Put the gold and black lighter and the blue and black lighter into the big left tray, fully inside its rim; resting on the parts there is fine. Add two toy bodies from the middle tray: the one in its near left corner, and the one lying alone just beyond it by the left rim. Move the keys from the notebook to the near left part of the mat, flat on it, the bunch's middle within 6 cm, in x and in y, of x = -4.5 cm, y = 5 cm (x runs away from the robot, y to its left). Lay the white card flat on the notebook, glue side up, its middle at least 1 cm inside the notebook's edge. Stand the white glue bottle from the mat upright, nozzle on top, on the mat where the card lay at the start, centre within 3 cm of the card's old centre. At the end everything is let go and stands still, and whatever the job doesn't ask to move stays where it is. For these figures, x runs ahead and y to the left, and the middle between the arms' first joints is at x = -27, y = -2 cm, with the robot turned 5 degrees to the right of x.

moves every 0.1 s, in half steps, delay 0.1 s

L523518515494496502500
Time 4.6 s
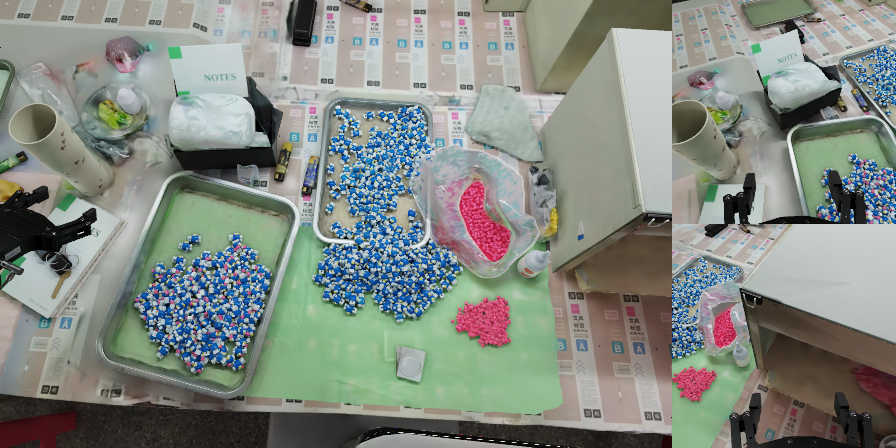C569 R624643278475557578594495534070e606638163 L408650315534557575591500459070e405654203

L548538531488490503500
L579552545484488505500
L591560552482486505500e449448523
L602566556480488507461
L602588560473480510461e437434582
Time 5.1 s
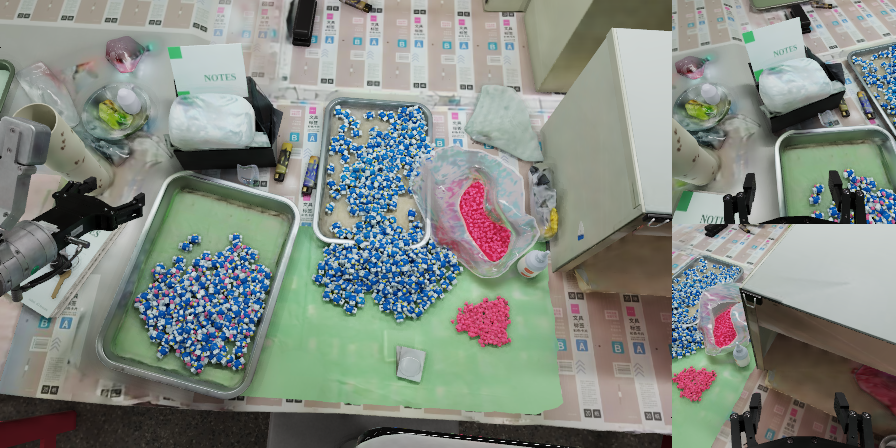C569 R624643278475557578594495534070e606638163 L422659325525563573595499469059e403654210

L622612565465476510472e462462627
L633624570459472513491e496494667
L641636571455470517500e534516694
L651642575451470521500e565526712
L661642578449470523500e596528724
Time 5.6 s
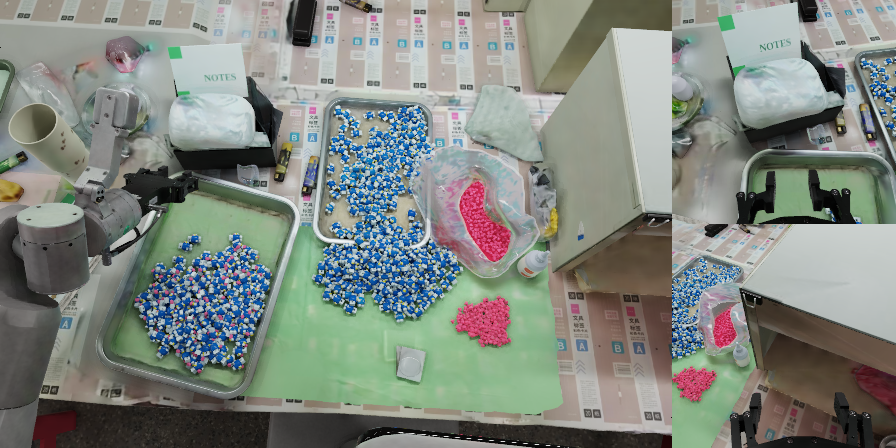C569 R624643278475557578594495534070e606638163 L438671337517571568598495481032e401651225

L669638580449474525500e624522725
L663620574453478525500e627502710
L649592569463484524500e612472685
L604546554481492515500e576460624
L549520539491494509500
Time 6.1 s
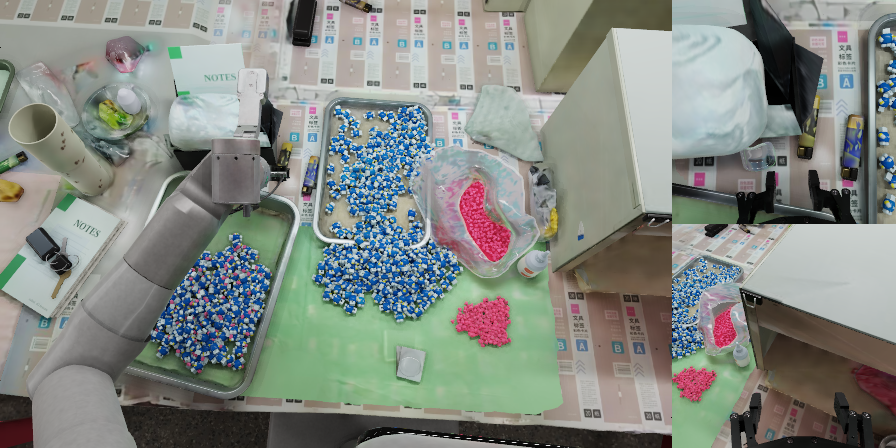C569 R624643278475557578594495534070e606638163 L467697351498589545600502500032e420654260

L515510519496496504500
L508502505
hold
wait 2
L497516508494502500500
L495534514488504501500
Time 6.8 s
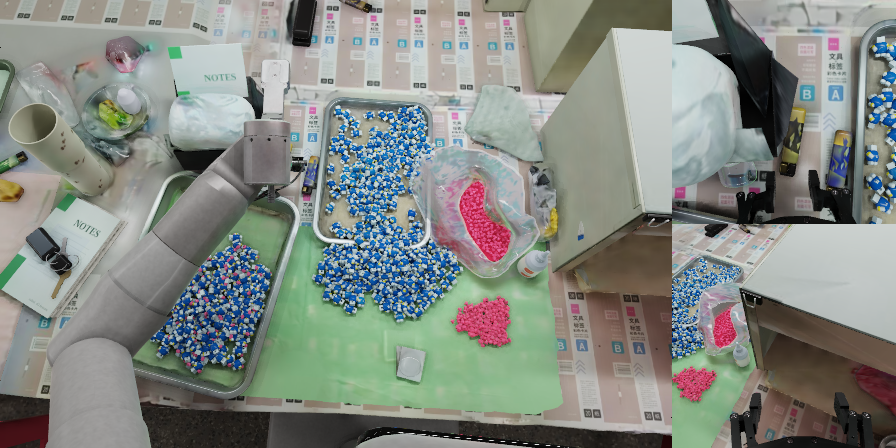C569 R624643278475557578594495534070e606638163 L471700355495591542600505501032e426651268

L497544514492502500500
L499546514e497480514
L500540508e491478515
L491526509
L494512506
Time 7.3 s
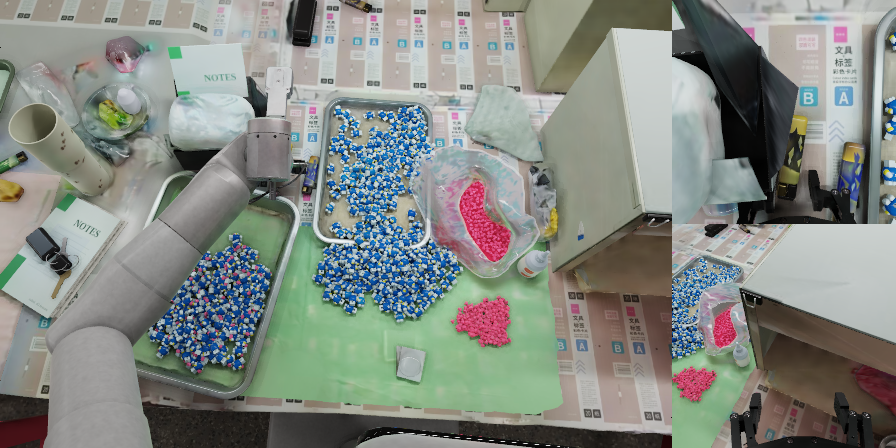C569 R624643278475557578594495534070e606638163 L471709358496592538600505500032e426648271

L500506502
L502502500500500500469
L502502500500500500469e494488506
L500500500500500500481e494488506
L498500500500500500481
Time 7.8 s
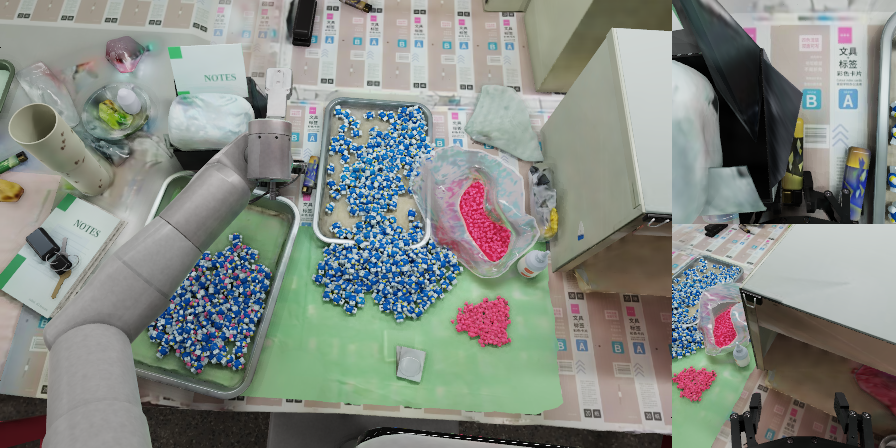C569 R624643278475557578594495534070e606638163 L471710358495592538600505500020e426647272

L498500500500500500481
hold
hold
hold
hold
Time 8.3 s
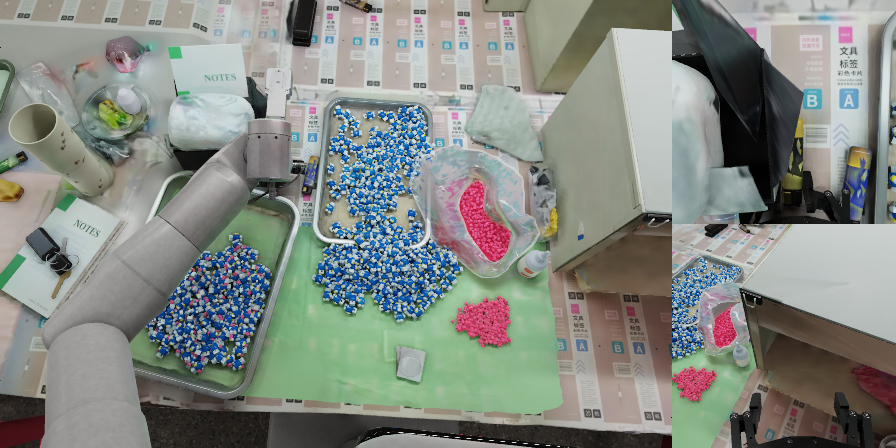C569 R624643278475557578594495534070e606638163 L471710358495592538600505500020e426647272

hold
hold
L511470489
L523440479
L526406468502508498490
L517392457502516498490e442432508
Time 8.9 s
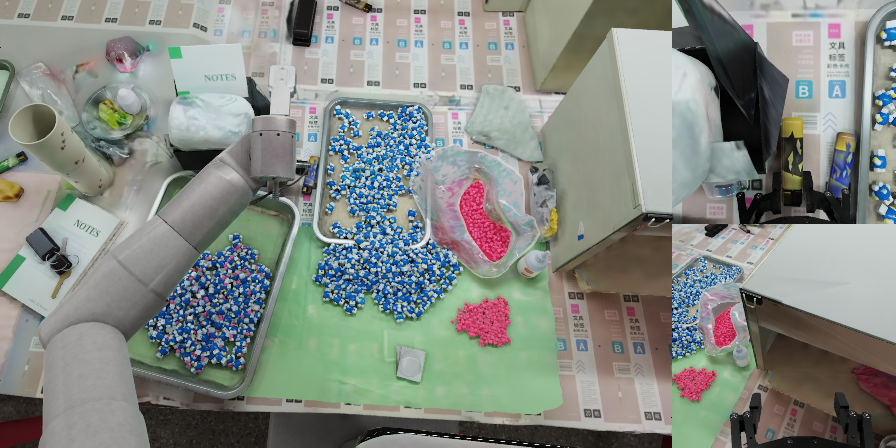C569 R624643278475557578594495534070e606638163 L473703354495593537600505499014e423645271

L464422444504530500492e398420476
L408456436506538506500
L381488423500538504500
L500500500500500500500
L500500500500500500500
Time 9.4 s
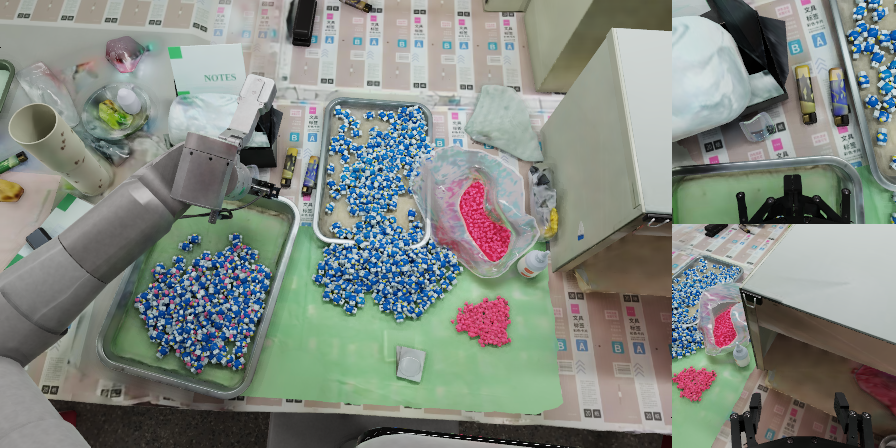C569 R624643278475557578594495534070e606638163 L462690341504592538597505476000e403632261

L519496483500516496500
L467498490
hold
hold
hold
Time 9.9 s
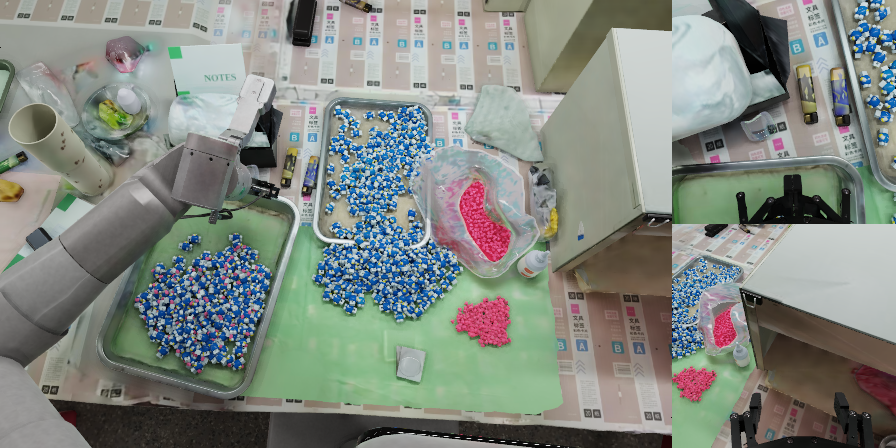C569 R624643278475557578594495534070e606638163 L463690340506592538596505473000e404633262

L519512519500494498528
L534524538500486496528
L547534547498482494522
L547534551498480494505e553502551
L539528542498484496500e543490543
L526518534500490500500
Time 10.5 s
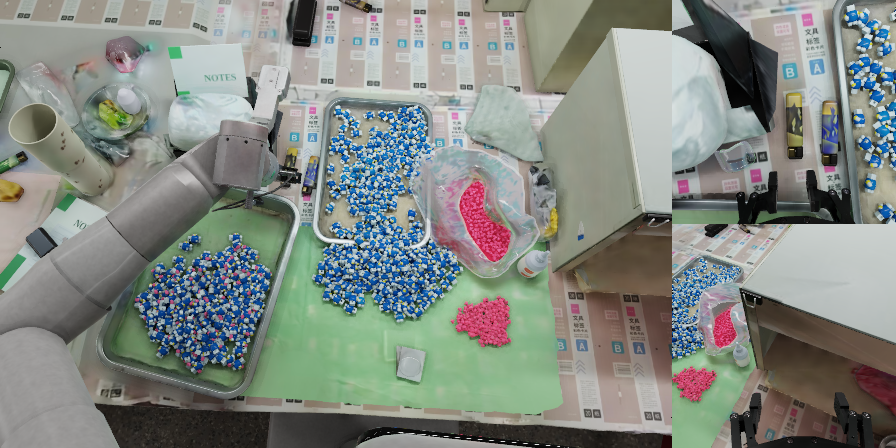C569 R624643278475557578594495534070e606638163 L472697349505593537599500486027e412636269

L515508519
L506502506
hold
hold
L498518504
L497536508500496500500
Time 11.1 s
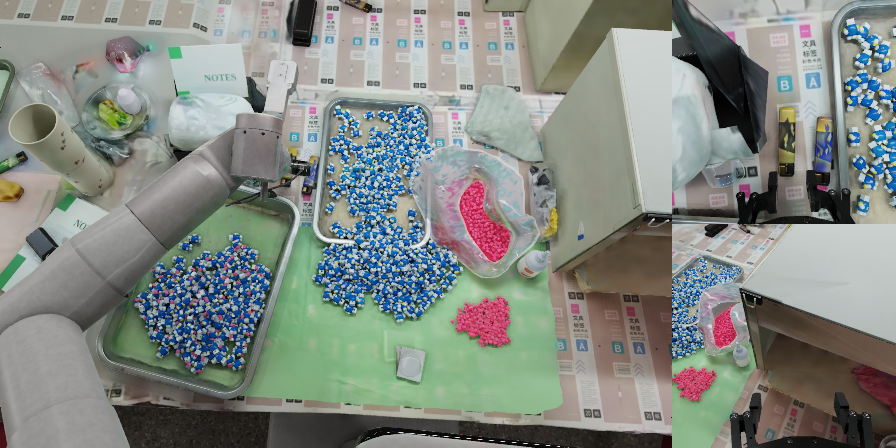C569 R624643278475557578594495534070e606638163 L474699353504592538599500489027e416636273

L496550506
L500554504
L500544502
L500534500
L500518500
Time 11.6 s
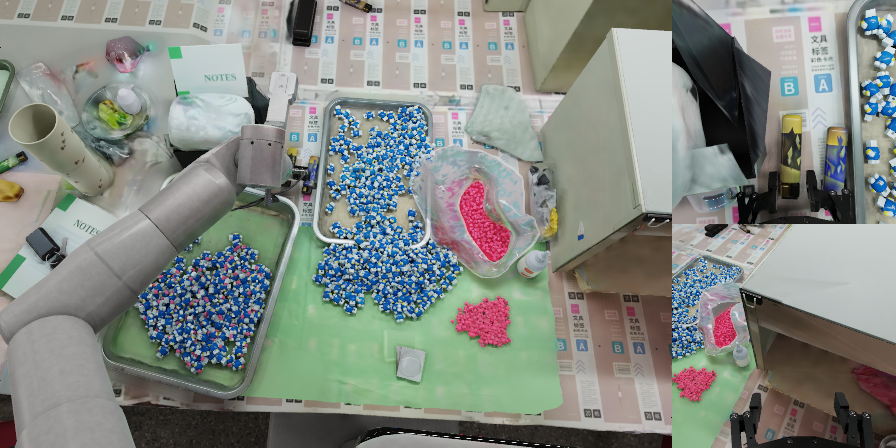C569 R624643278475557578594495534070e606638163 L474709355504592538600500491027e419639273

L500510498
L500504500500500500473
L500504500500500500473
L500504498498500500481
L500504498498500500481
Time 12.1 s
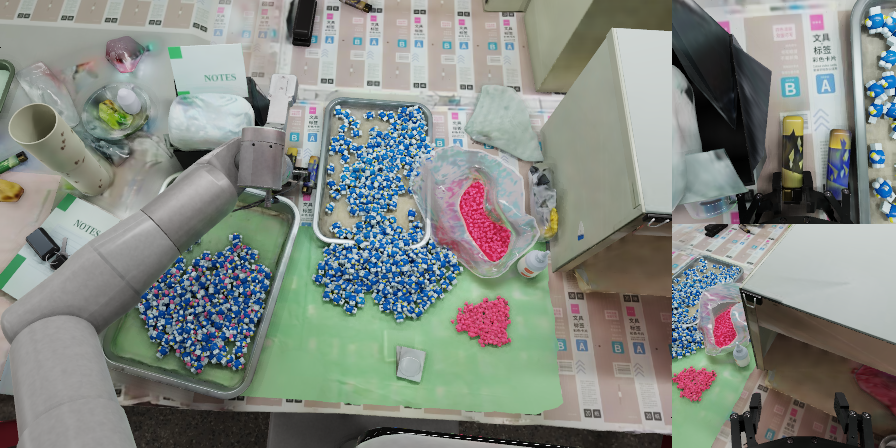C569 R624643278475557578594495534070e606638163 L474710355503592538600500491020e419639273

L500504498500500500481
hold
L500504498
L500502498
L500502498
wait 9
L505470492
L511438487
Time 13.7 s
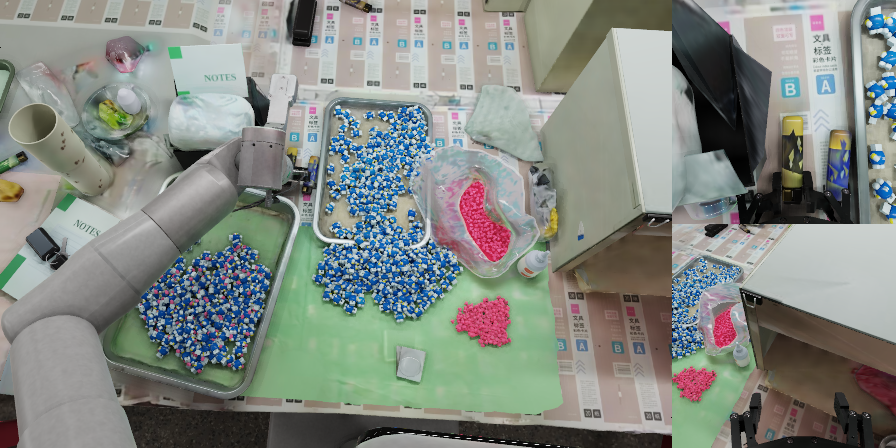C569 R624643278475557578594495534070e606638163 L474710354503593537600500491020e418639272

L503400484502508500490
L491380477504514500490
L445414459506522500490
L414452443506530500490
L385482431504530502490e396446402
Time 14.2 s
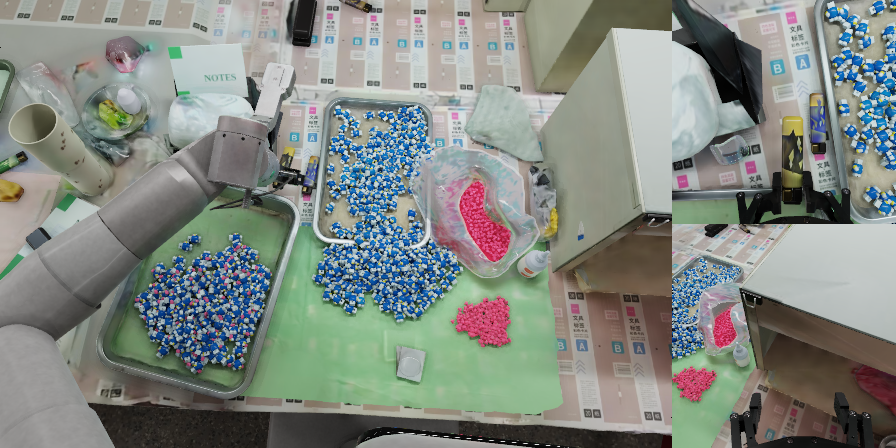C569 R624643278475557578594495534070e606638163 L470692344509593536597499477020e408632267

L389488429502530502490e407440396
L389506429502526502490
L398520434502524502490
L429546454500512502490
L463566478
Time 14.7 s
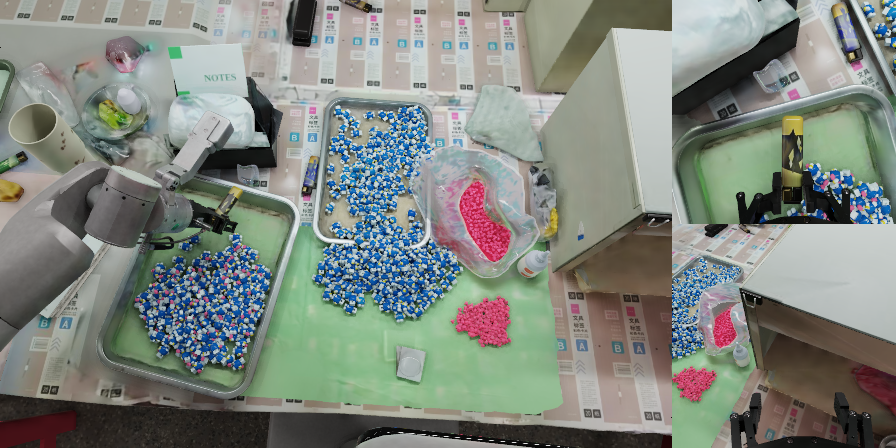C569 R624643278475557578594495534070e606638163 L445695327518592534588500453020e389620244

L489560491
L496542500
L500516508502500500514
L500502506502500500510
L500496506502500500508
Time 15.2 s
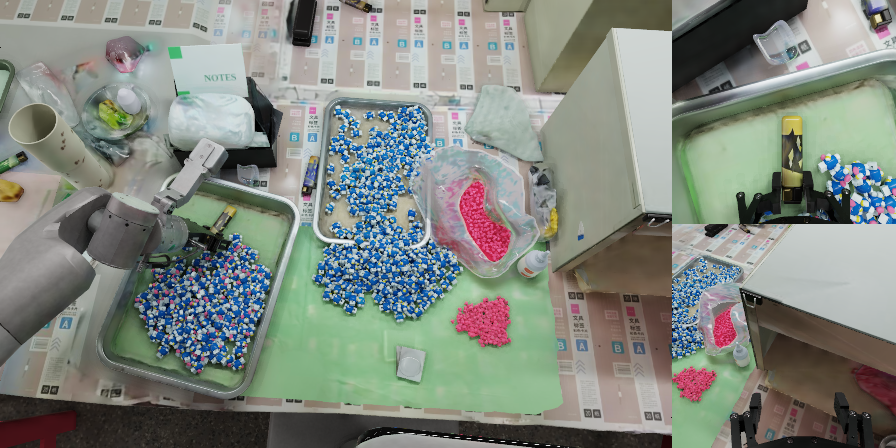C569 R624643278475557578594495534070e606638163 L442706324518593533588500453024e388620241

L500494508
L500492508
L500492508
L500492508
L500494508
L500496506
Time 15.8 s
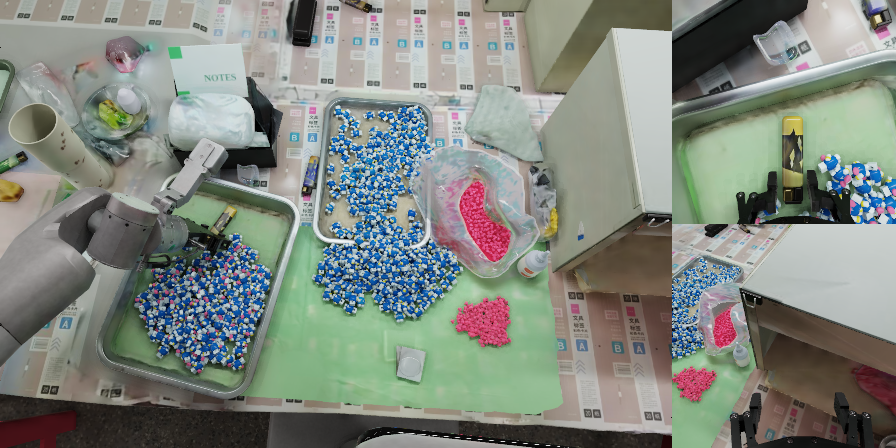C569 R624643278475557578594495534070e606638163 L442706324518593533588500453029e388620241

hold
hold
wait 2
L500468502498498500500
L502436502
L538424528498490498500
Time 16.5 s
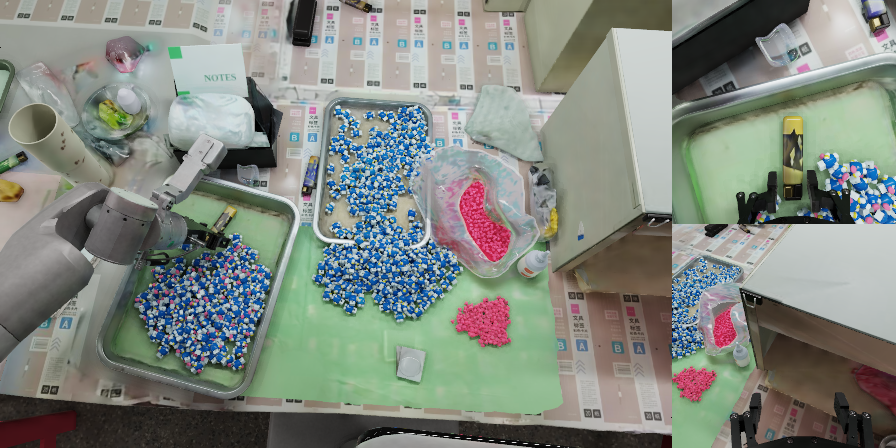C569 R624643278475557578594495534070e606638163 L443702324517593532589499454029e389621243

L571434546496482498500
L608462561494484494500
L615484569494484494500
L617498569492482497500
L616500567492482497500
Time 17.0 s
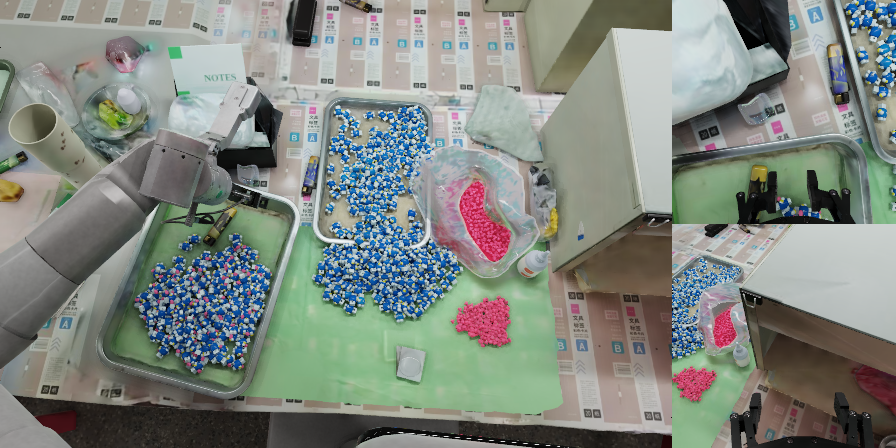C569 R624643278475557578594495534070e606638163 L462692337514595529595495469029e400627260

L600514558494486496500e583500583
L581530547494488498500e574496564
L542542527496492500500
L519544511
L500532500
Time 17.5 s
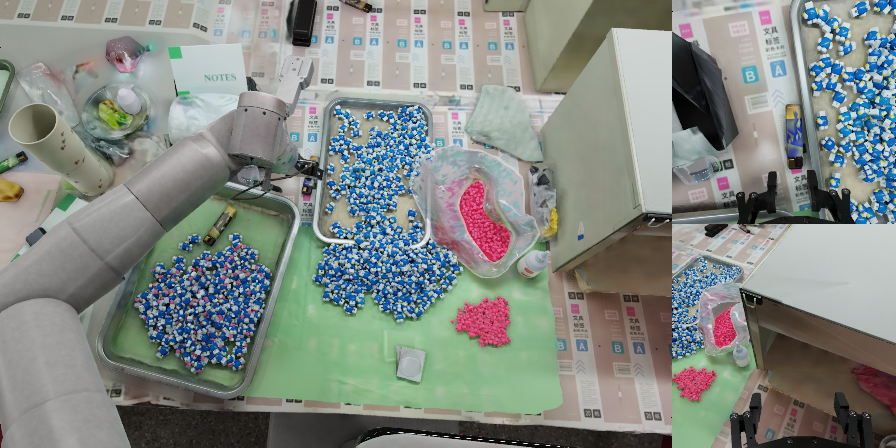C569 R624643278475557578594495534070e606638163 L481697349513595527598493480029e417630276

L502516494
L502506496
L502504496
L502504496
L502504496
L502504496
L502504498
hold
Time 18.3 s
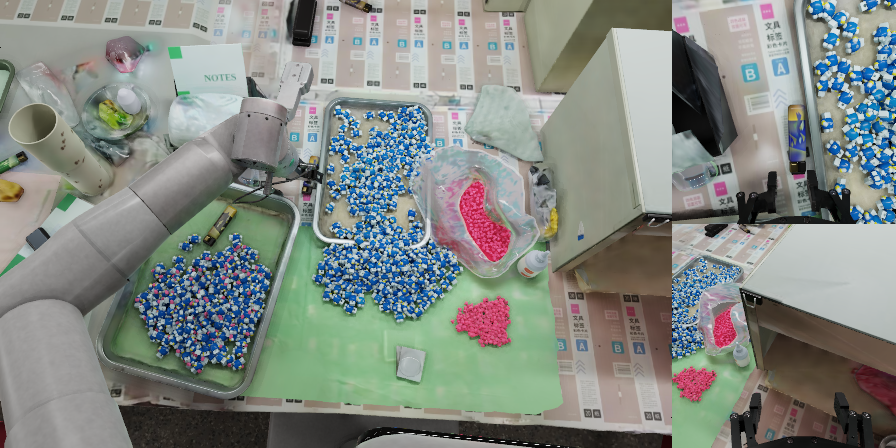C569 R624643278475557578594495534070e606638163 L481700349513596526598493480029e418631276

hold
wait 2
L500516502
L500530502500502500500
L500536500
L500532500
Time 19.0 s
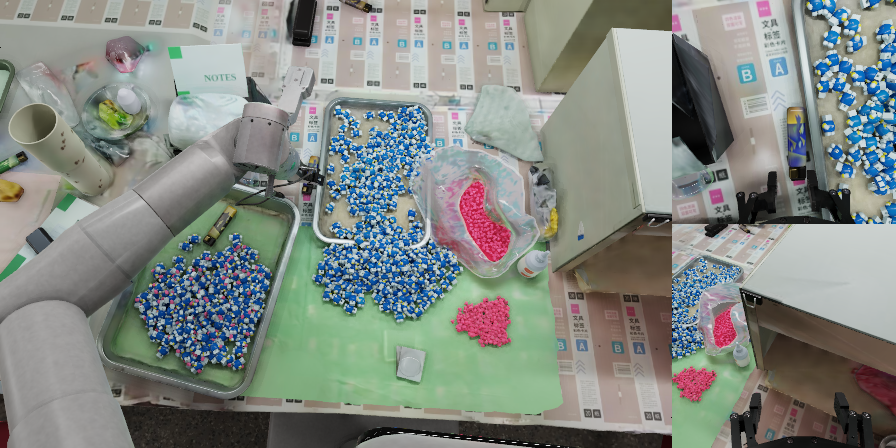C569 R624643278475557578594495534070e606638163 L481704349513596526598492479029e419633276

L506522502
L510514501
L512506501
L512502499e507488510
L512502497e505486510
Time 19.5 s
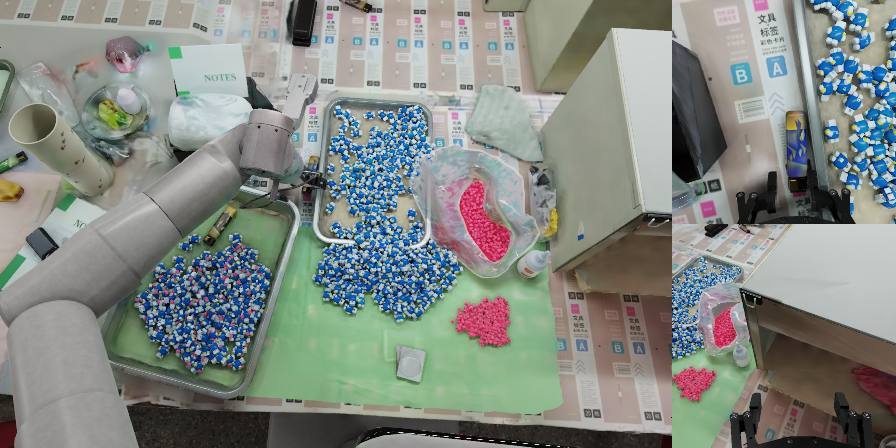C569 R624643278475557578594495534070e606638163 L482708350512596526598493480029e421634277

L510500499
L508506503
L508512503
L506510500
L506508498
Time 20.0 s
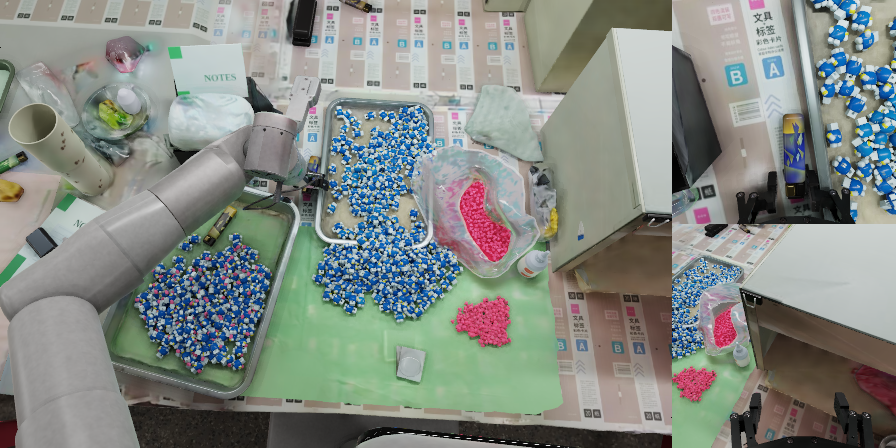C569 R624643278475557578594495534070e606638163 L483710350512596526598493480028e422633278

L504504500
L504502500
L504500500
L504500500
L504498500
L504498498
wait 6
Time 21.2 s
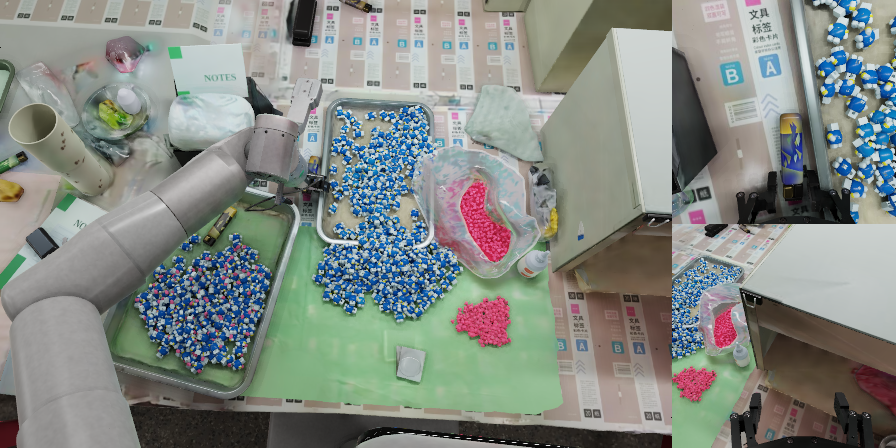C569 R624643278475557578594495534070e606638163 L484711350513596526598492479028e422633278

L500500502500500500472
L500500502500500500472
L496500502500500502481
L494500502500500502481
L496500502500500502481
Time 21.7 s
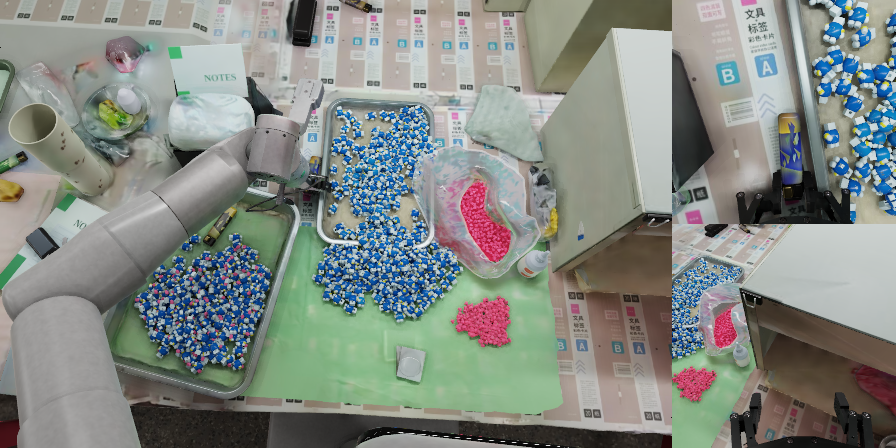C569 R624643278475557578594495534070e606638163 L484711350513596526597492479020e422633278

L496500502
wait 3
L492492499
L486482497
L487452491
L491424489
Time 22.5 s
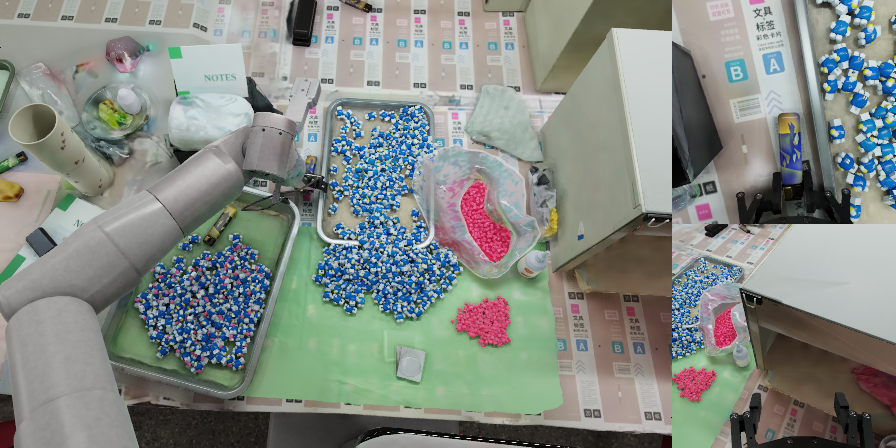C569 R624643278475557578594495534070e606638163 L482708349512596525598493479020e420632277

L482406471502508498490
L469402452502514498490
L439438426502520500490
L420472409504526500490
L407498396500526500490
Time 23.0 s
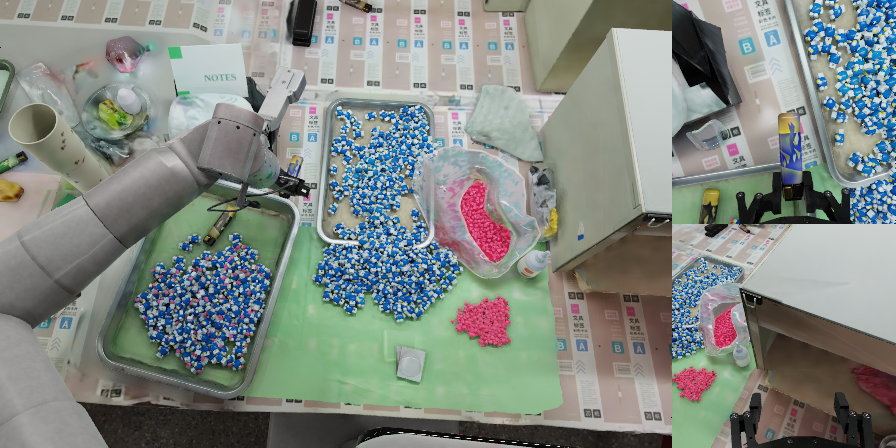C569 R624643278475557578594495534070e606638163 L474690336516596524594493467020e406623268

L409504391498524500490
L411506393498522500490e427454384
L411510393498520500490e439444382
L431534416498510502490
L452558439
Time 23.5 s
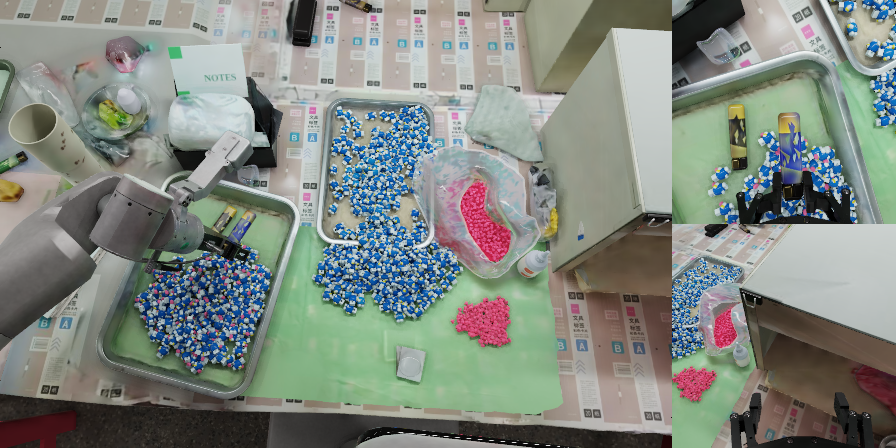C569 R624643278475557578594495534070e606638163 L452692312520596521586493449020e388615243

L482560463
L493548480
L502526494498500498514
L502510496498500498511
L502502498500500500509
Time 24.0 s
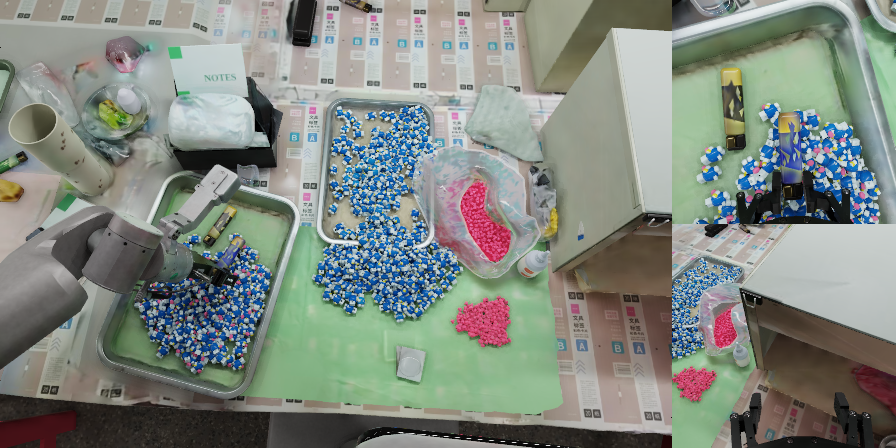C569 R624643278475557578594495534070e606638163 L448702307520596520585493449024e386614237

L502502496
L504502496
L502502496
hold
hold
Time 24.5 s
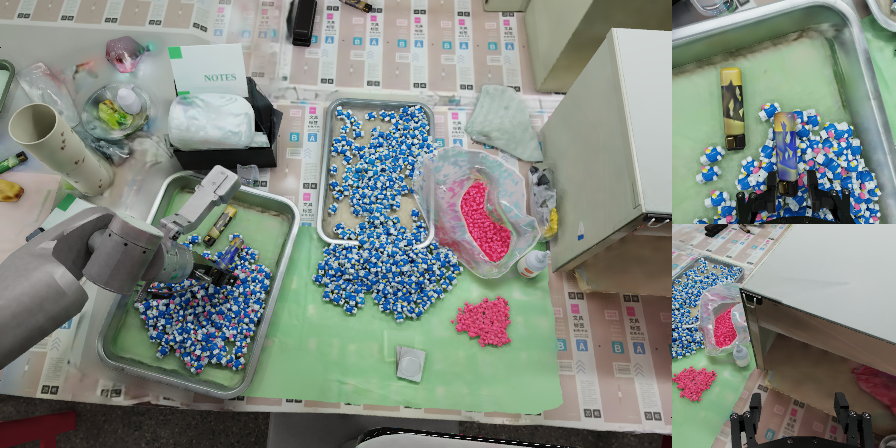C569 R624643278475557578594495534070e606638163 L448702306520596520585493448029e386614238

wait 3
L508472503
L515444509
L549446543500510504500
L578466565497520510500
L605482576497526510494
L607488579497526510494
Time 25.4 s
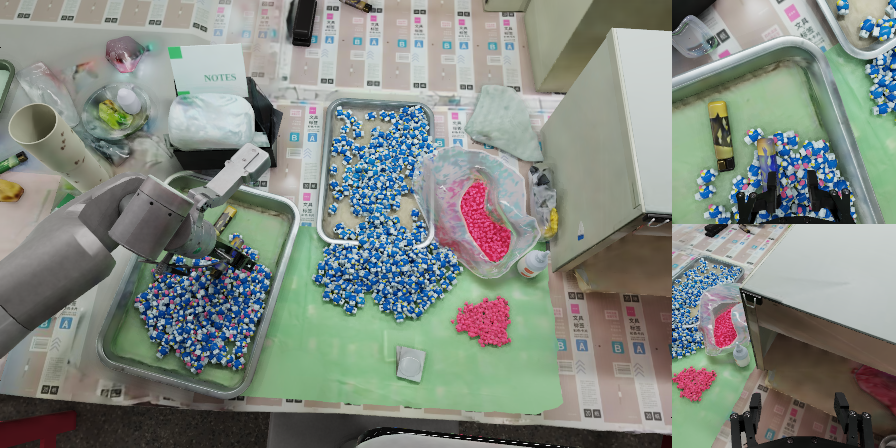C569 R624643278475557578594495534070e606638163 L459694312517598514581494442028e393617251

L601490578497524512495
L599490580497524514500
L597492578495524514500e635420612
L595492578495524516500e652420595
L577506571499520514500
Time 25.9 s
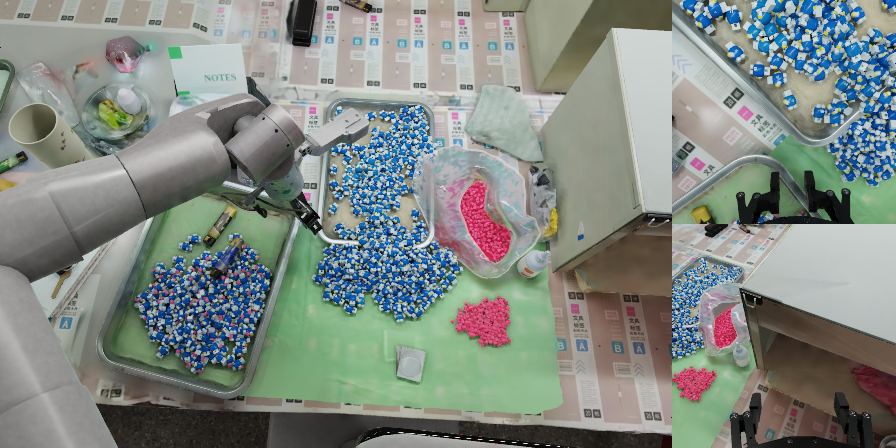C569 R624643278475557578594495534070e606638163 L485694329510599504567496426023e418606281

L564522556501514510500
L534538528498506506500
L515544509e541500511
L500528502e518492505
L496504504
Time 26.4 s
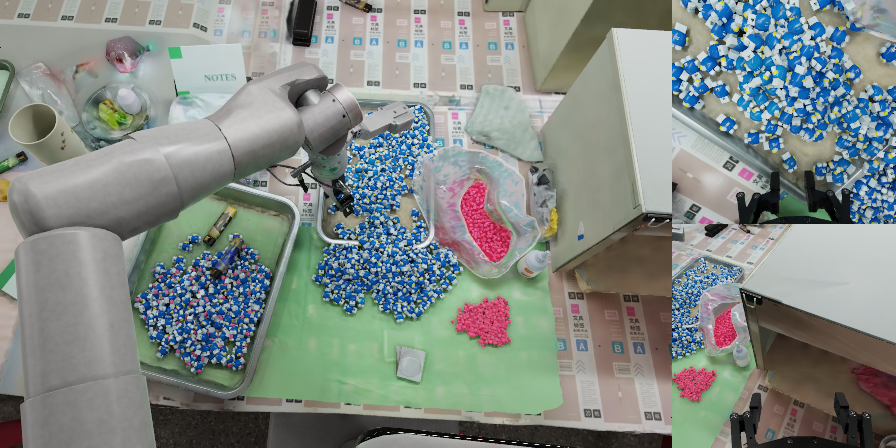C569 R624643278475557578594495534070e606638163 L496702338504600502560499420023e439603290

L500494506
L500496504
L500496504
L500496504
L500498502
L502498502
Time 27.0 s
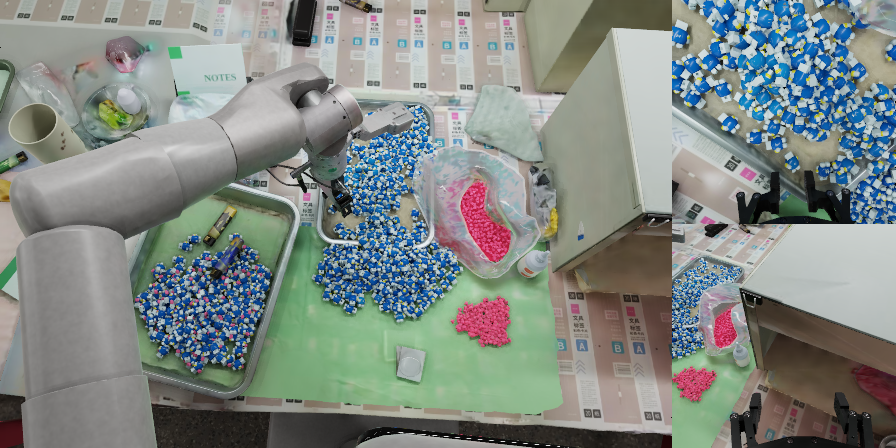C569 R624643278475557578594495534070e606638163 L496701338504600503560500420023e440603291

hold
L500514498
L500528496
L500538494
L500538496e518498505
L500532498e522488505
L494520500
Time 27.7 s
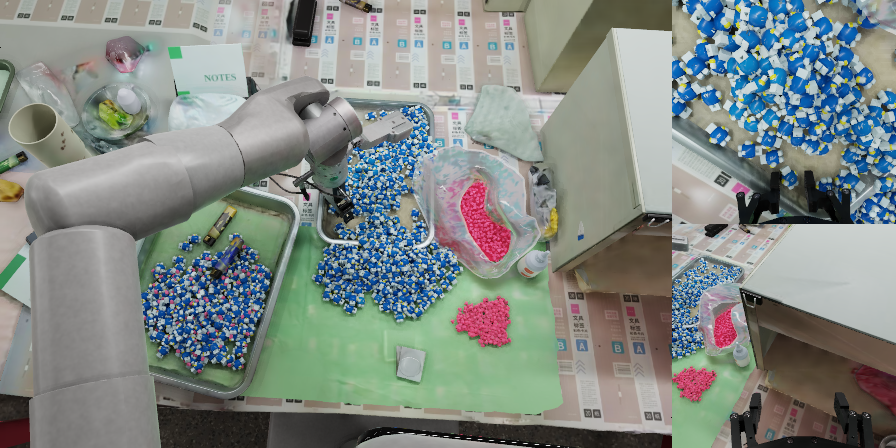C569 R624643278475557578594495534070e606638163 L497708338505600503561499420023e442604291

L494510502
L492508500
L494508498500498500477e508488501
L494506498500498500477e508488501
L494500502500502502487
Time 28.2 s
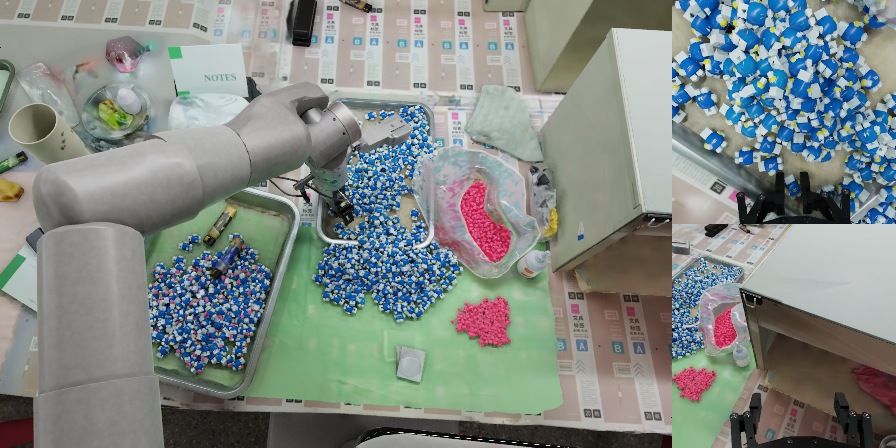C569 R624643278475557578594495534070e606638163 L497710338506600503561499421014e444603291

L496502498500502502487
L496502500500500502487
hold
hold
hold
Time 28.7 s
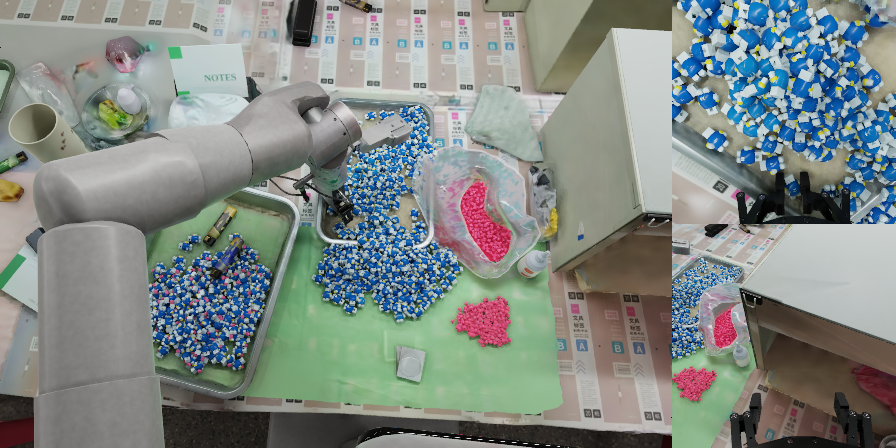C569 R624643278475557578594495534070e606638163 L496710338505600503561500420014e445601291

hold
L498468498
L498436498
L488420501502520498490
L484422495504538498490
L461444484502544498490
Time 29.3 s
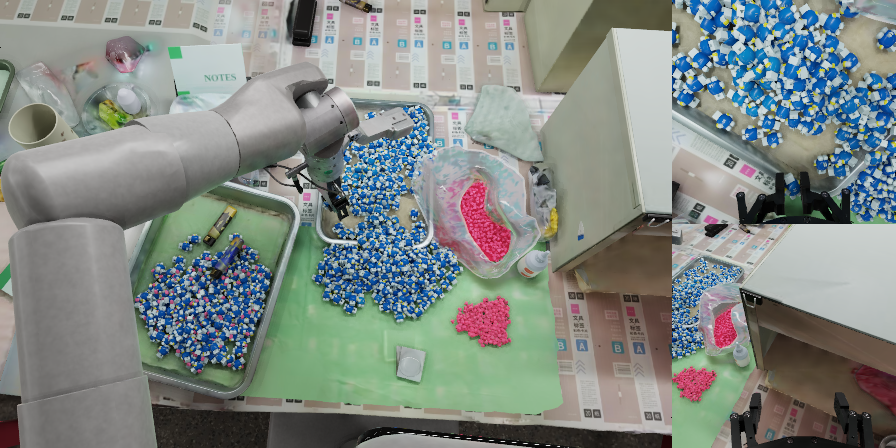C569 R624643278475557578594495534070e606638163 L494700337504600502553500415014e441595290

L446464475500548498490
L432482470500548500490
L434490468500548500490e434486472
L434496466500546500490e426502471
L444498465500544496490
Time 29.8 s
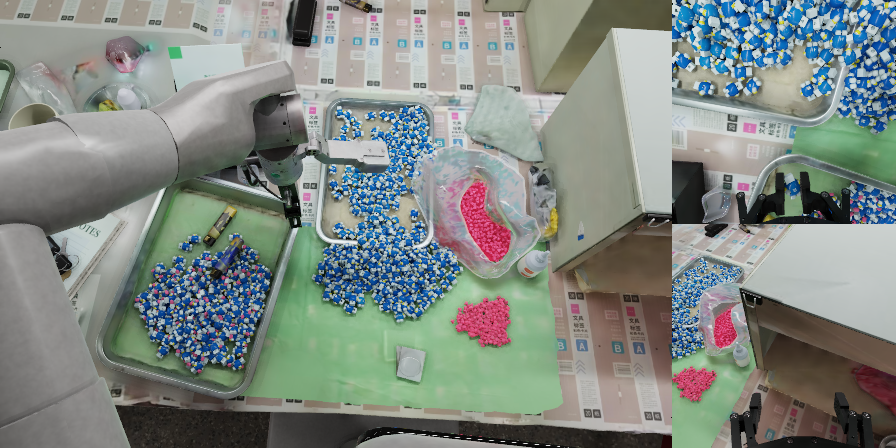C569 R624643278475557578594495534070e606638163 L478694331504600501511501401014e430585284

L448512467498546496490
L446526471498548498490e446522475
L463548478498534500490e453550487
L487564481498518496490
L501556488498508496490
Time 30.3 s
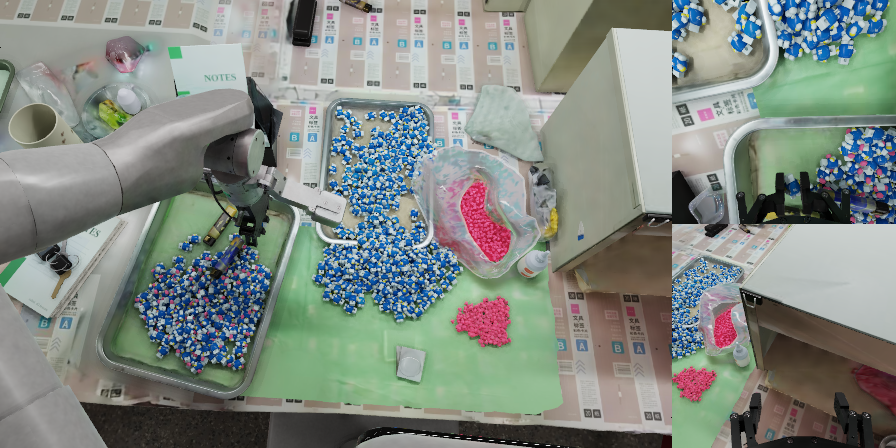C569 R624643278475557578594495534070e606638163 L465701325504600499474500403014e417589279

L502540496
L504520500500500498517e490534499
L506506500500502498517e488526497
L510498499500500496514
L508498501
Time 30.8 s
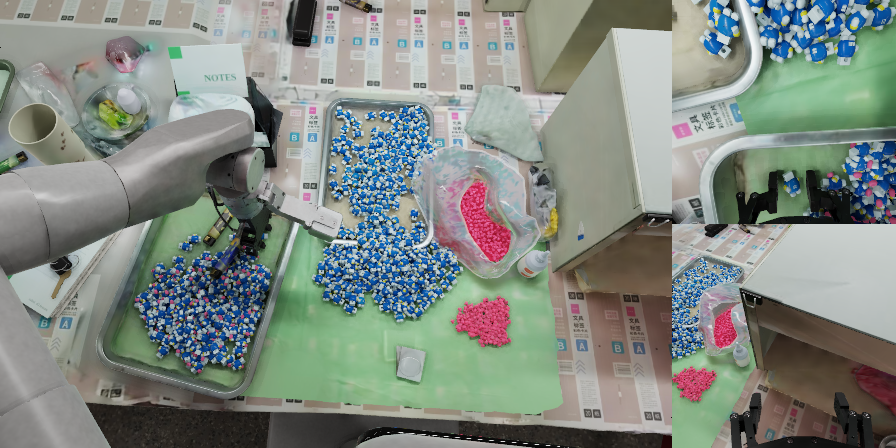C569 R624643278475557578594495534070e606638163 L465708323505600498472500404028e416596280

L506498502
L504498502
L504496502
hold
hold
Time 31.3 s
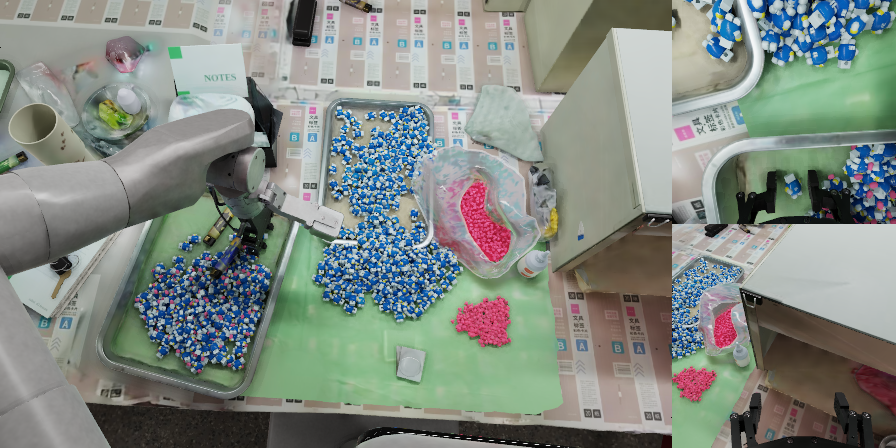C569 R624643278475557578594495534070e606638163 L465708324506600498472500404030e416596279

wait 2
L500474500500506500500
L502446500500512502500
L514440505502528502500
L524448506504542502500e500490498
L539464508502548502500e513500509
L557476506500546498500
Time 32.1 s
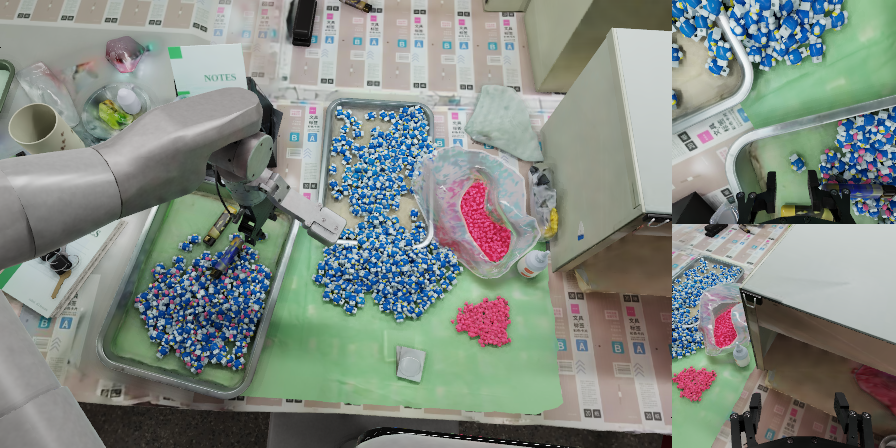C569 R624643278475557578594495534070e606638163 L468697324503600498450500413030e417592279

L559490508502546502500
L559496510502546502500
L559500510502546502500
L559502510502546502500
L561504508502548502500
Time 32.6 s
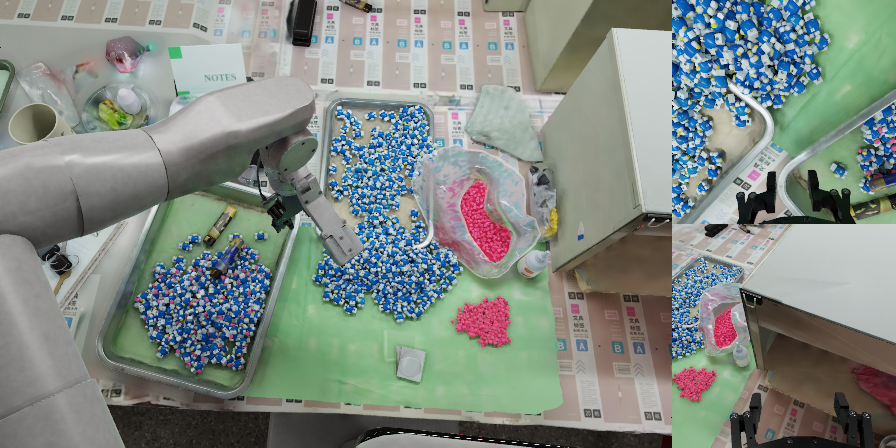C569 R624643278475557578594495534070e606638163 L482694327502600499419501441030e426591284

L559506508502546502500
L557516508502546502500
L557524508502546502500
L536534504500526502500
L518542499
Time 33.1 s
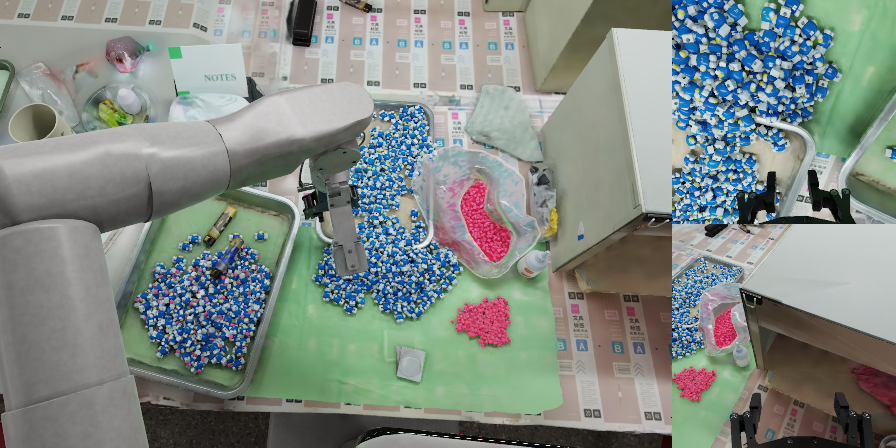C569 R624643278475557578594495534070e606638163 L496697329500600500403500478030e439593289

L504530498
L502514496
hold
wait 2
L502516502
L504530506
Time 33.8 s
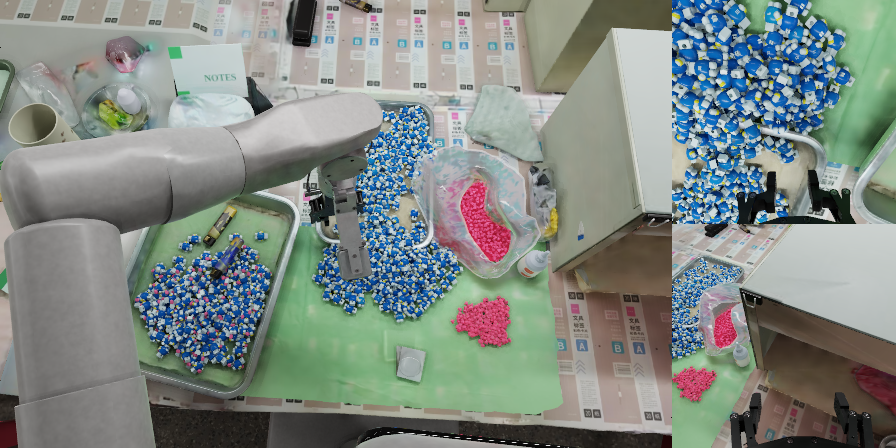C569 R624643278475557578594495534070e606638163 L497702329500600500402500479030e442596290

L500536502
L500536498
L500530498
L500522498
L500512498e496516500
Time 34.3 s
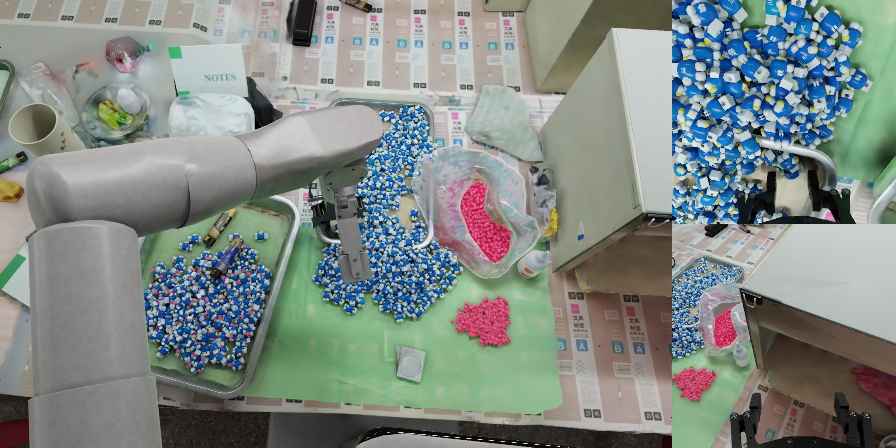C569 R624643278475557578594495534070e606638163 L498709330500600500402500479030e444601291

L498508498e494514500
L500504498498498498470
L500500500500498498470
L500498500500500500479
L500500500500500500479
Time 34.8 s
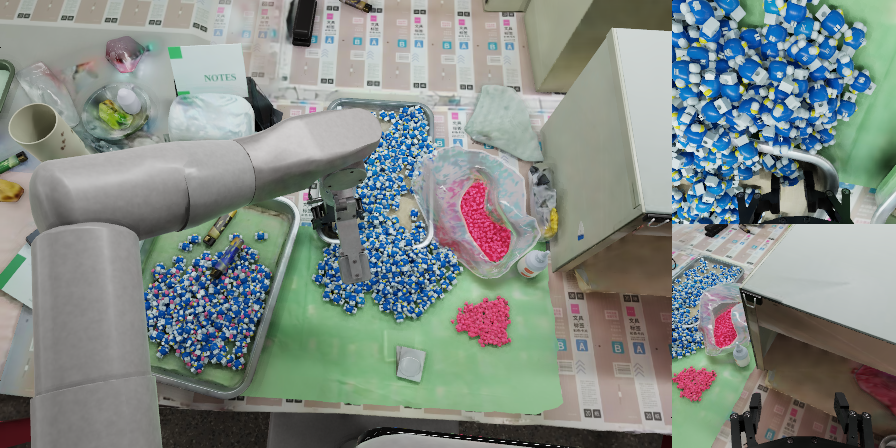C569 R624643278475557578594495534070e606638163 L497710330500600500402500478022e443602291

L500500500500500500479
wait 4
L498480506
L497458512
L491426513
L483406509
L450422507502482500490
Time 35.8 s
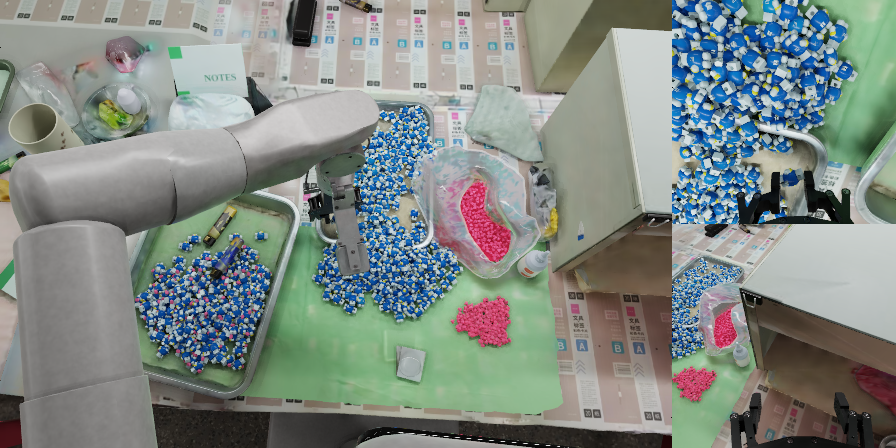C569 R624643278475557578594495534070e606638163 L496701331500600499402500478022e440598290

L420450505502464500490
L400480500500454500490
L398494498500450500490
L398500496498450500490
L398500496498450500490
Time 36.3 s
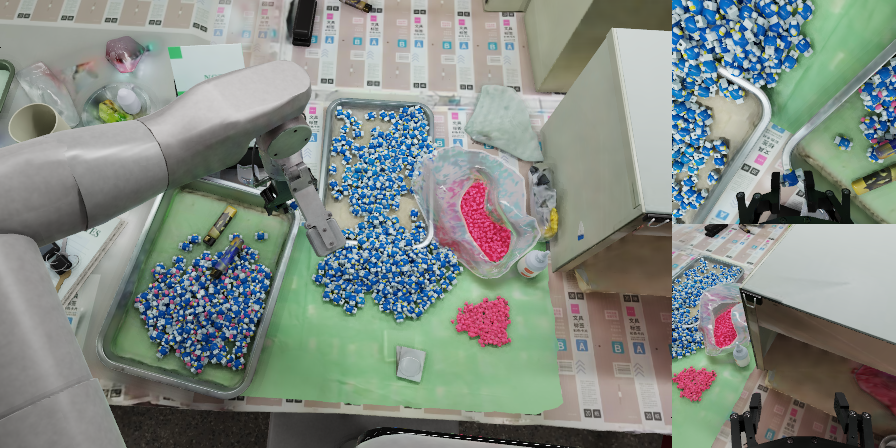C569 R624643278475557578594495534070e606638163 L476692332500600500416500446022e424592283

L398500498500448500490
L400500496500448500490
L400500496498450500490
L400500496498450500490
L394506499500458500490
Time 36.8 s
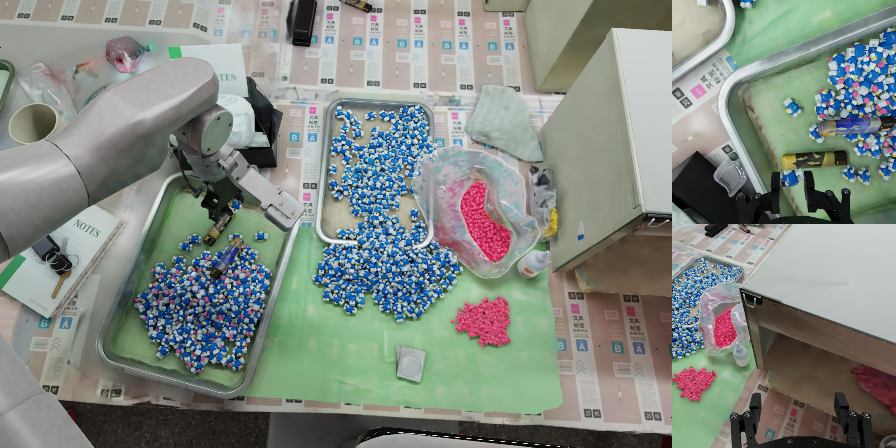C569 R624643278475557578594495534070e606638163 L451692332500600500448500414022e410593274

L392512499500466500490
L418540499500480500490
L446564501500494500490e486540493
L473564492e496540502
L492550493
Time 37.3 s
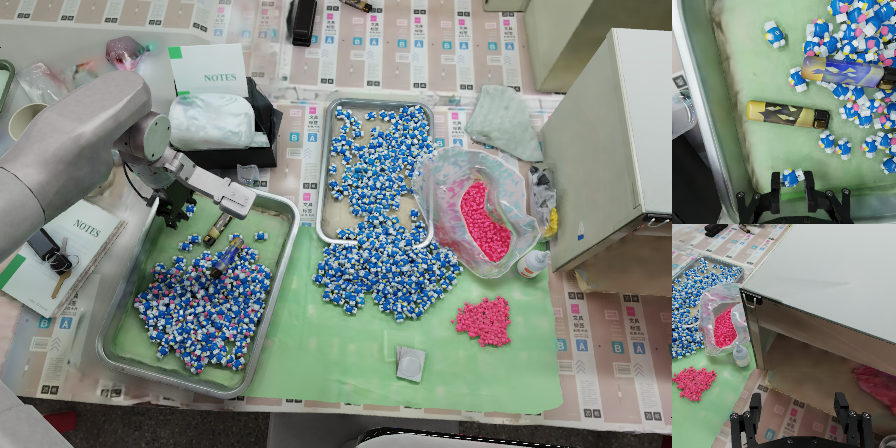C569 R624643278475557578594495534070e606638163 L431702332500600500466500406022e403598269

L502524498500500498514
L502508500500500500512
L500500500500500500510
hold
hold
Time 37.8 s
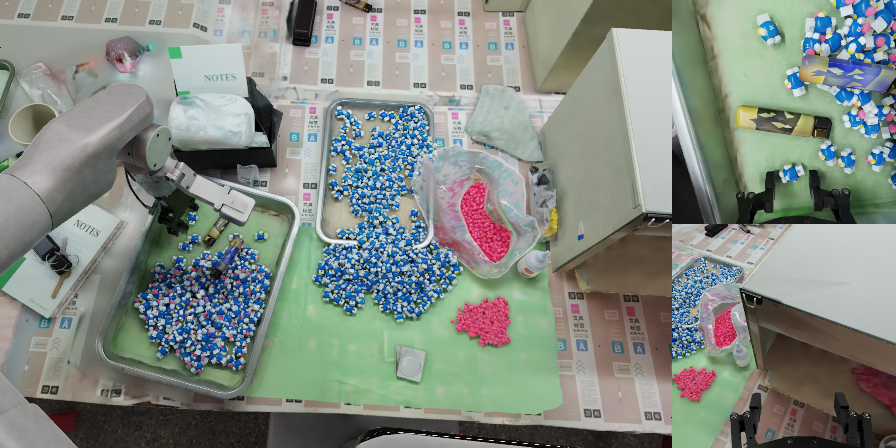C569 R624643278475557578594495534070e606638163 L431705332500600500466500406033e403600269

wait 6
L500466500
L500432500
L470412498502512500500
L441408490502522500500
L402444478502524498517
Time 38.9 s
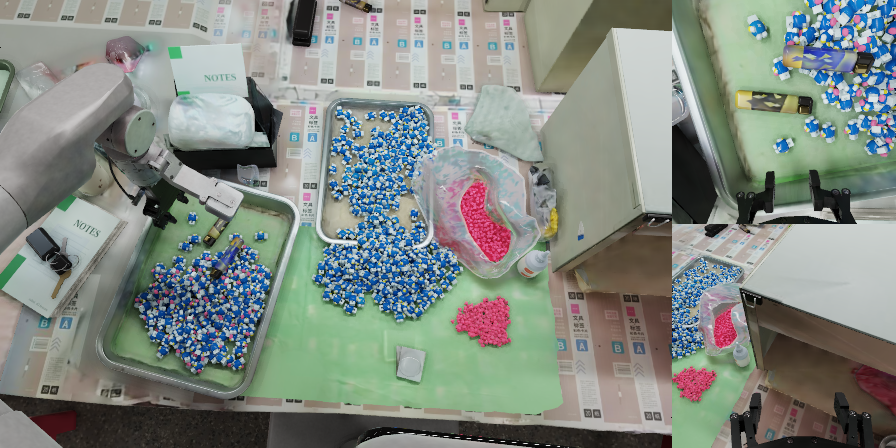C569 R624643278475557578594495534070e606638163 L427692330500600499459499409033e399596264

L384480471502524498517
L367500462500522500512
L372498464500522500500
L372498466500522500500
L372500468502522500500
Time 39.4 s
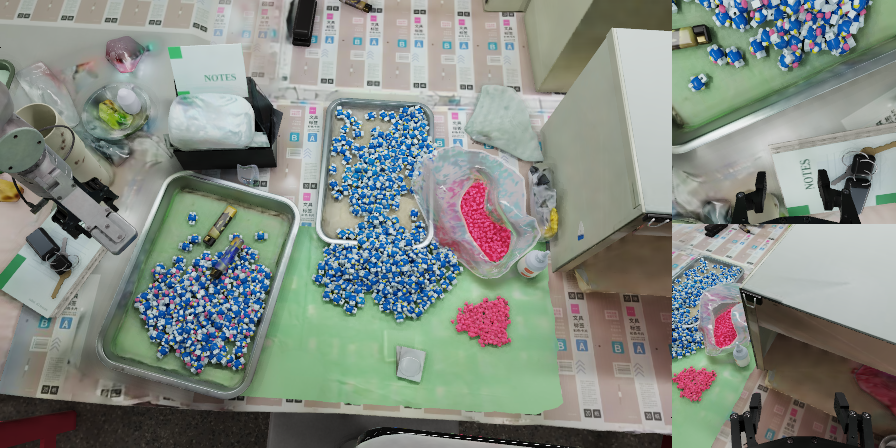C569 R624643278475557578594495534070e606638163 L397687322500600499438499422050e390598249

L386506469502516500500e486524467
L400512472500510498500
L439526482
L467538490
L490526495
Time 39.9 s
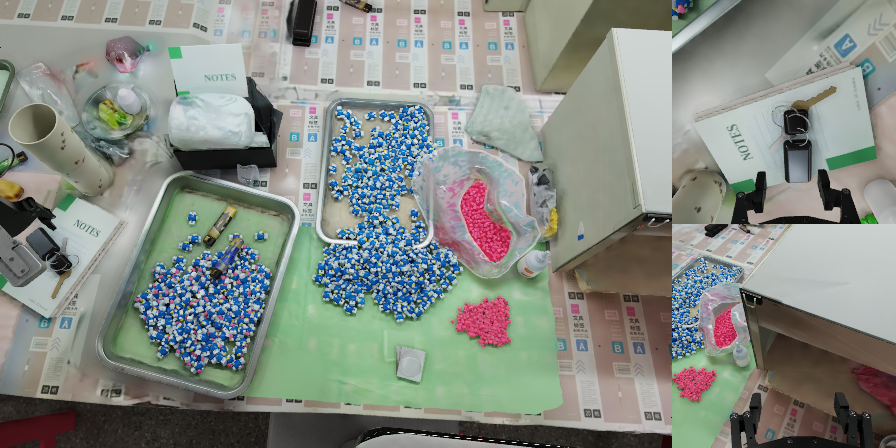C569 R624643278475557578594495534070e606638163 L374691317501600500429501429050e388601243

L496512494
hold
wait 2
L494516502500502502500
L488530507500504502500
L490540501
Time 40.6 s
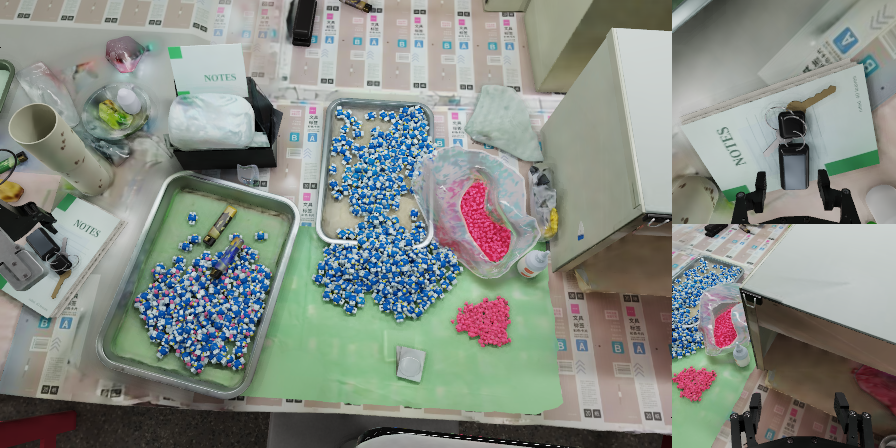C569 R624643278475557578594495534070e606638163 L373695317500600500428500430050e388602245

L496542498
L498534496
L500524496
L498514498
L500508498
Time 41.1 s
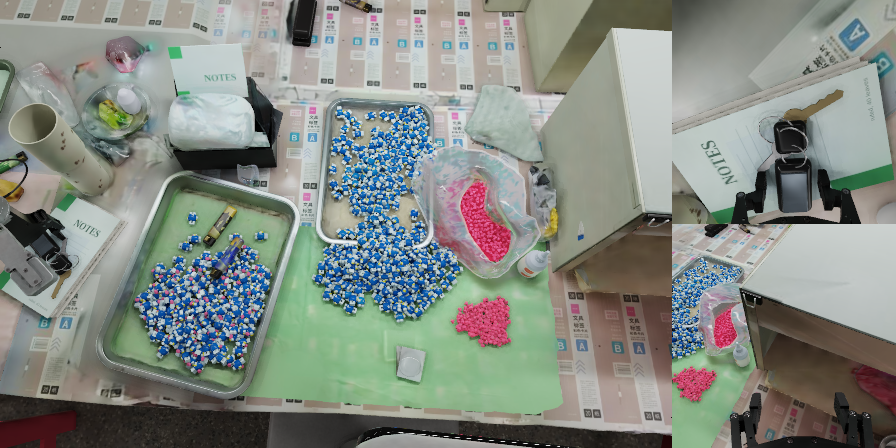C569 R624643278475557578594495534070e606638163 L372702317500600500428500431050e389603248

L500502500500500500460
L500502500500500500460
L500502500500500500462
L500502500500500500467
L500500500500500500467
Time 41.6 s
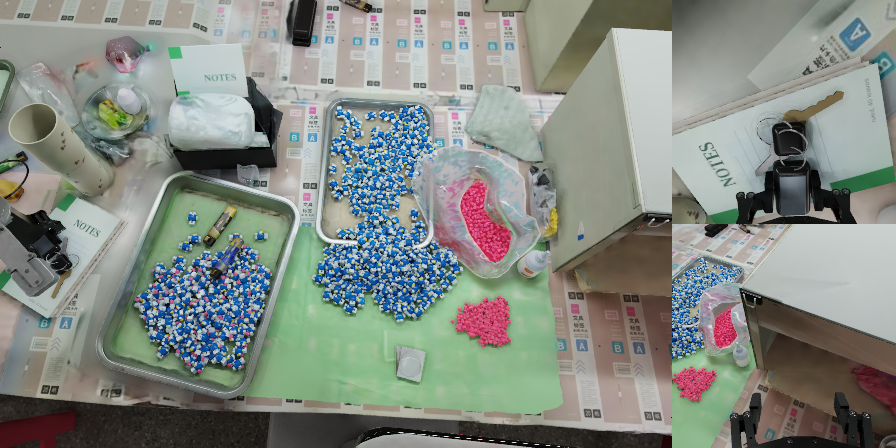C569 R624643278475557578594495534070e606638163 L372703317500600500428500431034e389603248

L500500500500500500467
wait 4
L502464498
L504430498
L544414495
L581416487
L617450475504502496490
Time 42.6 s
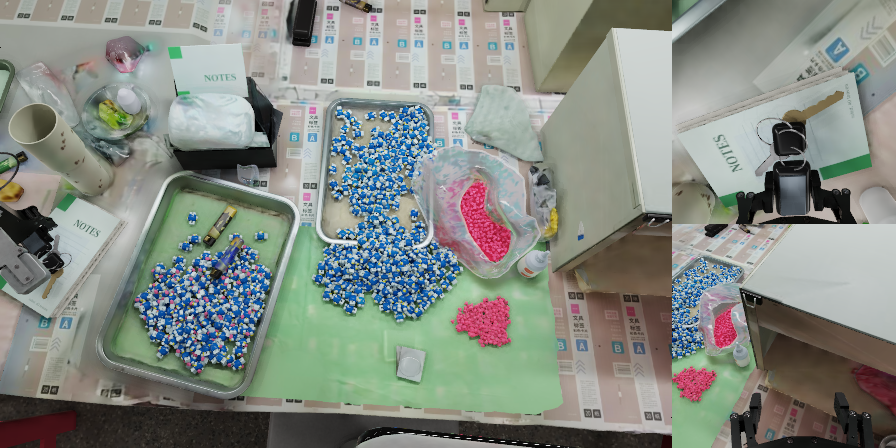C569 R624643278475557578594495534070e606638163 L376691314499600498429497430034e387602242

L632480470506502496490
L638496461
L636498459
L636498459
L636498457
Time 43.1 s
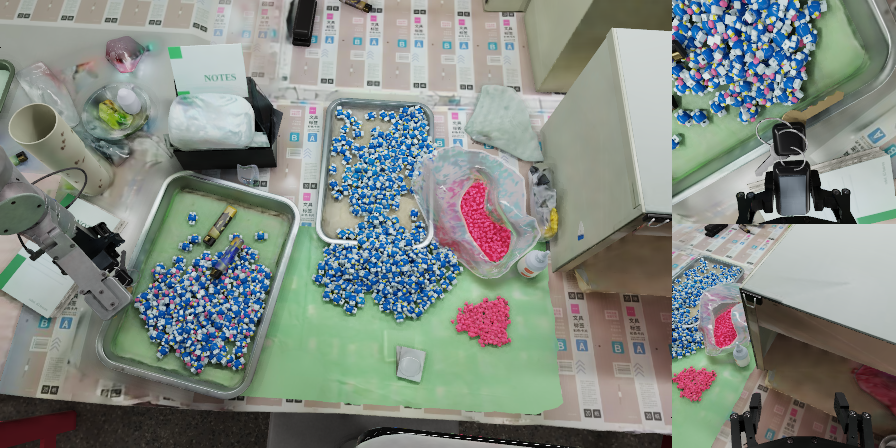C569 R624643278475557578594495534070e606638163 L408688305500600500429500429034e385604233

L635500455
L633504454
L633504454
L633504452e520498569
L633504452e531502584
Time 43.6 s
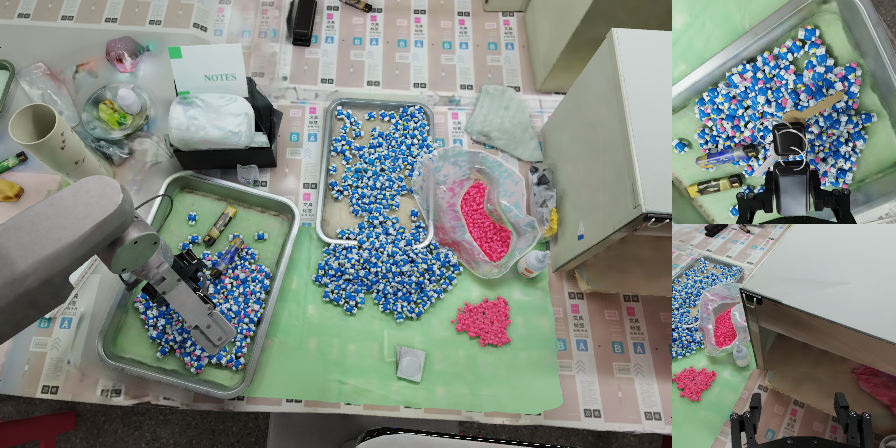C569 R624643278475557578594495534070e606638163 L441688295500600501430501429034e388601242

L637506449498506500490
L635508451498506500490
L633508454
L622532456
L614556457
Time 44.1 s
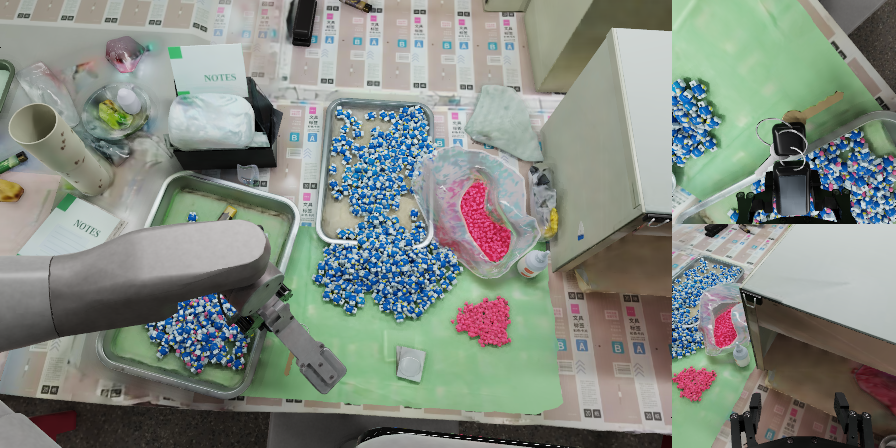C569 R624643278475557578594495534070e606638163 L474691284500600501429500429034e401602266

L574578465
L543586477e557542543
L513570487e531530522
L500550492
L498524498498500500515
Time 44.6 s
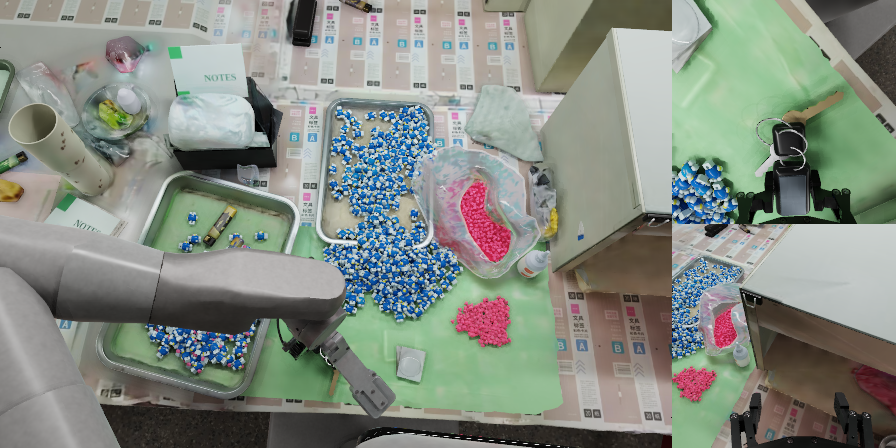C569 R624643278475557578594495534070e606638163 L488708279500600500428501431034e416610280

L500508498498500500515
L500498502500500500513
L500498500
hold
hold
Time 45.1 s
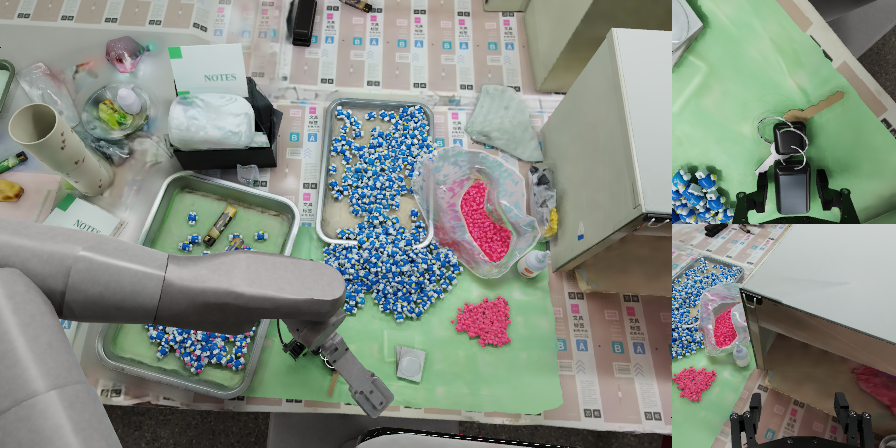C569 R624643278475557578594495534070e606638163 L488711278500600500428500431047e417612281

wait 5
L508466500500492500500
L516434497500486500500
L564440492502470498517
L601464482502456498517
L624486468500454498511
L626498464500454498500
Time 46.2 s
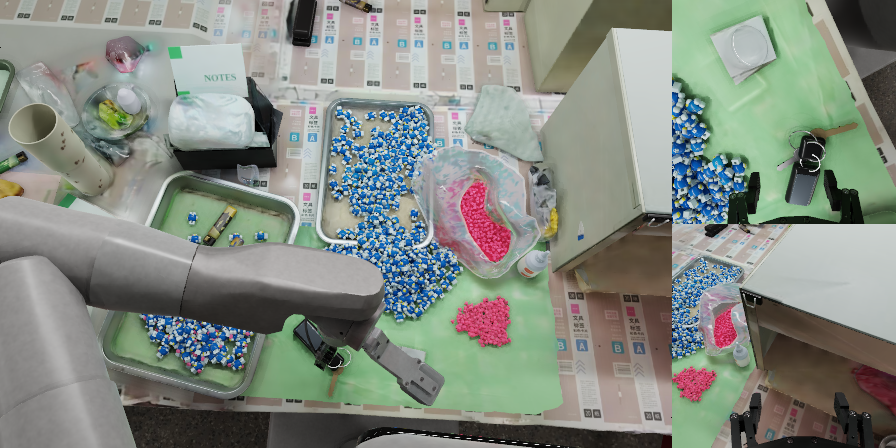C569 R624643278475557578594495534070e606638163 L500700275501600499447499415062e426612285

L621500480504444506500e685408545
L633502482507434510500e696432534
L619510487509442511500e688444520
L604516490511454513500e675452509
L574514495511466513500e636462504
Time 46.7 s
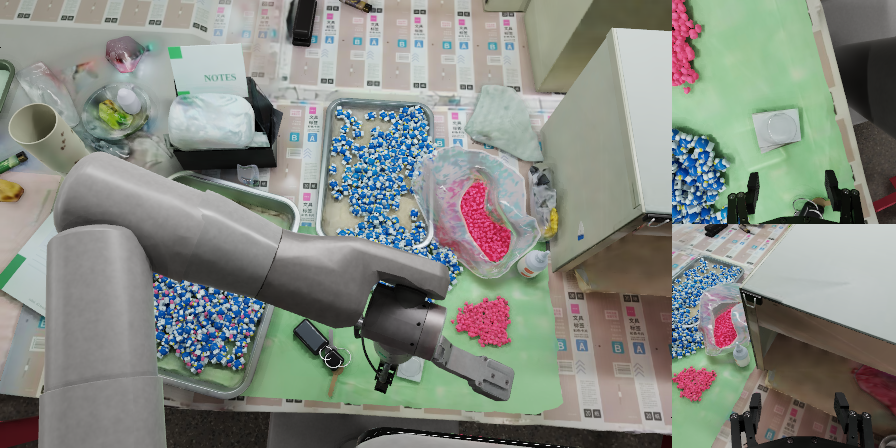C569 R624643278475557578594495534070e606638163 L520700268505600495468497405063e447605292

L544510503511480511500e592474498
L520506507508492505500e544488497
L504504506
L500502504
L500502504
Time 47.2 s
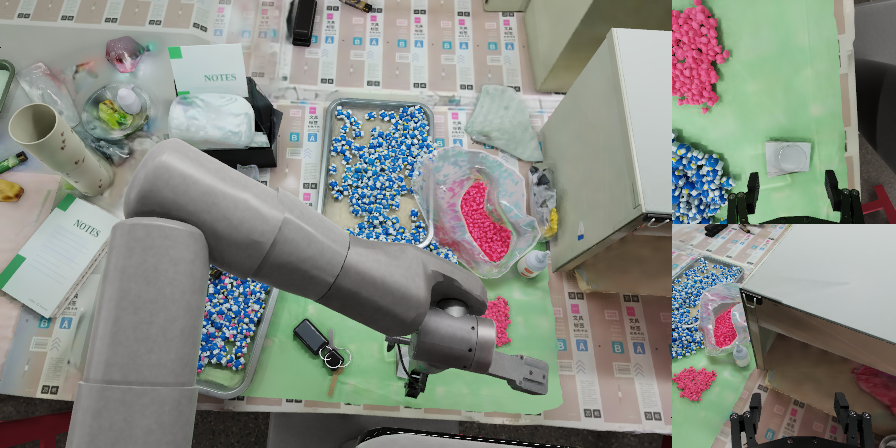C569 R624643278475557578594495534070e606638163 L528701268500600500480500402063e462601292

L500502504
hold
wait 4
L496516500500502500500
L494530502500504500500
L494538496e518496499
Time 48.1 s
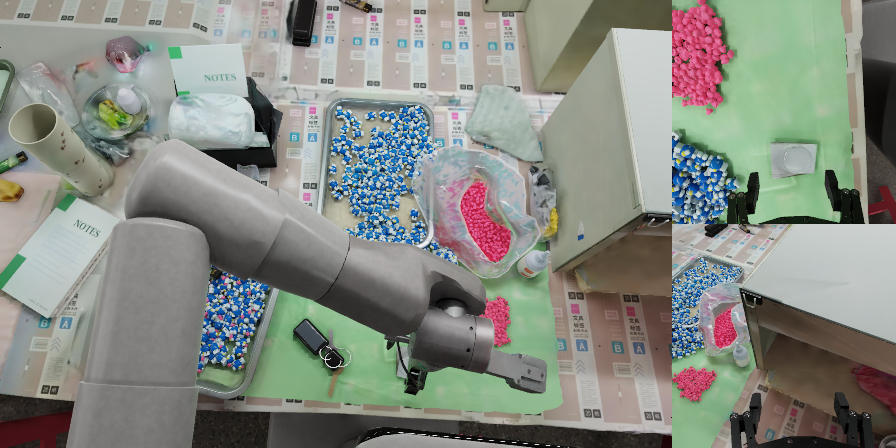C569 R624643278475557578594495534070e606638163 L528703269501600501478501402063e462601292

L496538494e526488496
L494528502
L496522502
L500514498
L500508494e512490497
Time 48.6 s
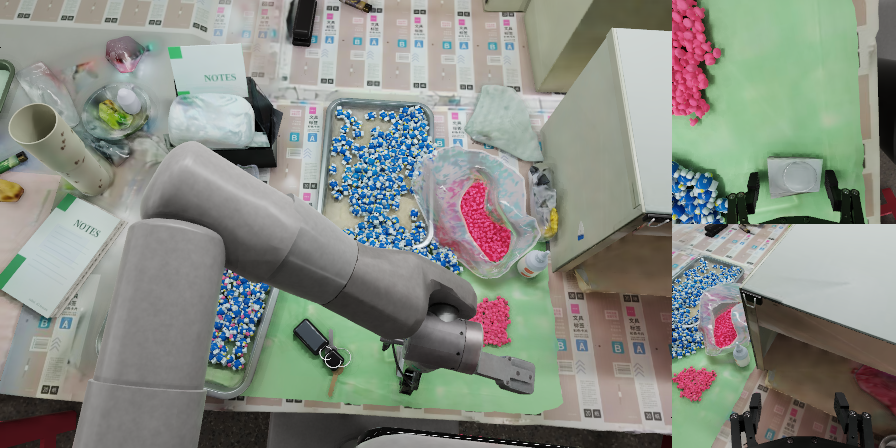C569 R624643278475557578594495534070e606638163 L527711269501600501478501402063e466601292

L500502496498500500460e510486497
L498498502500502502460
L498500502500500500460
L498500500500500500460
L500500498500500500460
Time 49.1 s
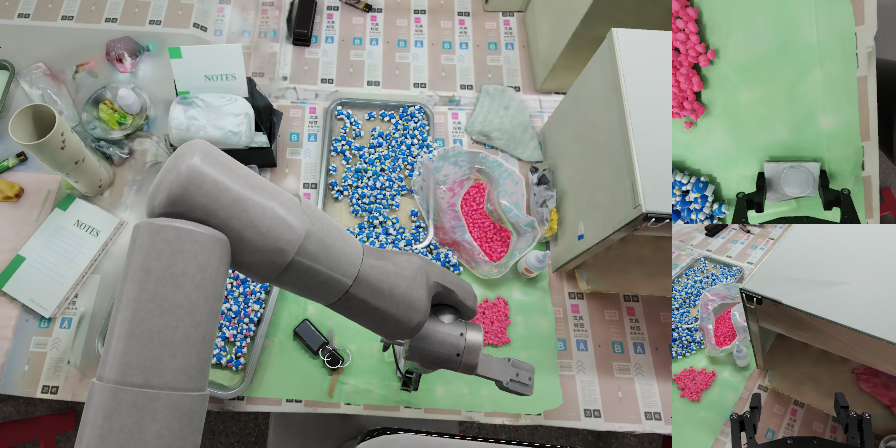C569 R624643278475557578594495534070e606638163 L527711269500600500478500402049e467600291

L500500496498500500460
hold
hold
hold
hold
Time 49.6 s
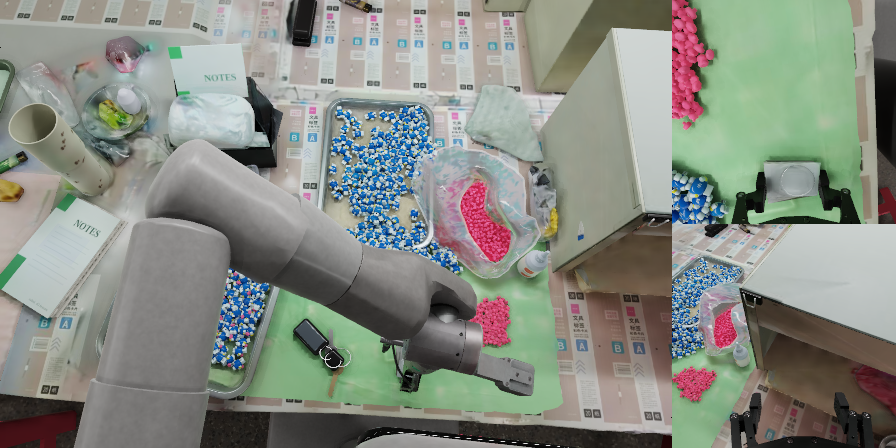C569 R624643278475557578594495534070e606638163 L527711268500600500478500402049e466599291

L490468503
L482434505
L445424521
L408434534
L380450540e386418473
L374458540e387418459
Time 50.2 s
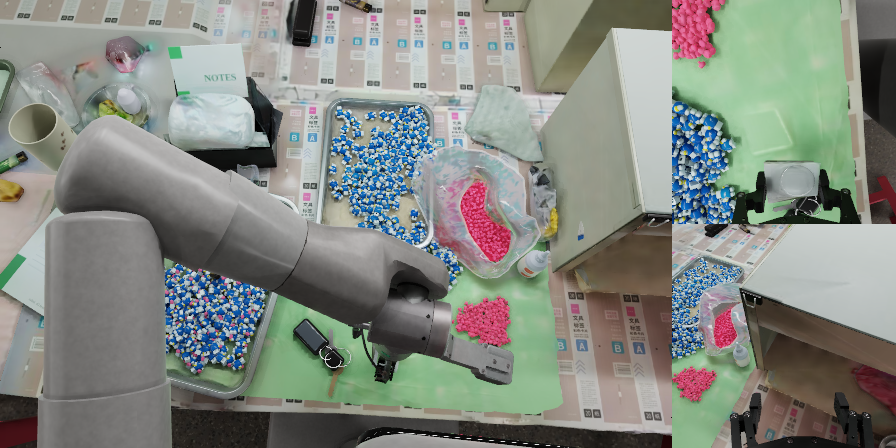C569 R624643278475557578594495534070e606638163 L513698272501600499477499403049e451588289

L369464544
L368468542
L368476538
L368480538e371492418
L366488538e372514412
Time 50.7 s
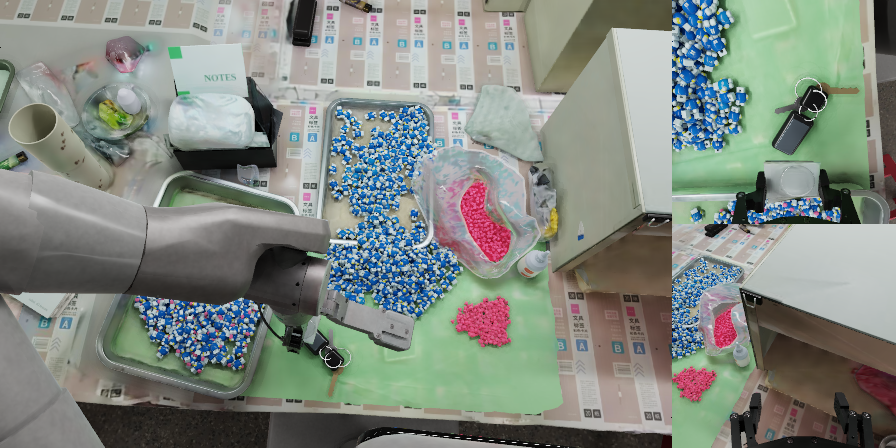C569 R624643278475557578594495534070e606638163 L481691282500600500476500403049e422575274

L372494536
L370496536
L372498538502494498490e386598383
L376500536500492496490
L376498540500494496490
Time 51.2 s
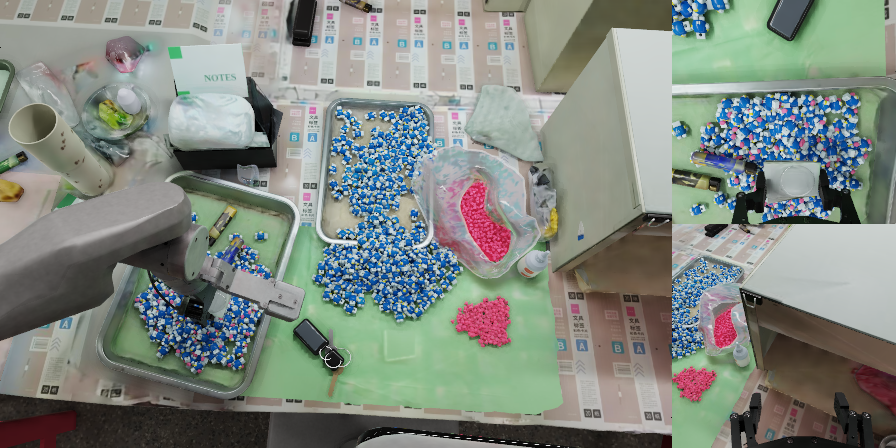C569 R624643278475557578594495534070e606638163 L447690292499600500475499403049e393588250

L370498542
L370498540502494498490
L370498540502494498490
L368498542
L366498542
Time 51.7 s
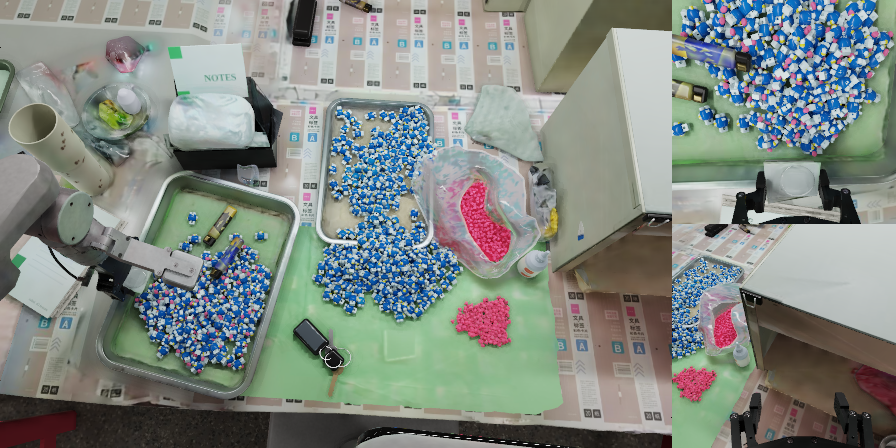C569 R624643278475557578594495534070e606638163 L415689301501600500476500403049e385602232

L364496541
L368506538e503504520
L372518538e506502536
L405554524
L440578510
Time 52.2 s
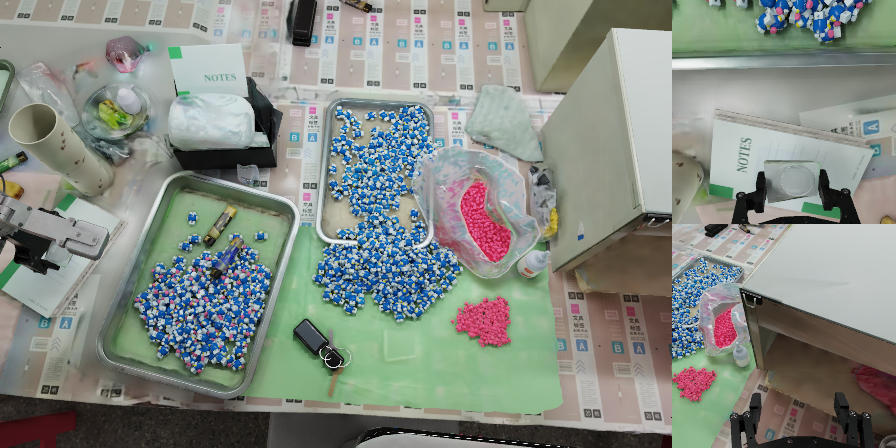C569 R624643278475557578594495534070e606638163 L383691312501600501477502403049e385603235

L476568498
L490550495
L500524498498500502514
L500508498498500502512e500510500
L500502500500500500510e498510498
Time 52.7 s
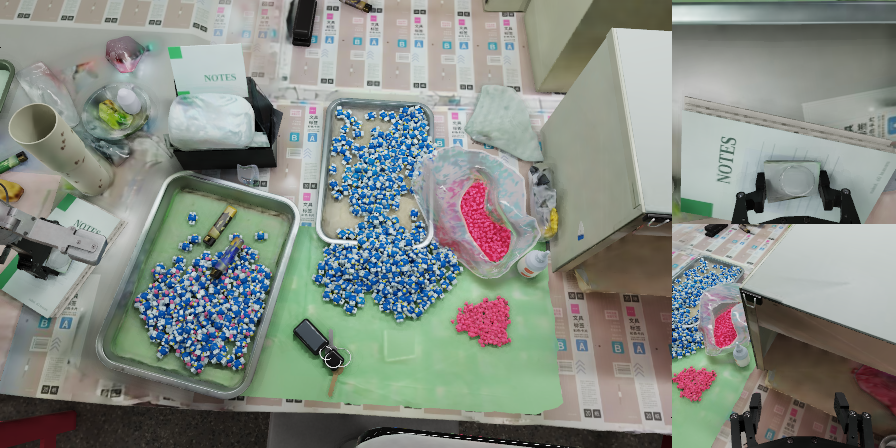C569 R624643278475557578594495534070e606638163 L378703312500600500478500403053e387603242

hold
hold
hold
hold
hold
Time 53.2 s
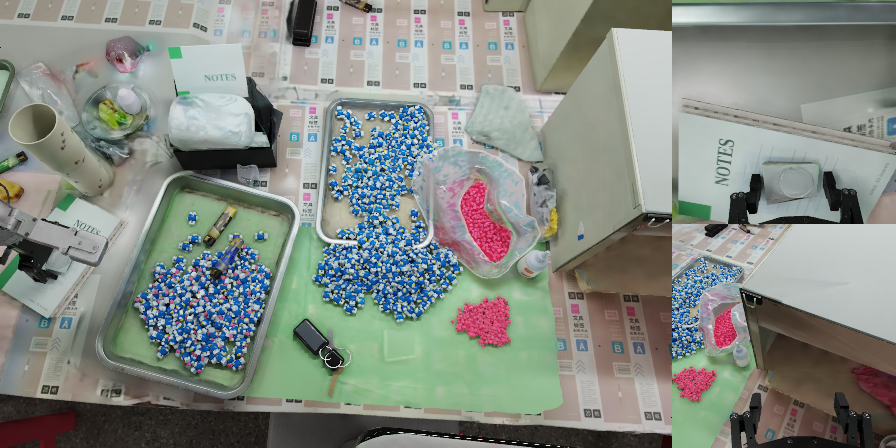C569 R624643278475557578594495534070e606638163 L378704312500600500478500403059e387604241

hold
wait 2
L500464500
L500428500
L521396509
L541384507
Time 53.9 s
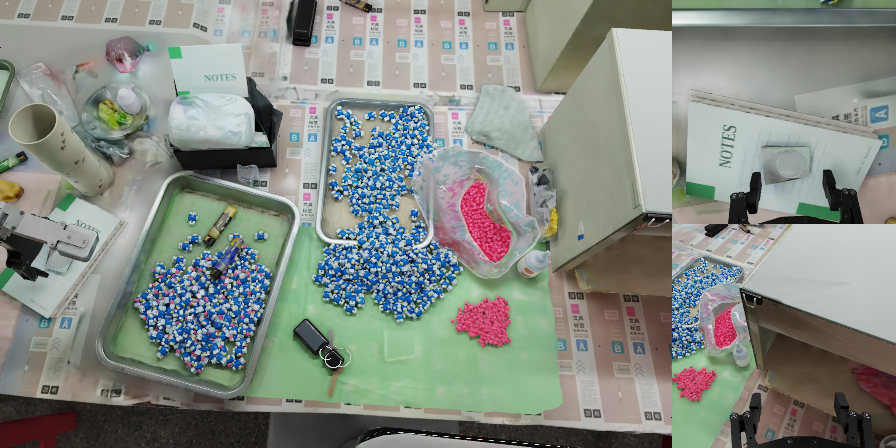C569 R624643278475557578594495534070e606638163 L378695311500600498478498402059e386603239

L587420509503498490500
L623456506503494482500
L634482502501494480500
L638494497501494480500
L638498495501496480500
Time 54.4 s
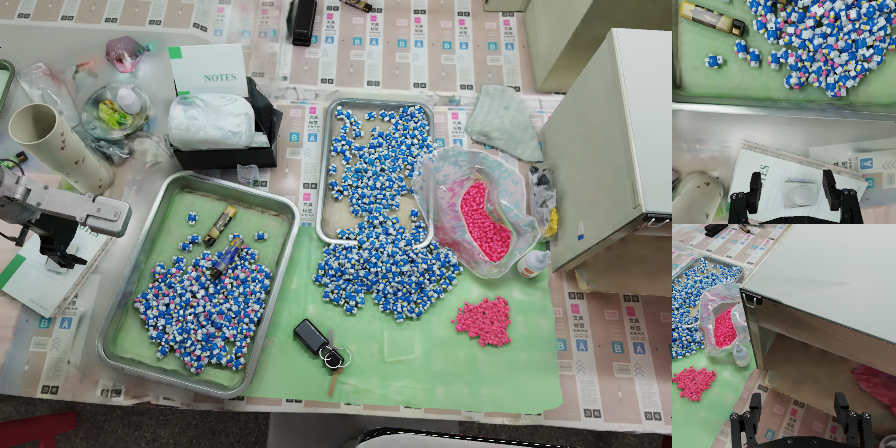C569 R624643278475557578594495534070e606638163 L404681312513599500485502401059e385600236

L638498493499496480500
L638500495499494482474e505508522
L638502493499494482474e506510526
L642504489499496478482
L637504487499496480500
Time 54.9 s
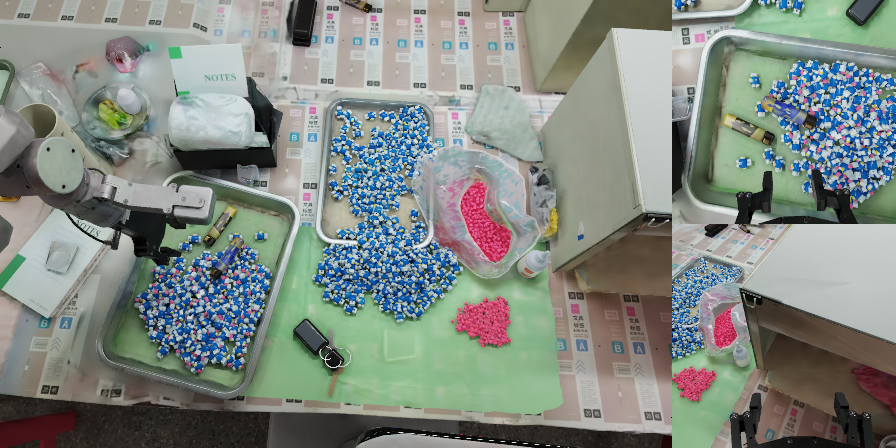C569 R624643278475557578594495534070e606638163 L439680312532595503493505400036e387600240

L638502491499494480500
L638502489499496480500
L638502489499496482500
L637504487499496482500e526522557
L639504487499496480500e528532558
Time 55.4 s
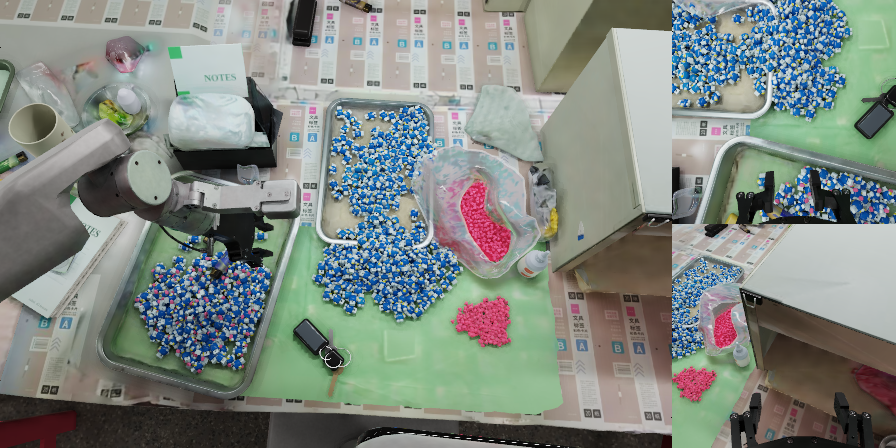C569 R624643278475557578594495534070e606638163 L474680312549587507502506400034e391599252

L641504485497494478500
L639504485497496480500
L641504485499496480500
L641504485499496480500e552558561
L641502483499496480500e558570557
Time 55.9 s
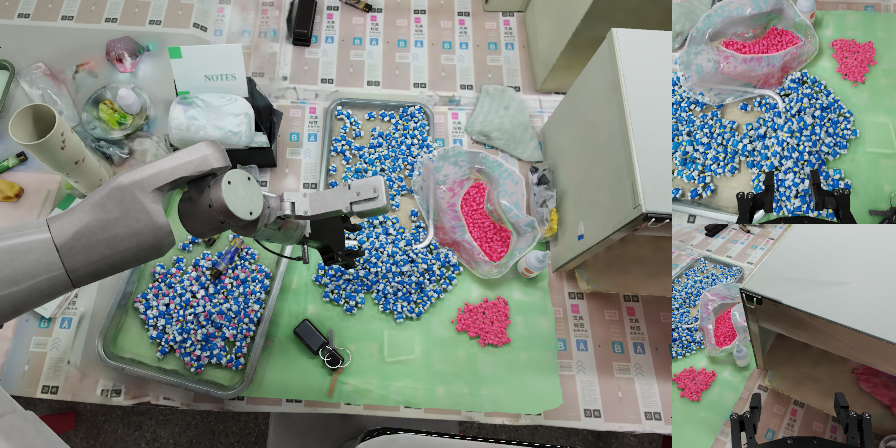C569 R624643278475557578594495534070e606638163 L509680311563577511511505401034e401607267

L641502485497494478500
L641502485497494478500
L641502487499494478500
L641502487499494478500e588582533
L639502487497496484500e598584526
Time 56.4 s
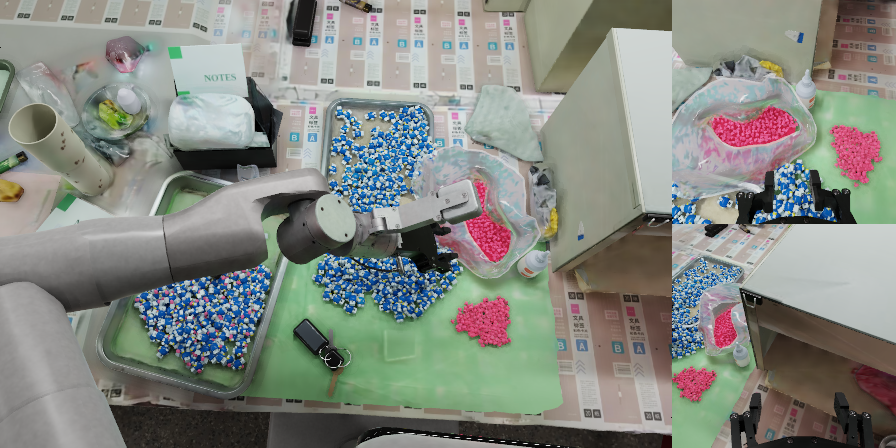C569 R624643278475557578594495534070e606638163 L544680310576563516519503402034e419622280

L641502487497496486500
L629502488500500492500
L615508487
L582518495e578532501
L554526497e552532493
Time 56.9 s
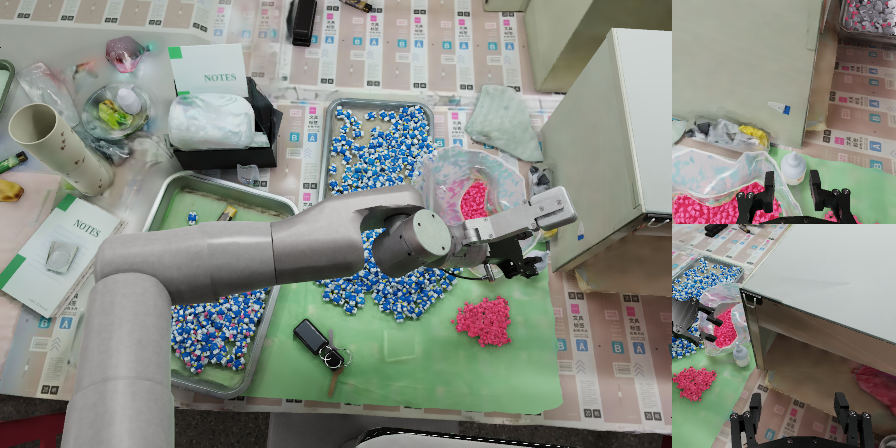C569 R624643278475557578594495534070e606638163 L574681309580557518521501402034e443635285

L524522497
L510506495
L502500496
L502500496
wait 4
L508516501
L514534503
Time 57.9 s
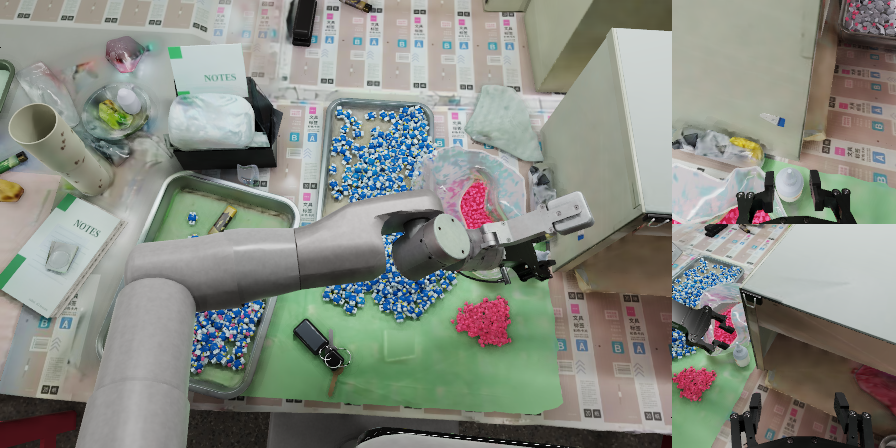C569 R624643278475557578594495534070e606638163 L579684309580557517521500402034e449639284

L514550503
L516550505
L514540503
L510530503
L504518502
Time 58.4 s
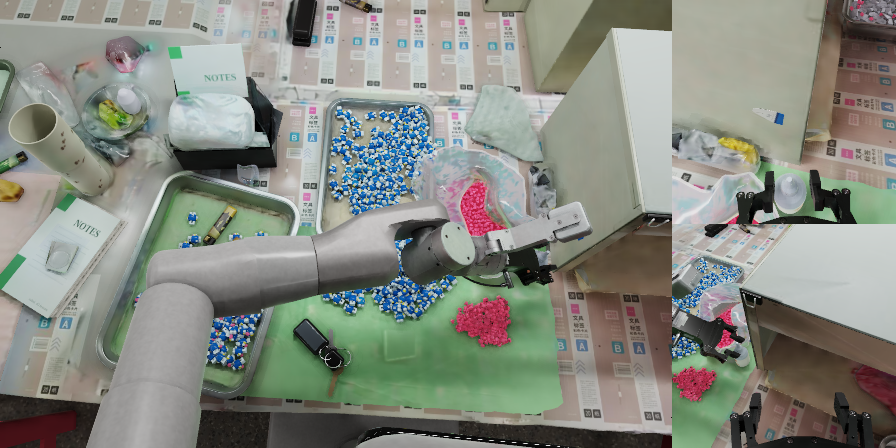C569 R624643278475557578594495534070e606638163 L583693310580557517521500402034e454642283

L500510502e502512494
L500504502500500500466e500510494
L500500502498498498466
L498500502500498500479
L498504500500500500486
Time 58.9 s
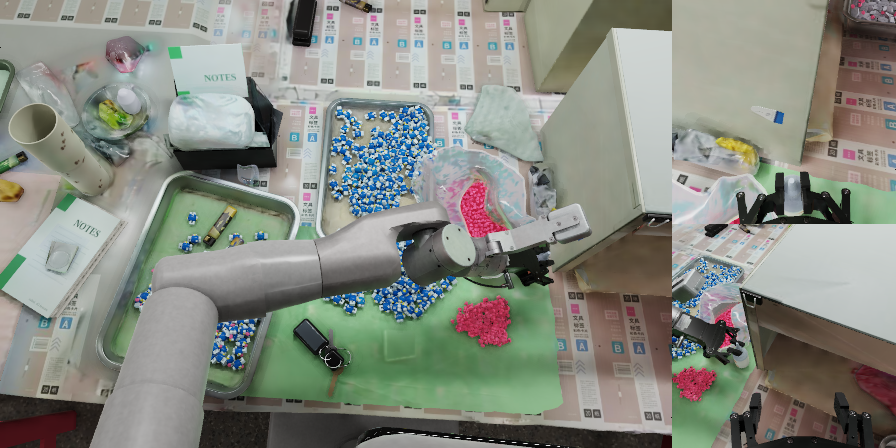C569 R624643278475557578594495534070e606638163 L584695310580557517521500402015e455643282

L498502500500500500486
L498502502500500500486
L496502502
L496502502
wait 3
L497484486
L494464470
L479440447
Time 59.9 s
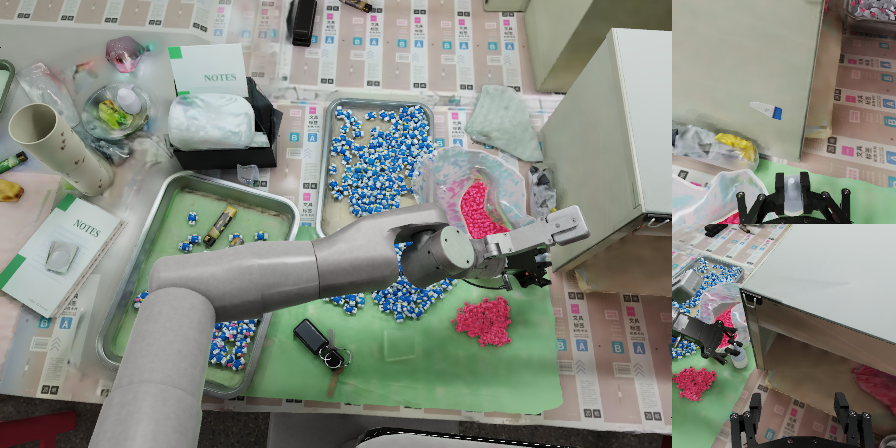C569 R624643278475557578594495534070e606638163 L583694308580558518522500402015e452643282

L464426434
L431448426500518498490
L409472424500532498490
L388490437502534500490e384474475
L388494435502536498490e390476465
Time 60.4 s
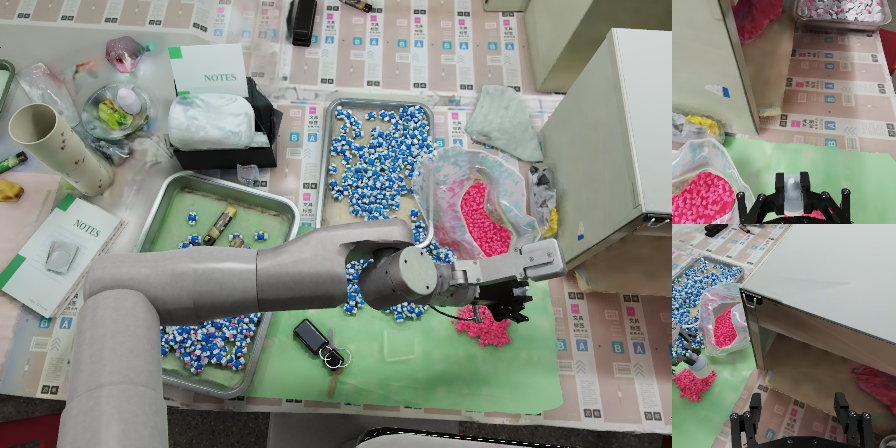C569 R624643278475557578594495534070e606638163 L566684291581558505507500400015e435639280

L390494433500534498490
L390498435500534500490
L392498435500534500490
L392502439502532500490e423470447
L421526455502518498490e445494449
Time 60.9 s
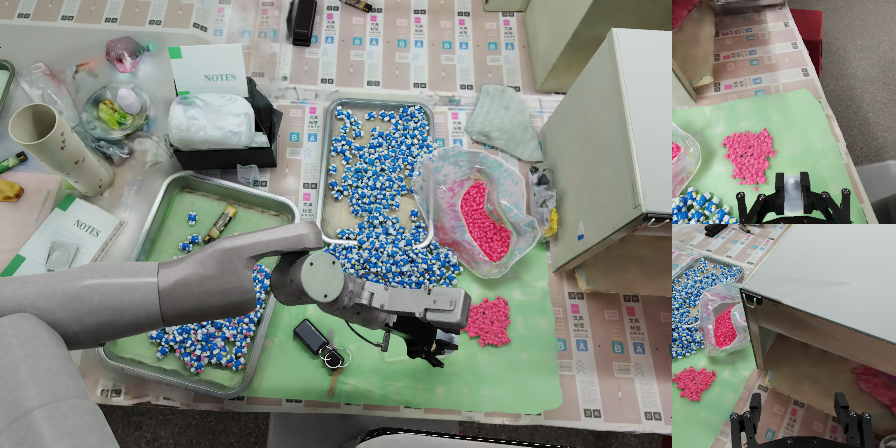C569 R624643278475557578594495534070e606638163 L538685273579558479474500403015e411631271

L452546471
L479548479
L494538492
L504516500
L506502500
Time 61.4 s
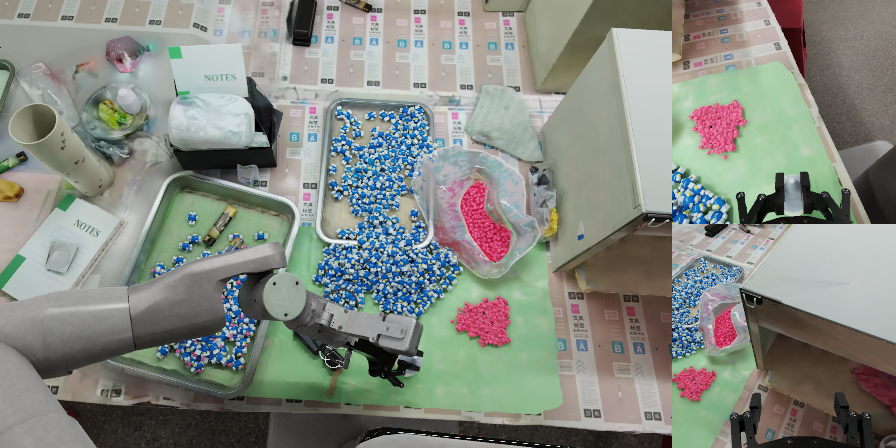C569 R624643278475557578594495534070e606638163 L528695268578557476470500405015e404632263

L506498500
L504498500
L504498500
L504498500
L504498500
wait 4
L500498500500500500522
L500498500500500500522
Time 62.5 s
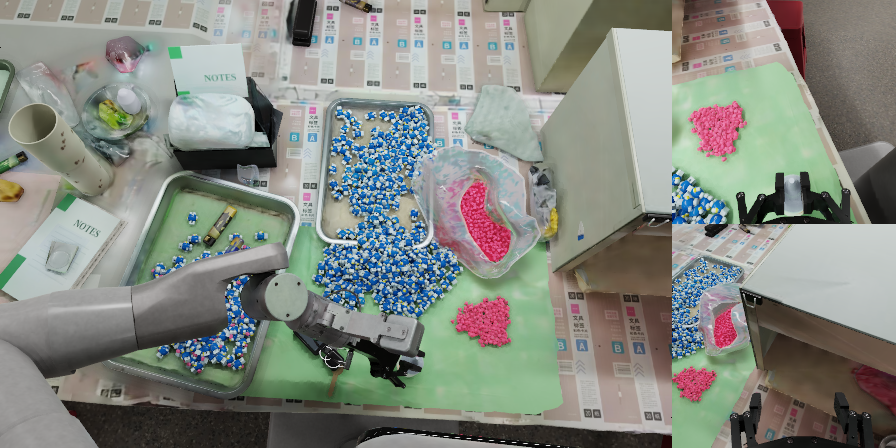C569 R624643278475557578594495534070e606638163 L529695268578557475470500405016e405632264

L500498500500500500518
L500498500500500500505
hold
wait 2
L490474505
L478448507
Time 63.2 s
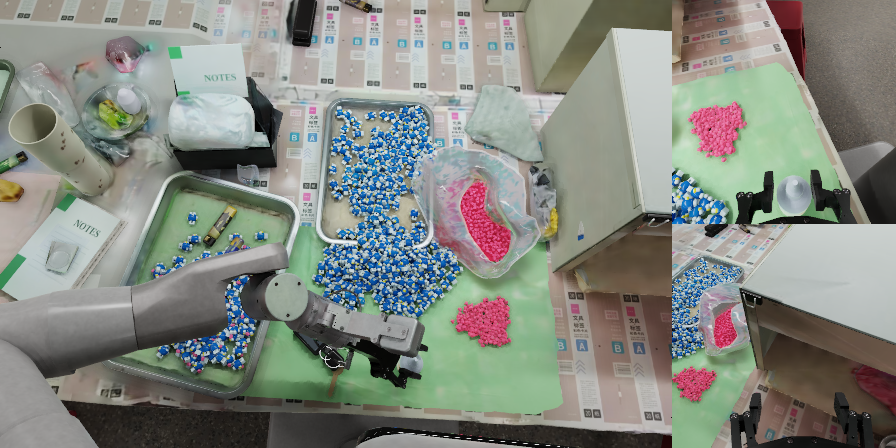C569 R624643278475557578594495534070e606638163 L528694268578557475470500405036e404631263

L465434514
L455434517
L457448519
L463462518
L481480509
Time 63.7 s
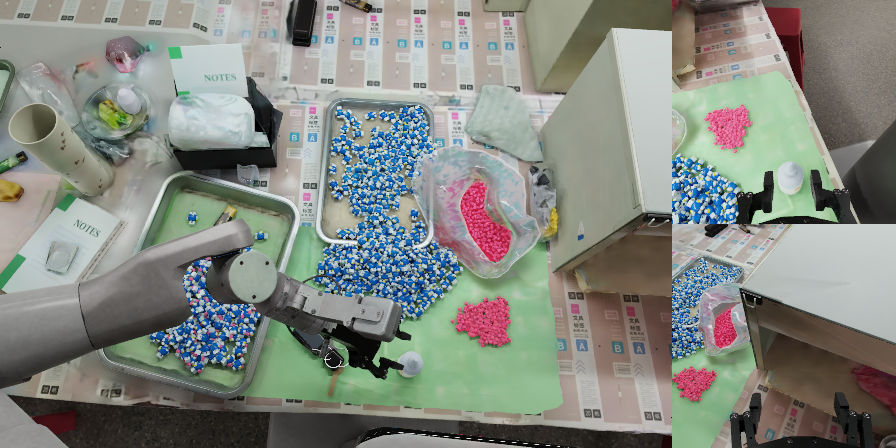C569 R624643278475557578594495534070e606638163 L520680270578557475470499405036e397624259

L494494506
hold
hold
hold
hold
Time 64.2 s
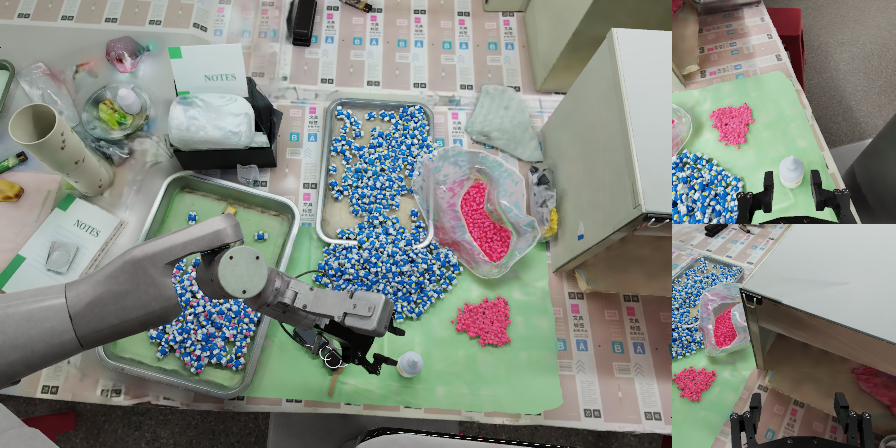C569 R624643278475557578594495534070e606638163 L518678271578557475470500405036e396622257

hold
hold
hold
hold
hold
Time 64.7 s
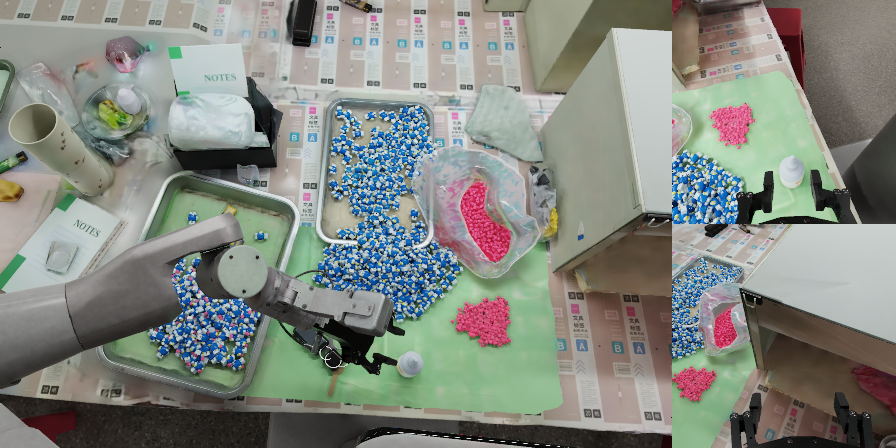C569 R624643278475557578594495534070e606638163 L518678271578557475470500405036e396622257

hold
hold
hold
hold
hold
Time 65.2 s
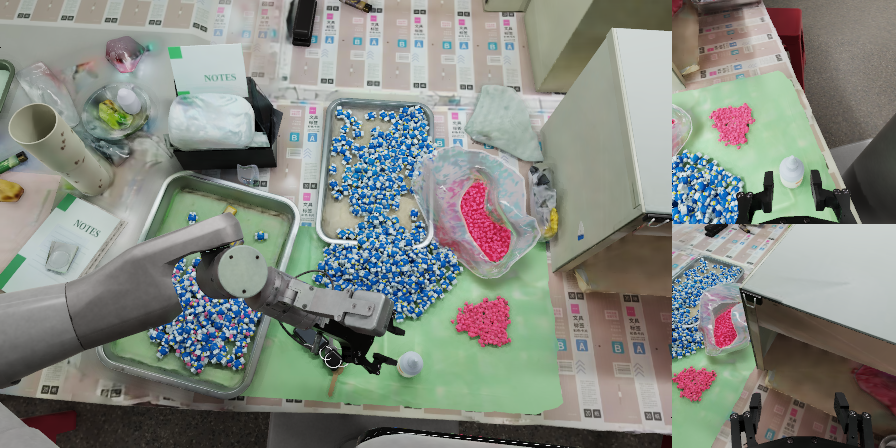C569 R624643278475557578594495534070e606638163 L518678271578557475470500405036e396622257

done
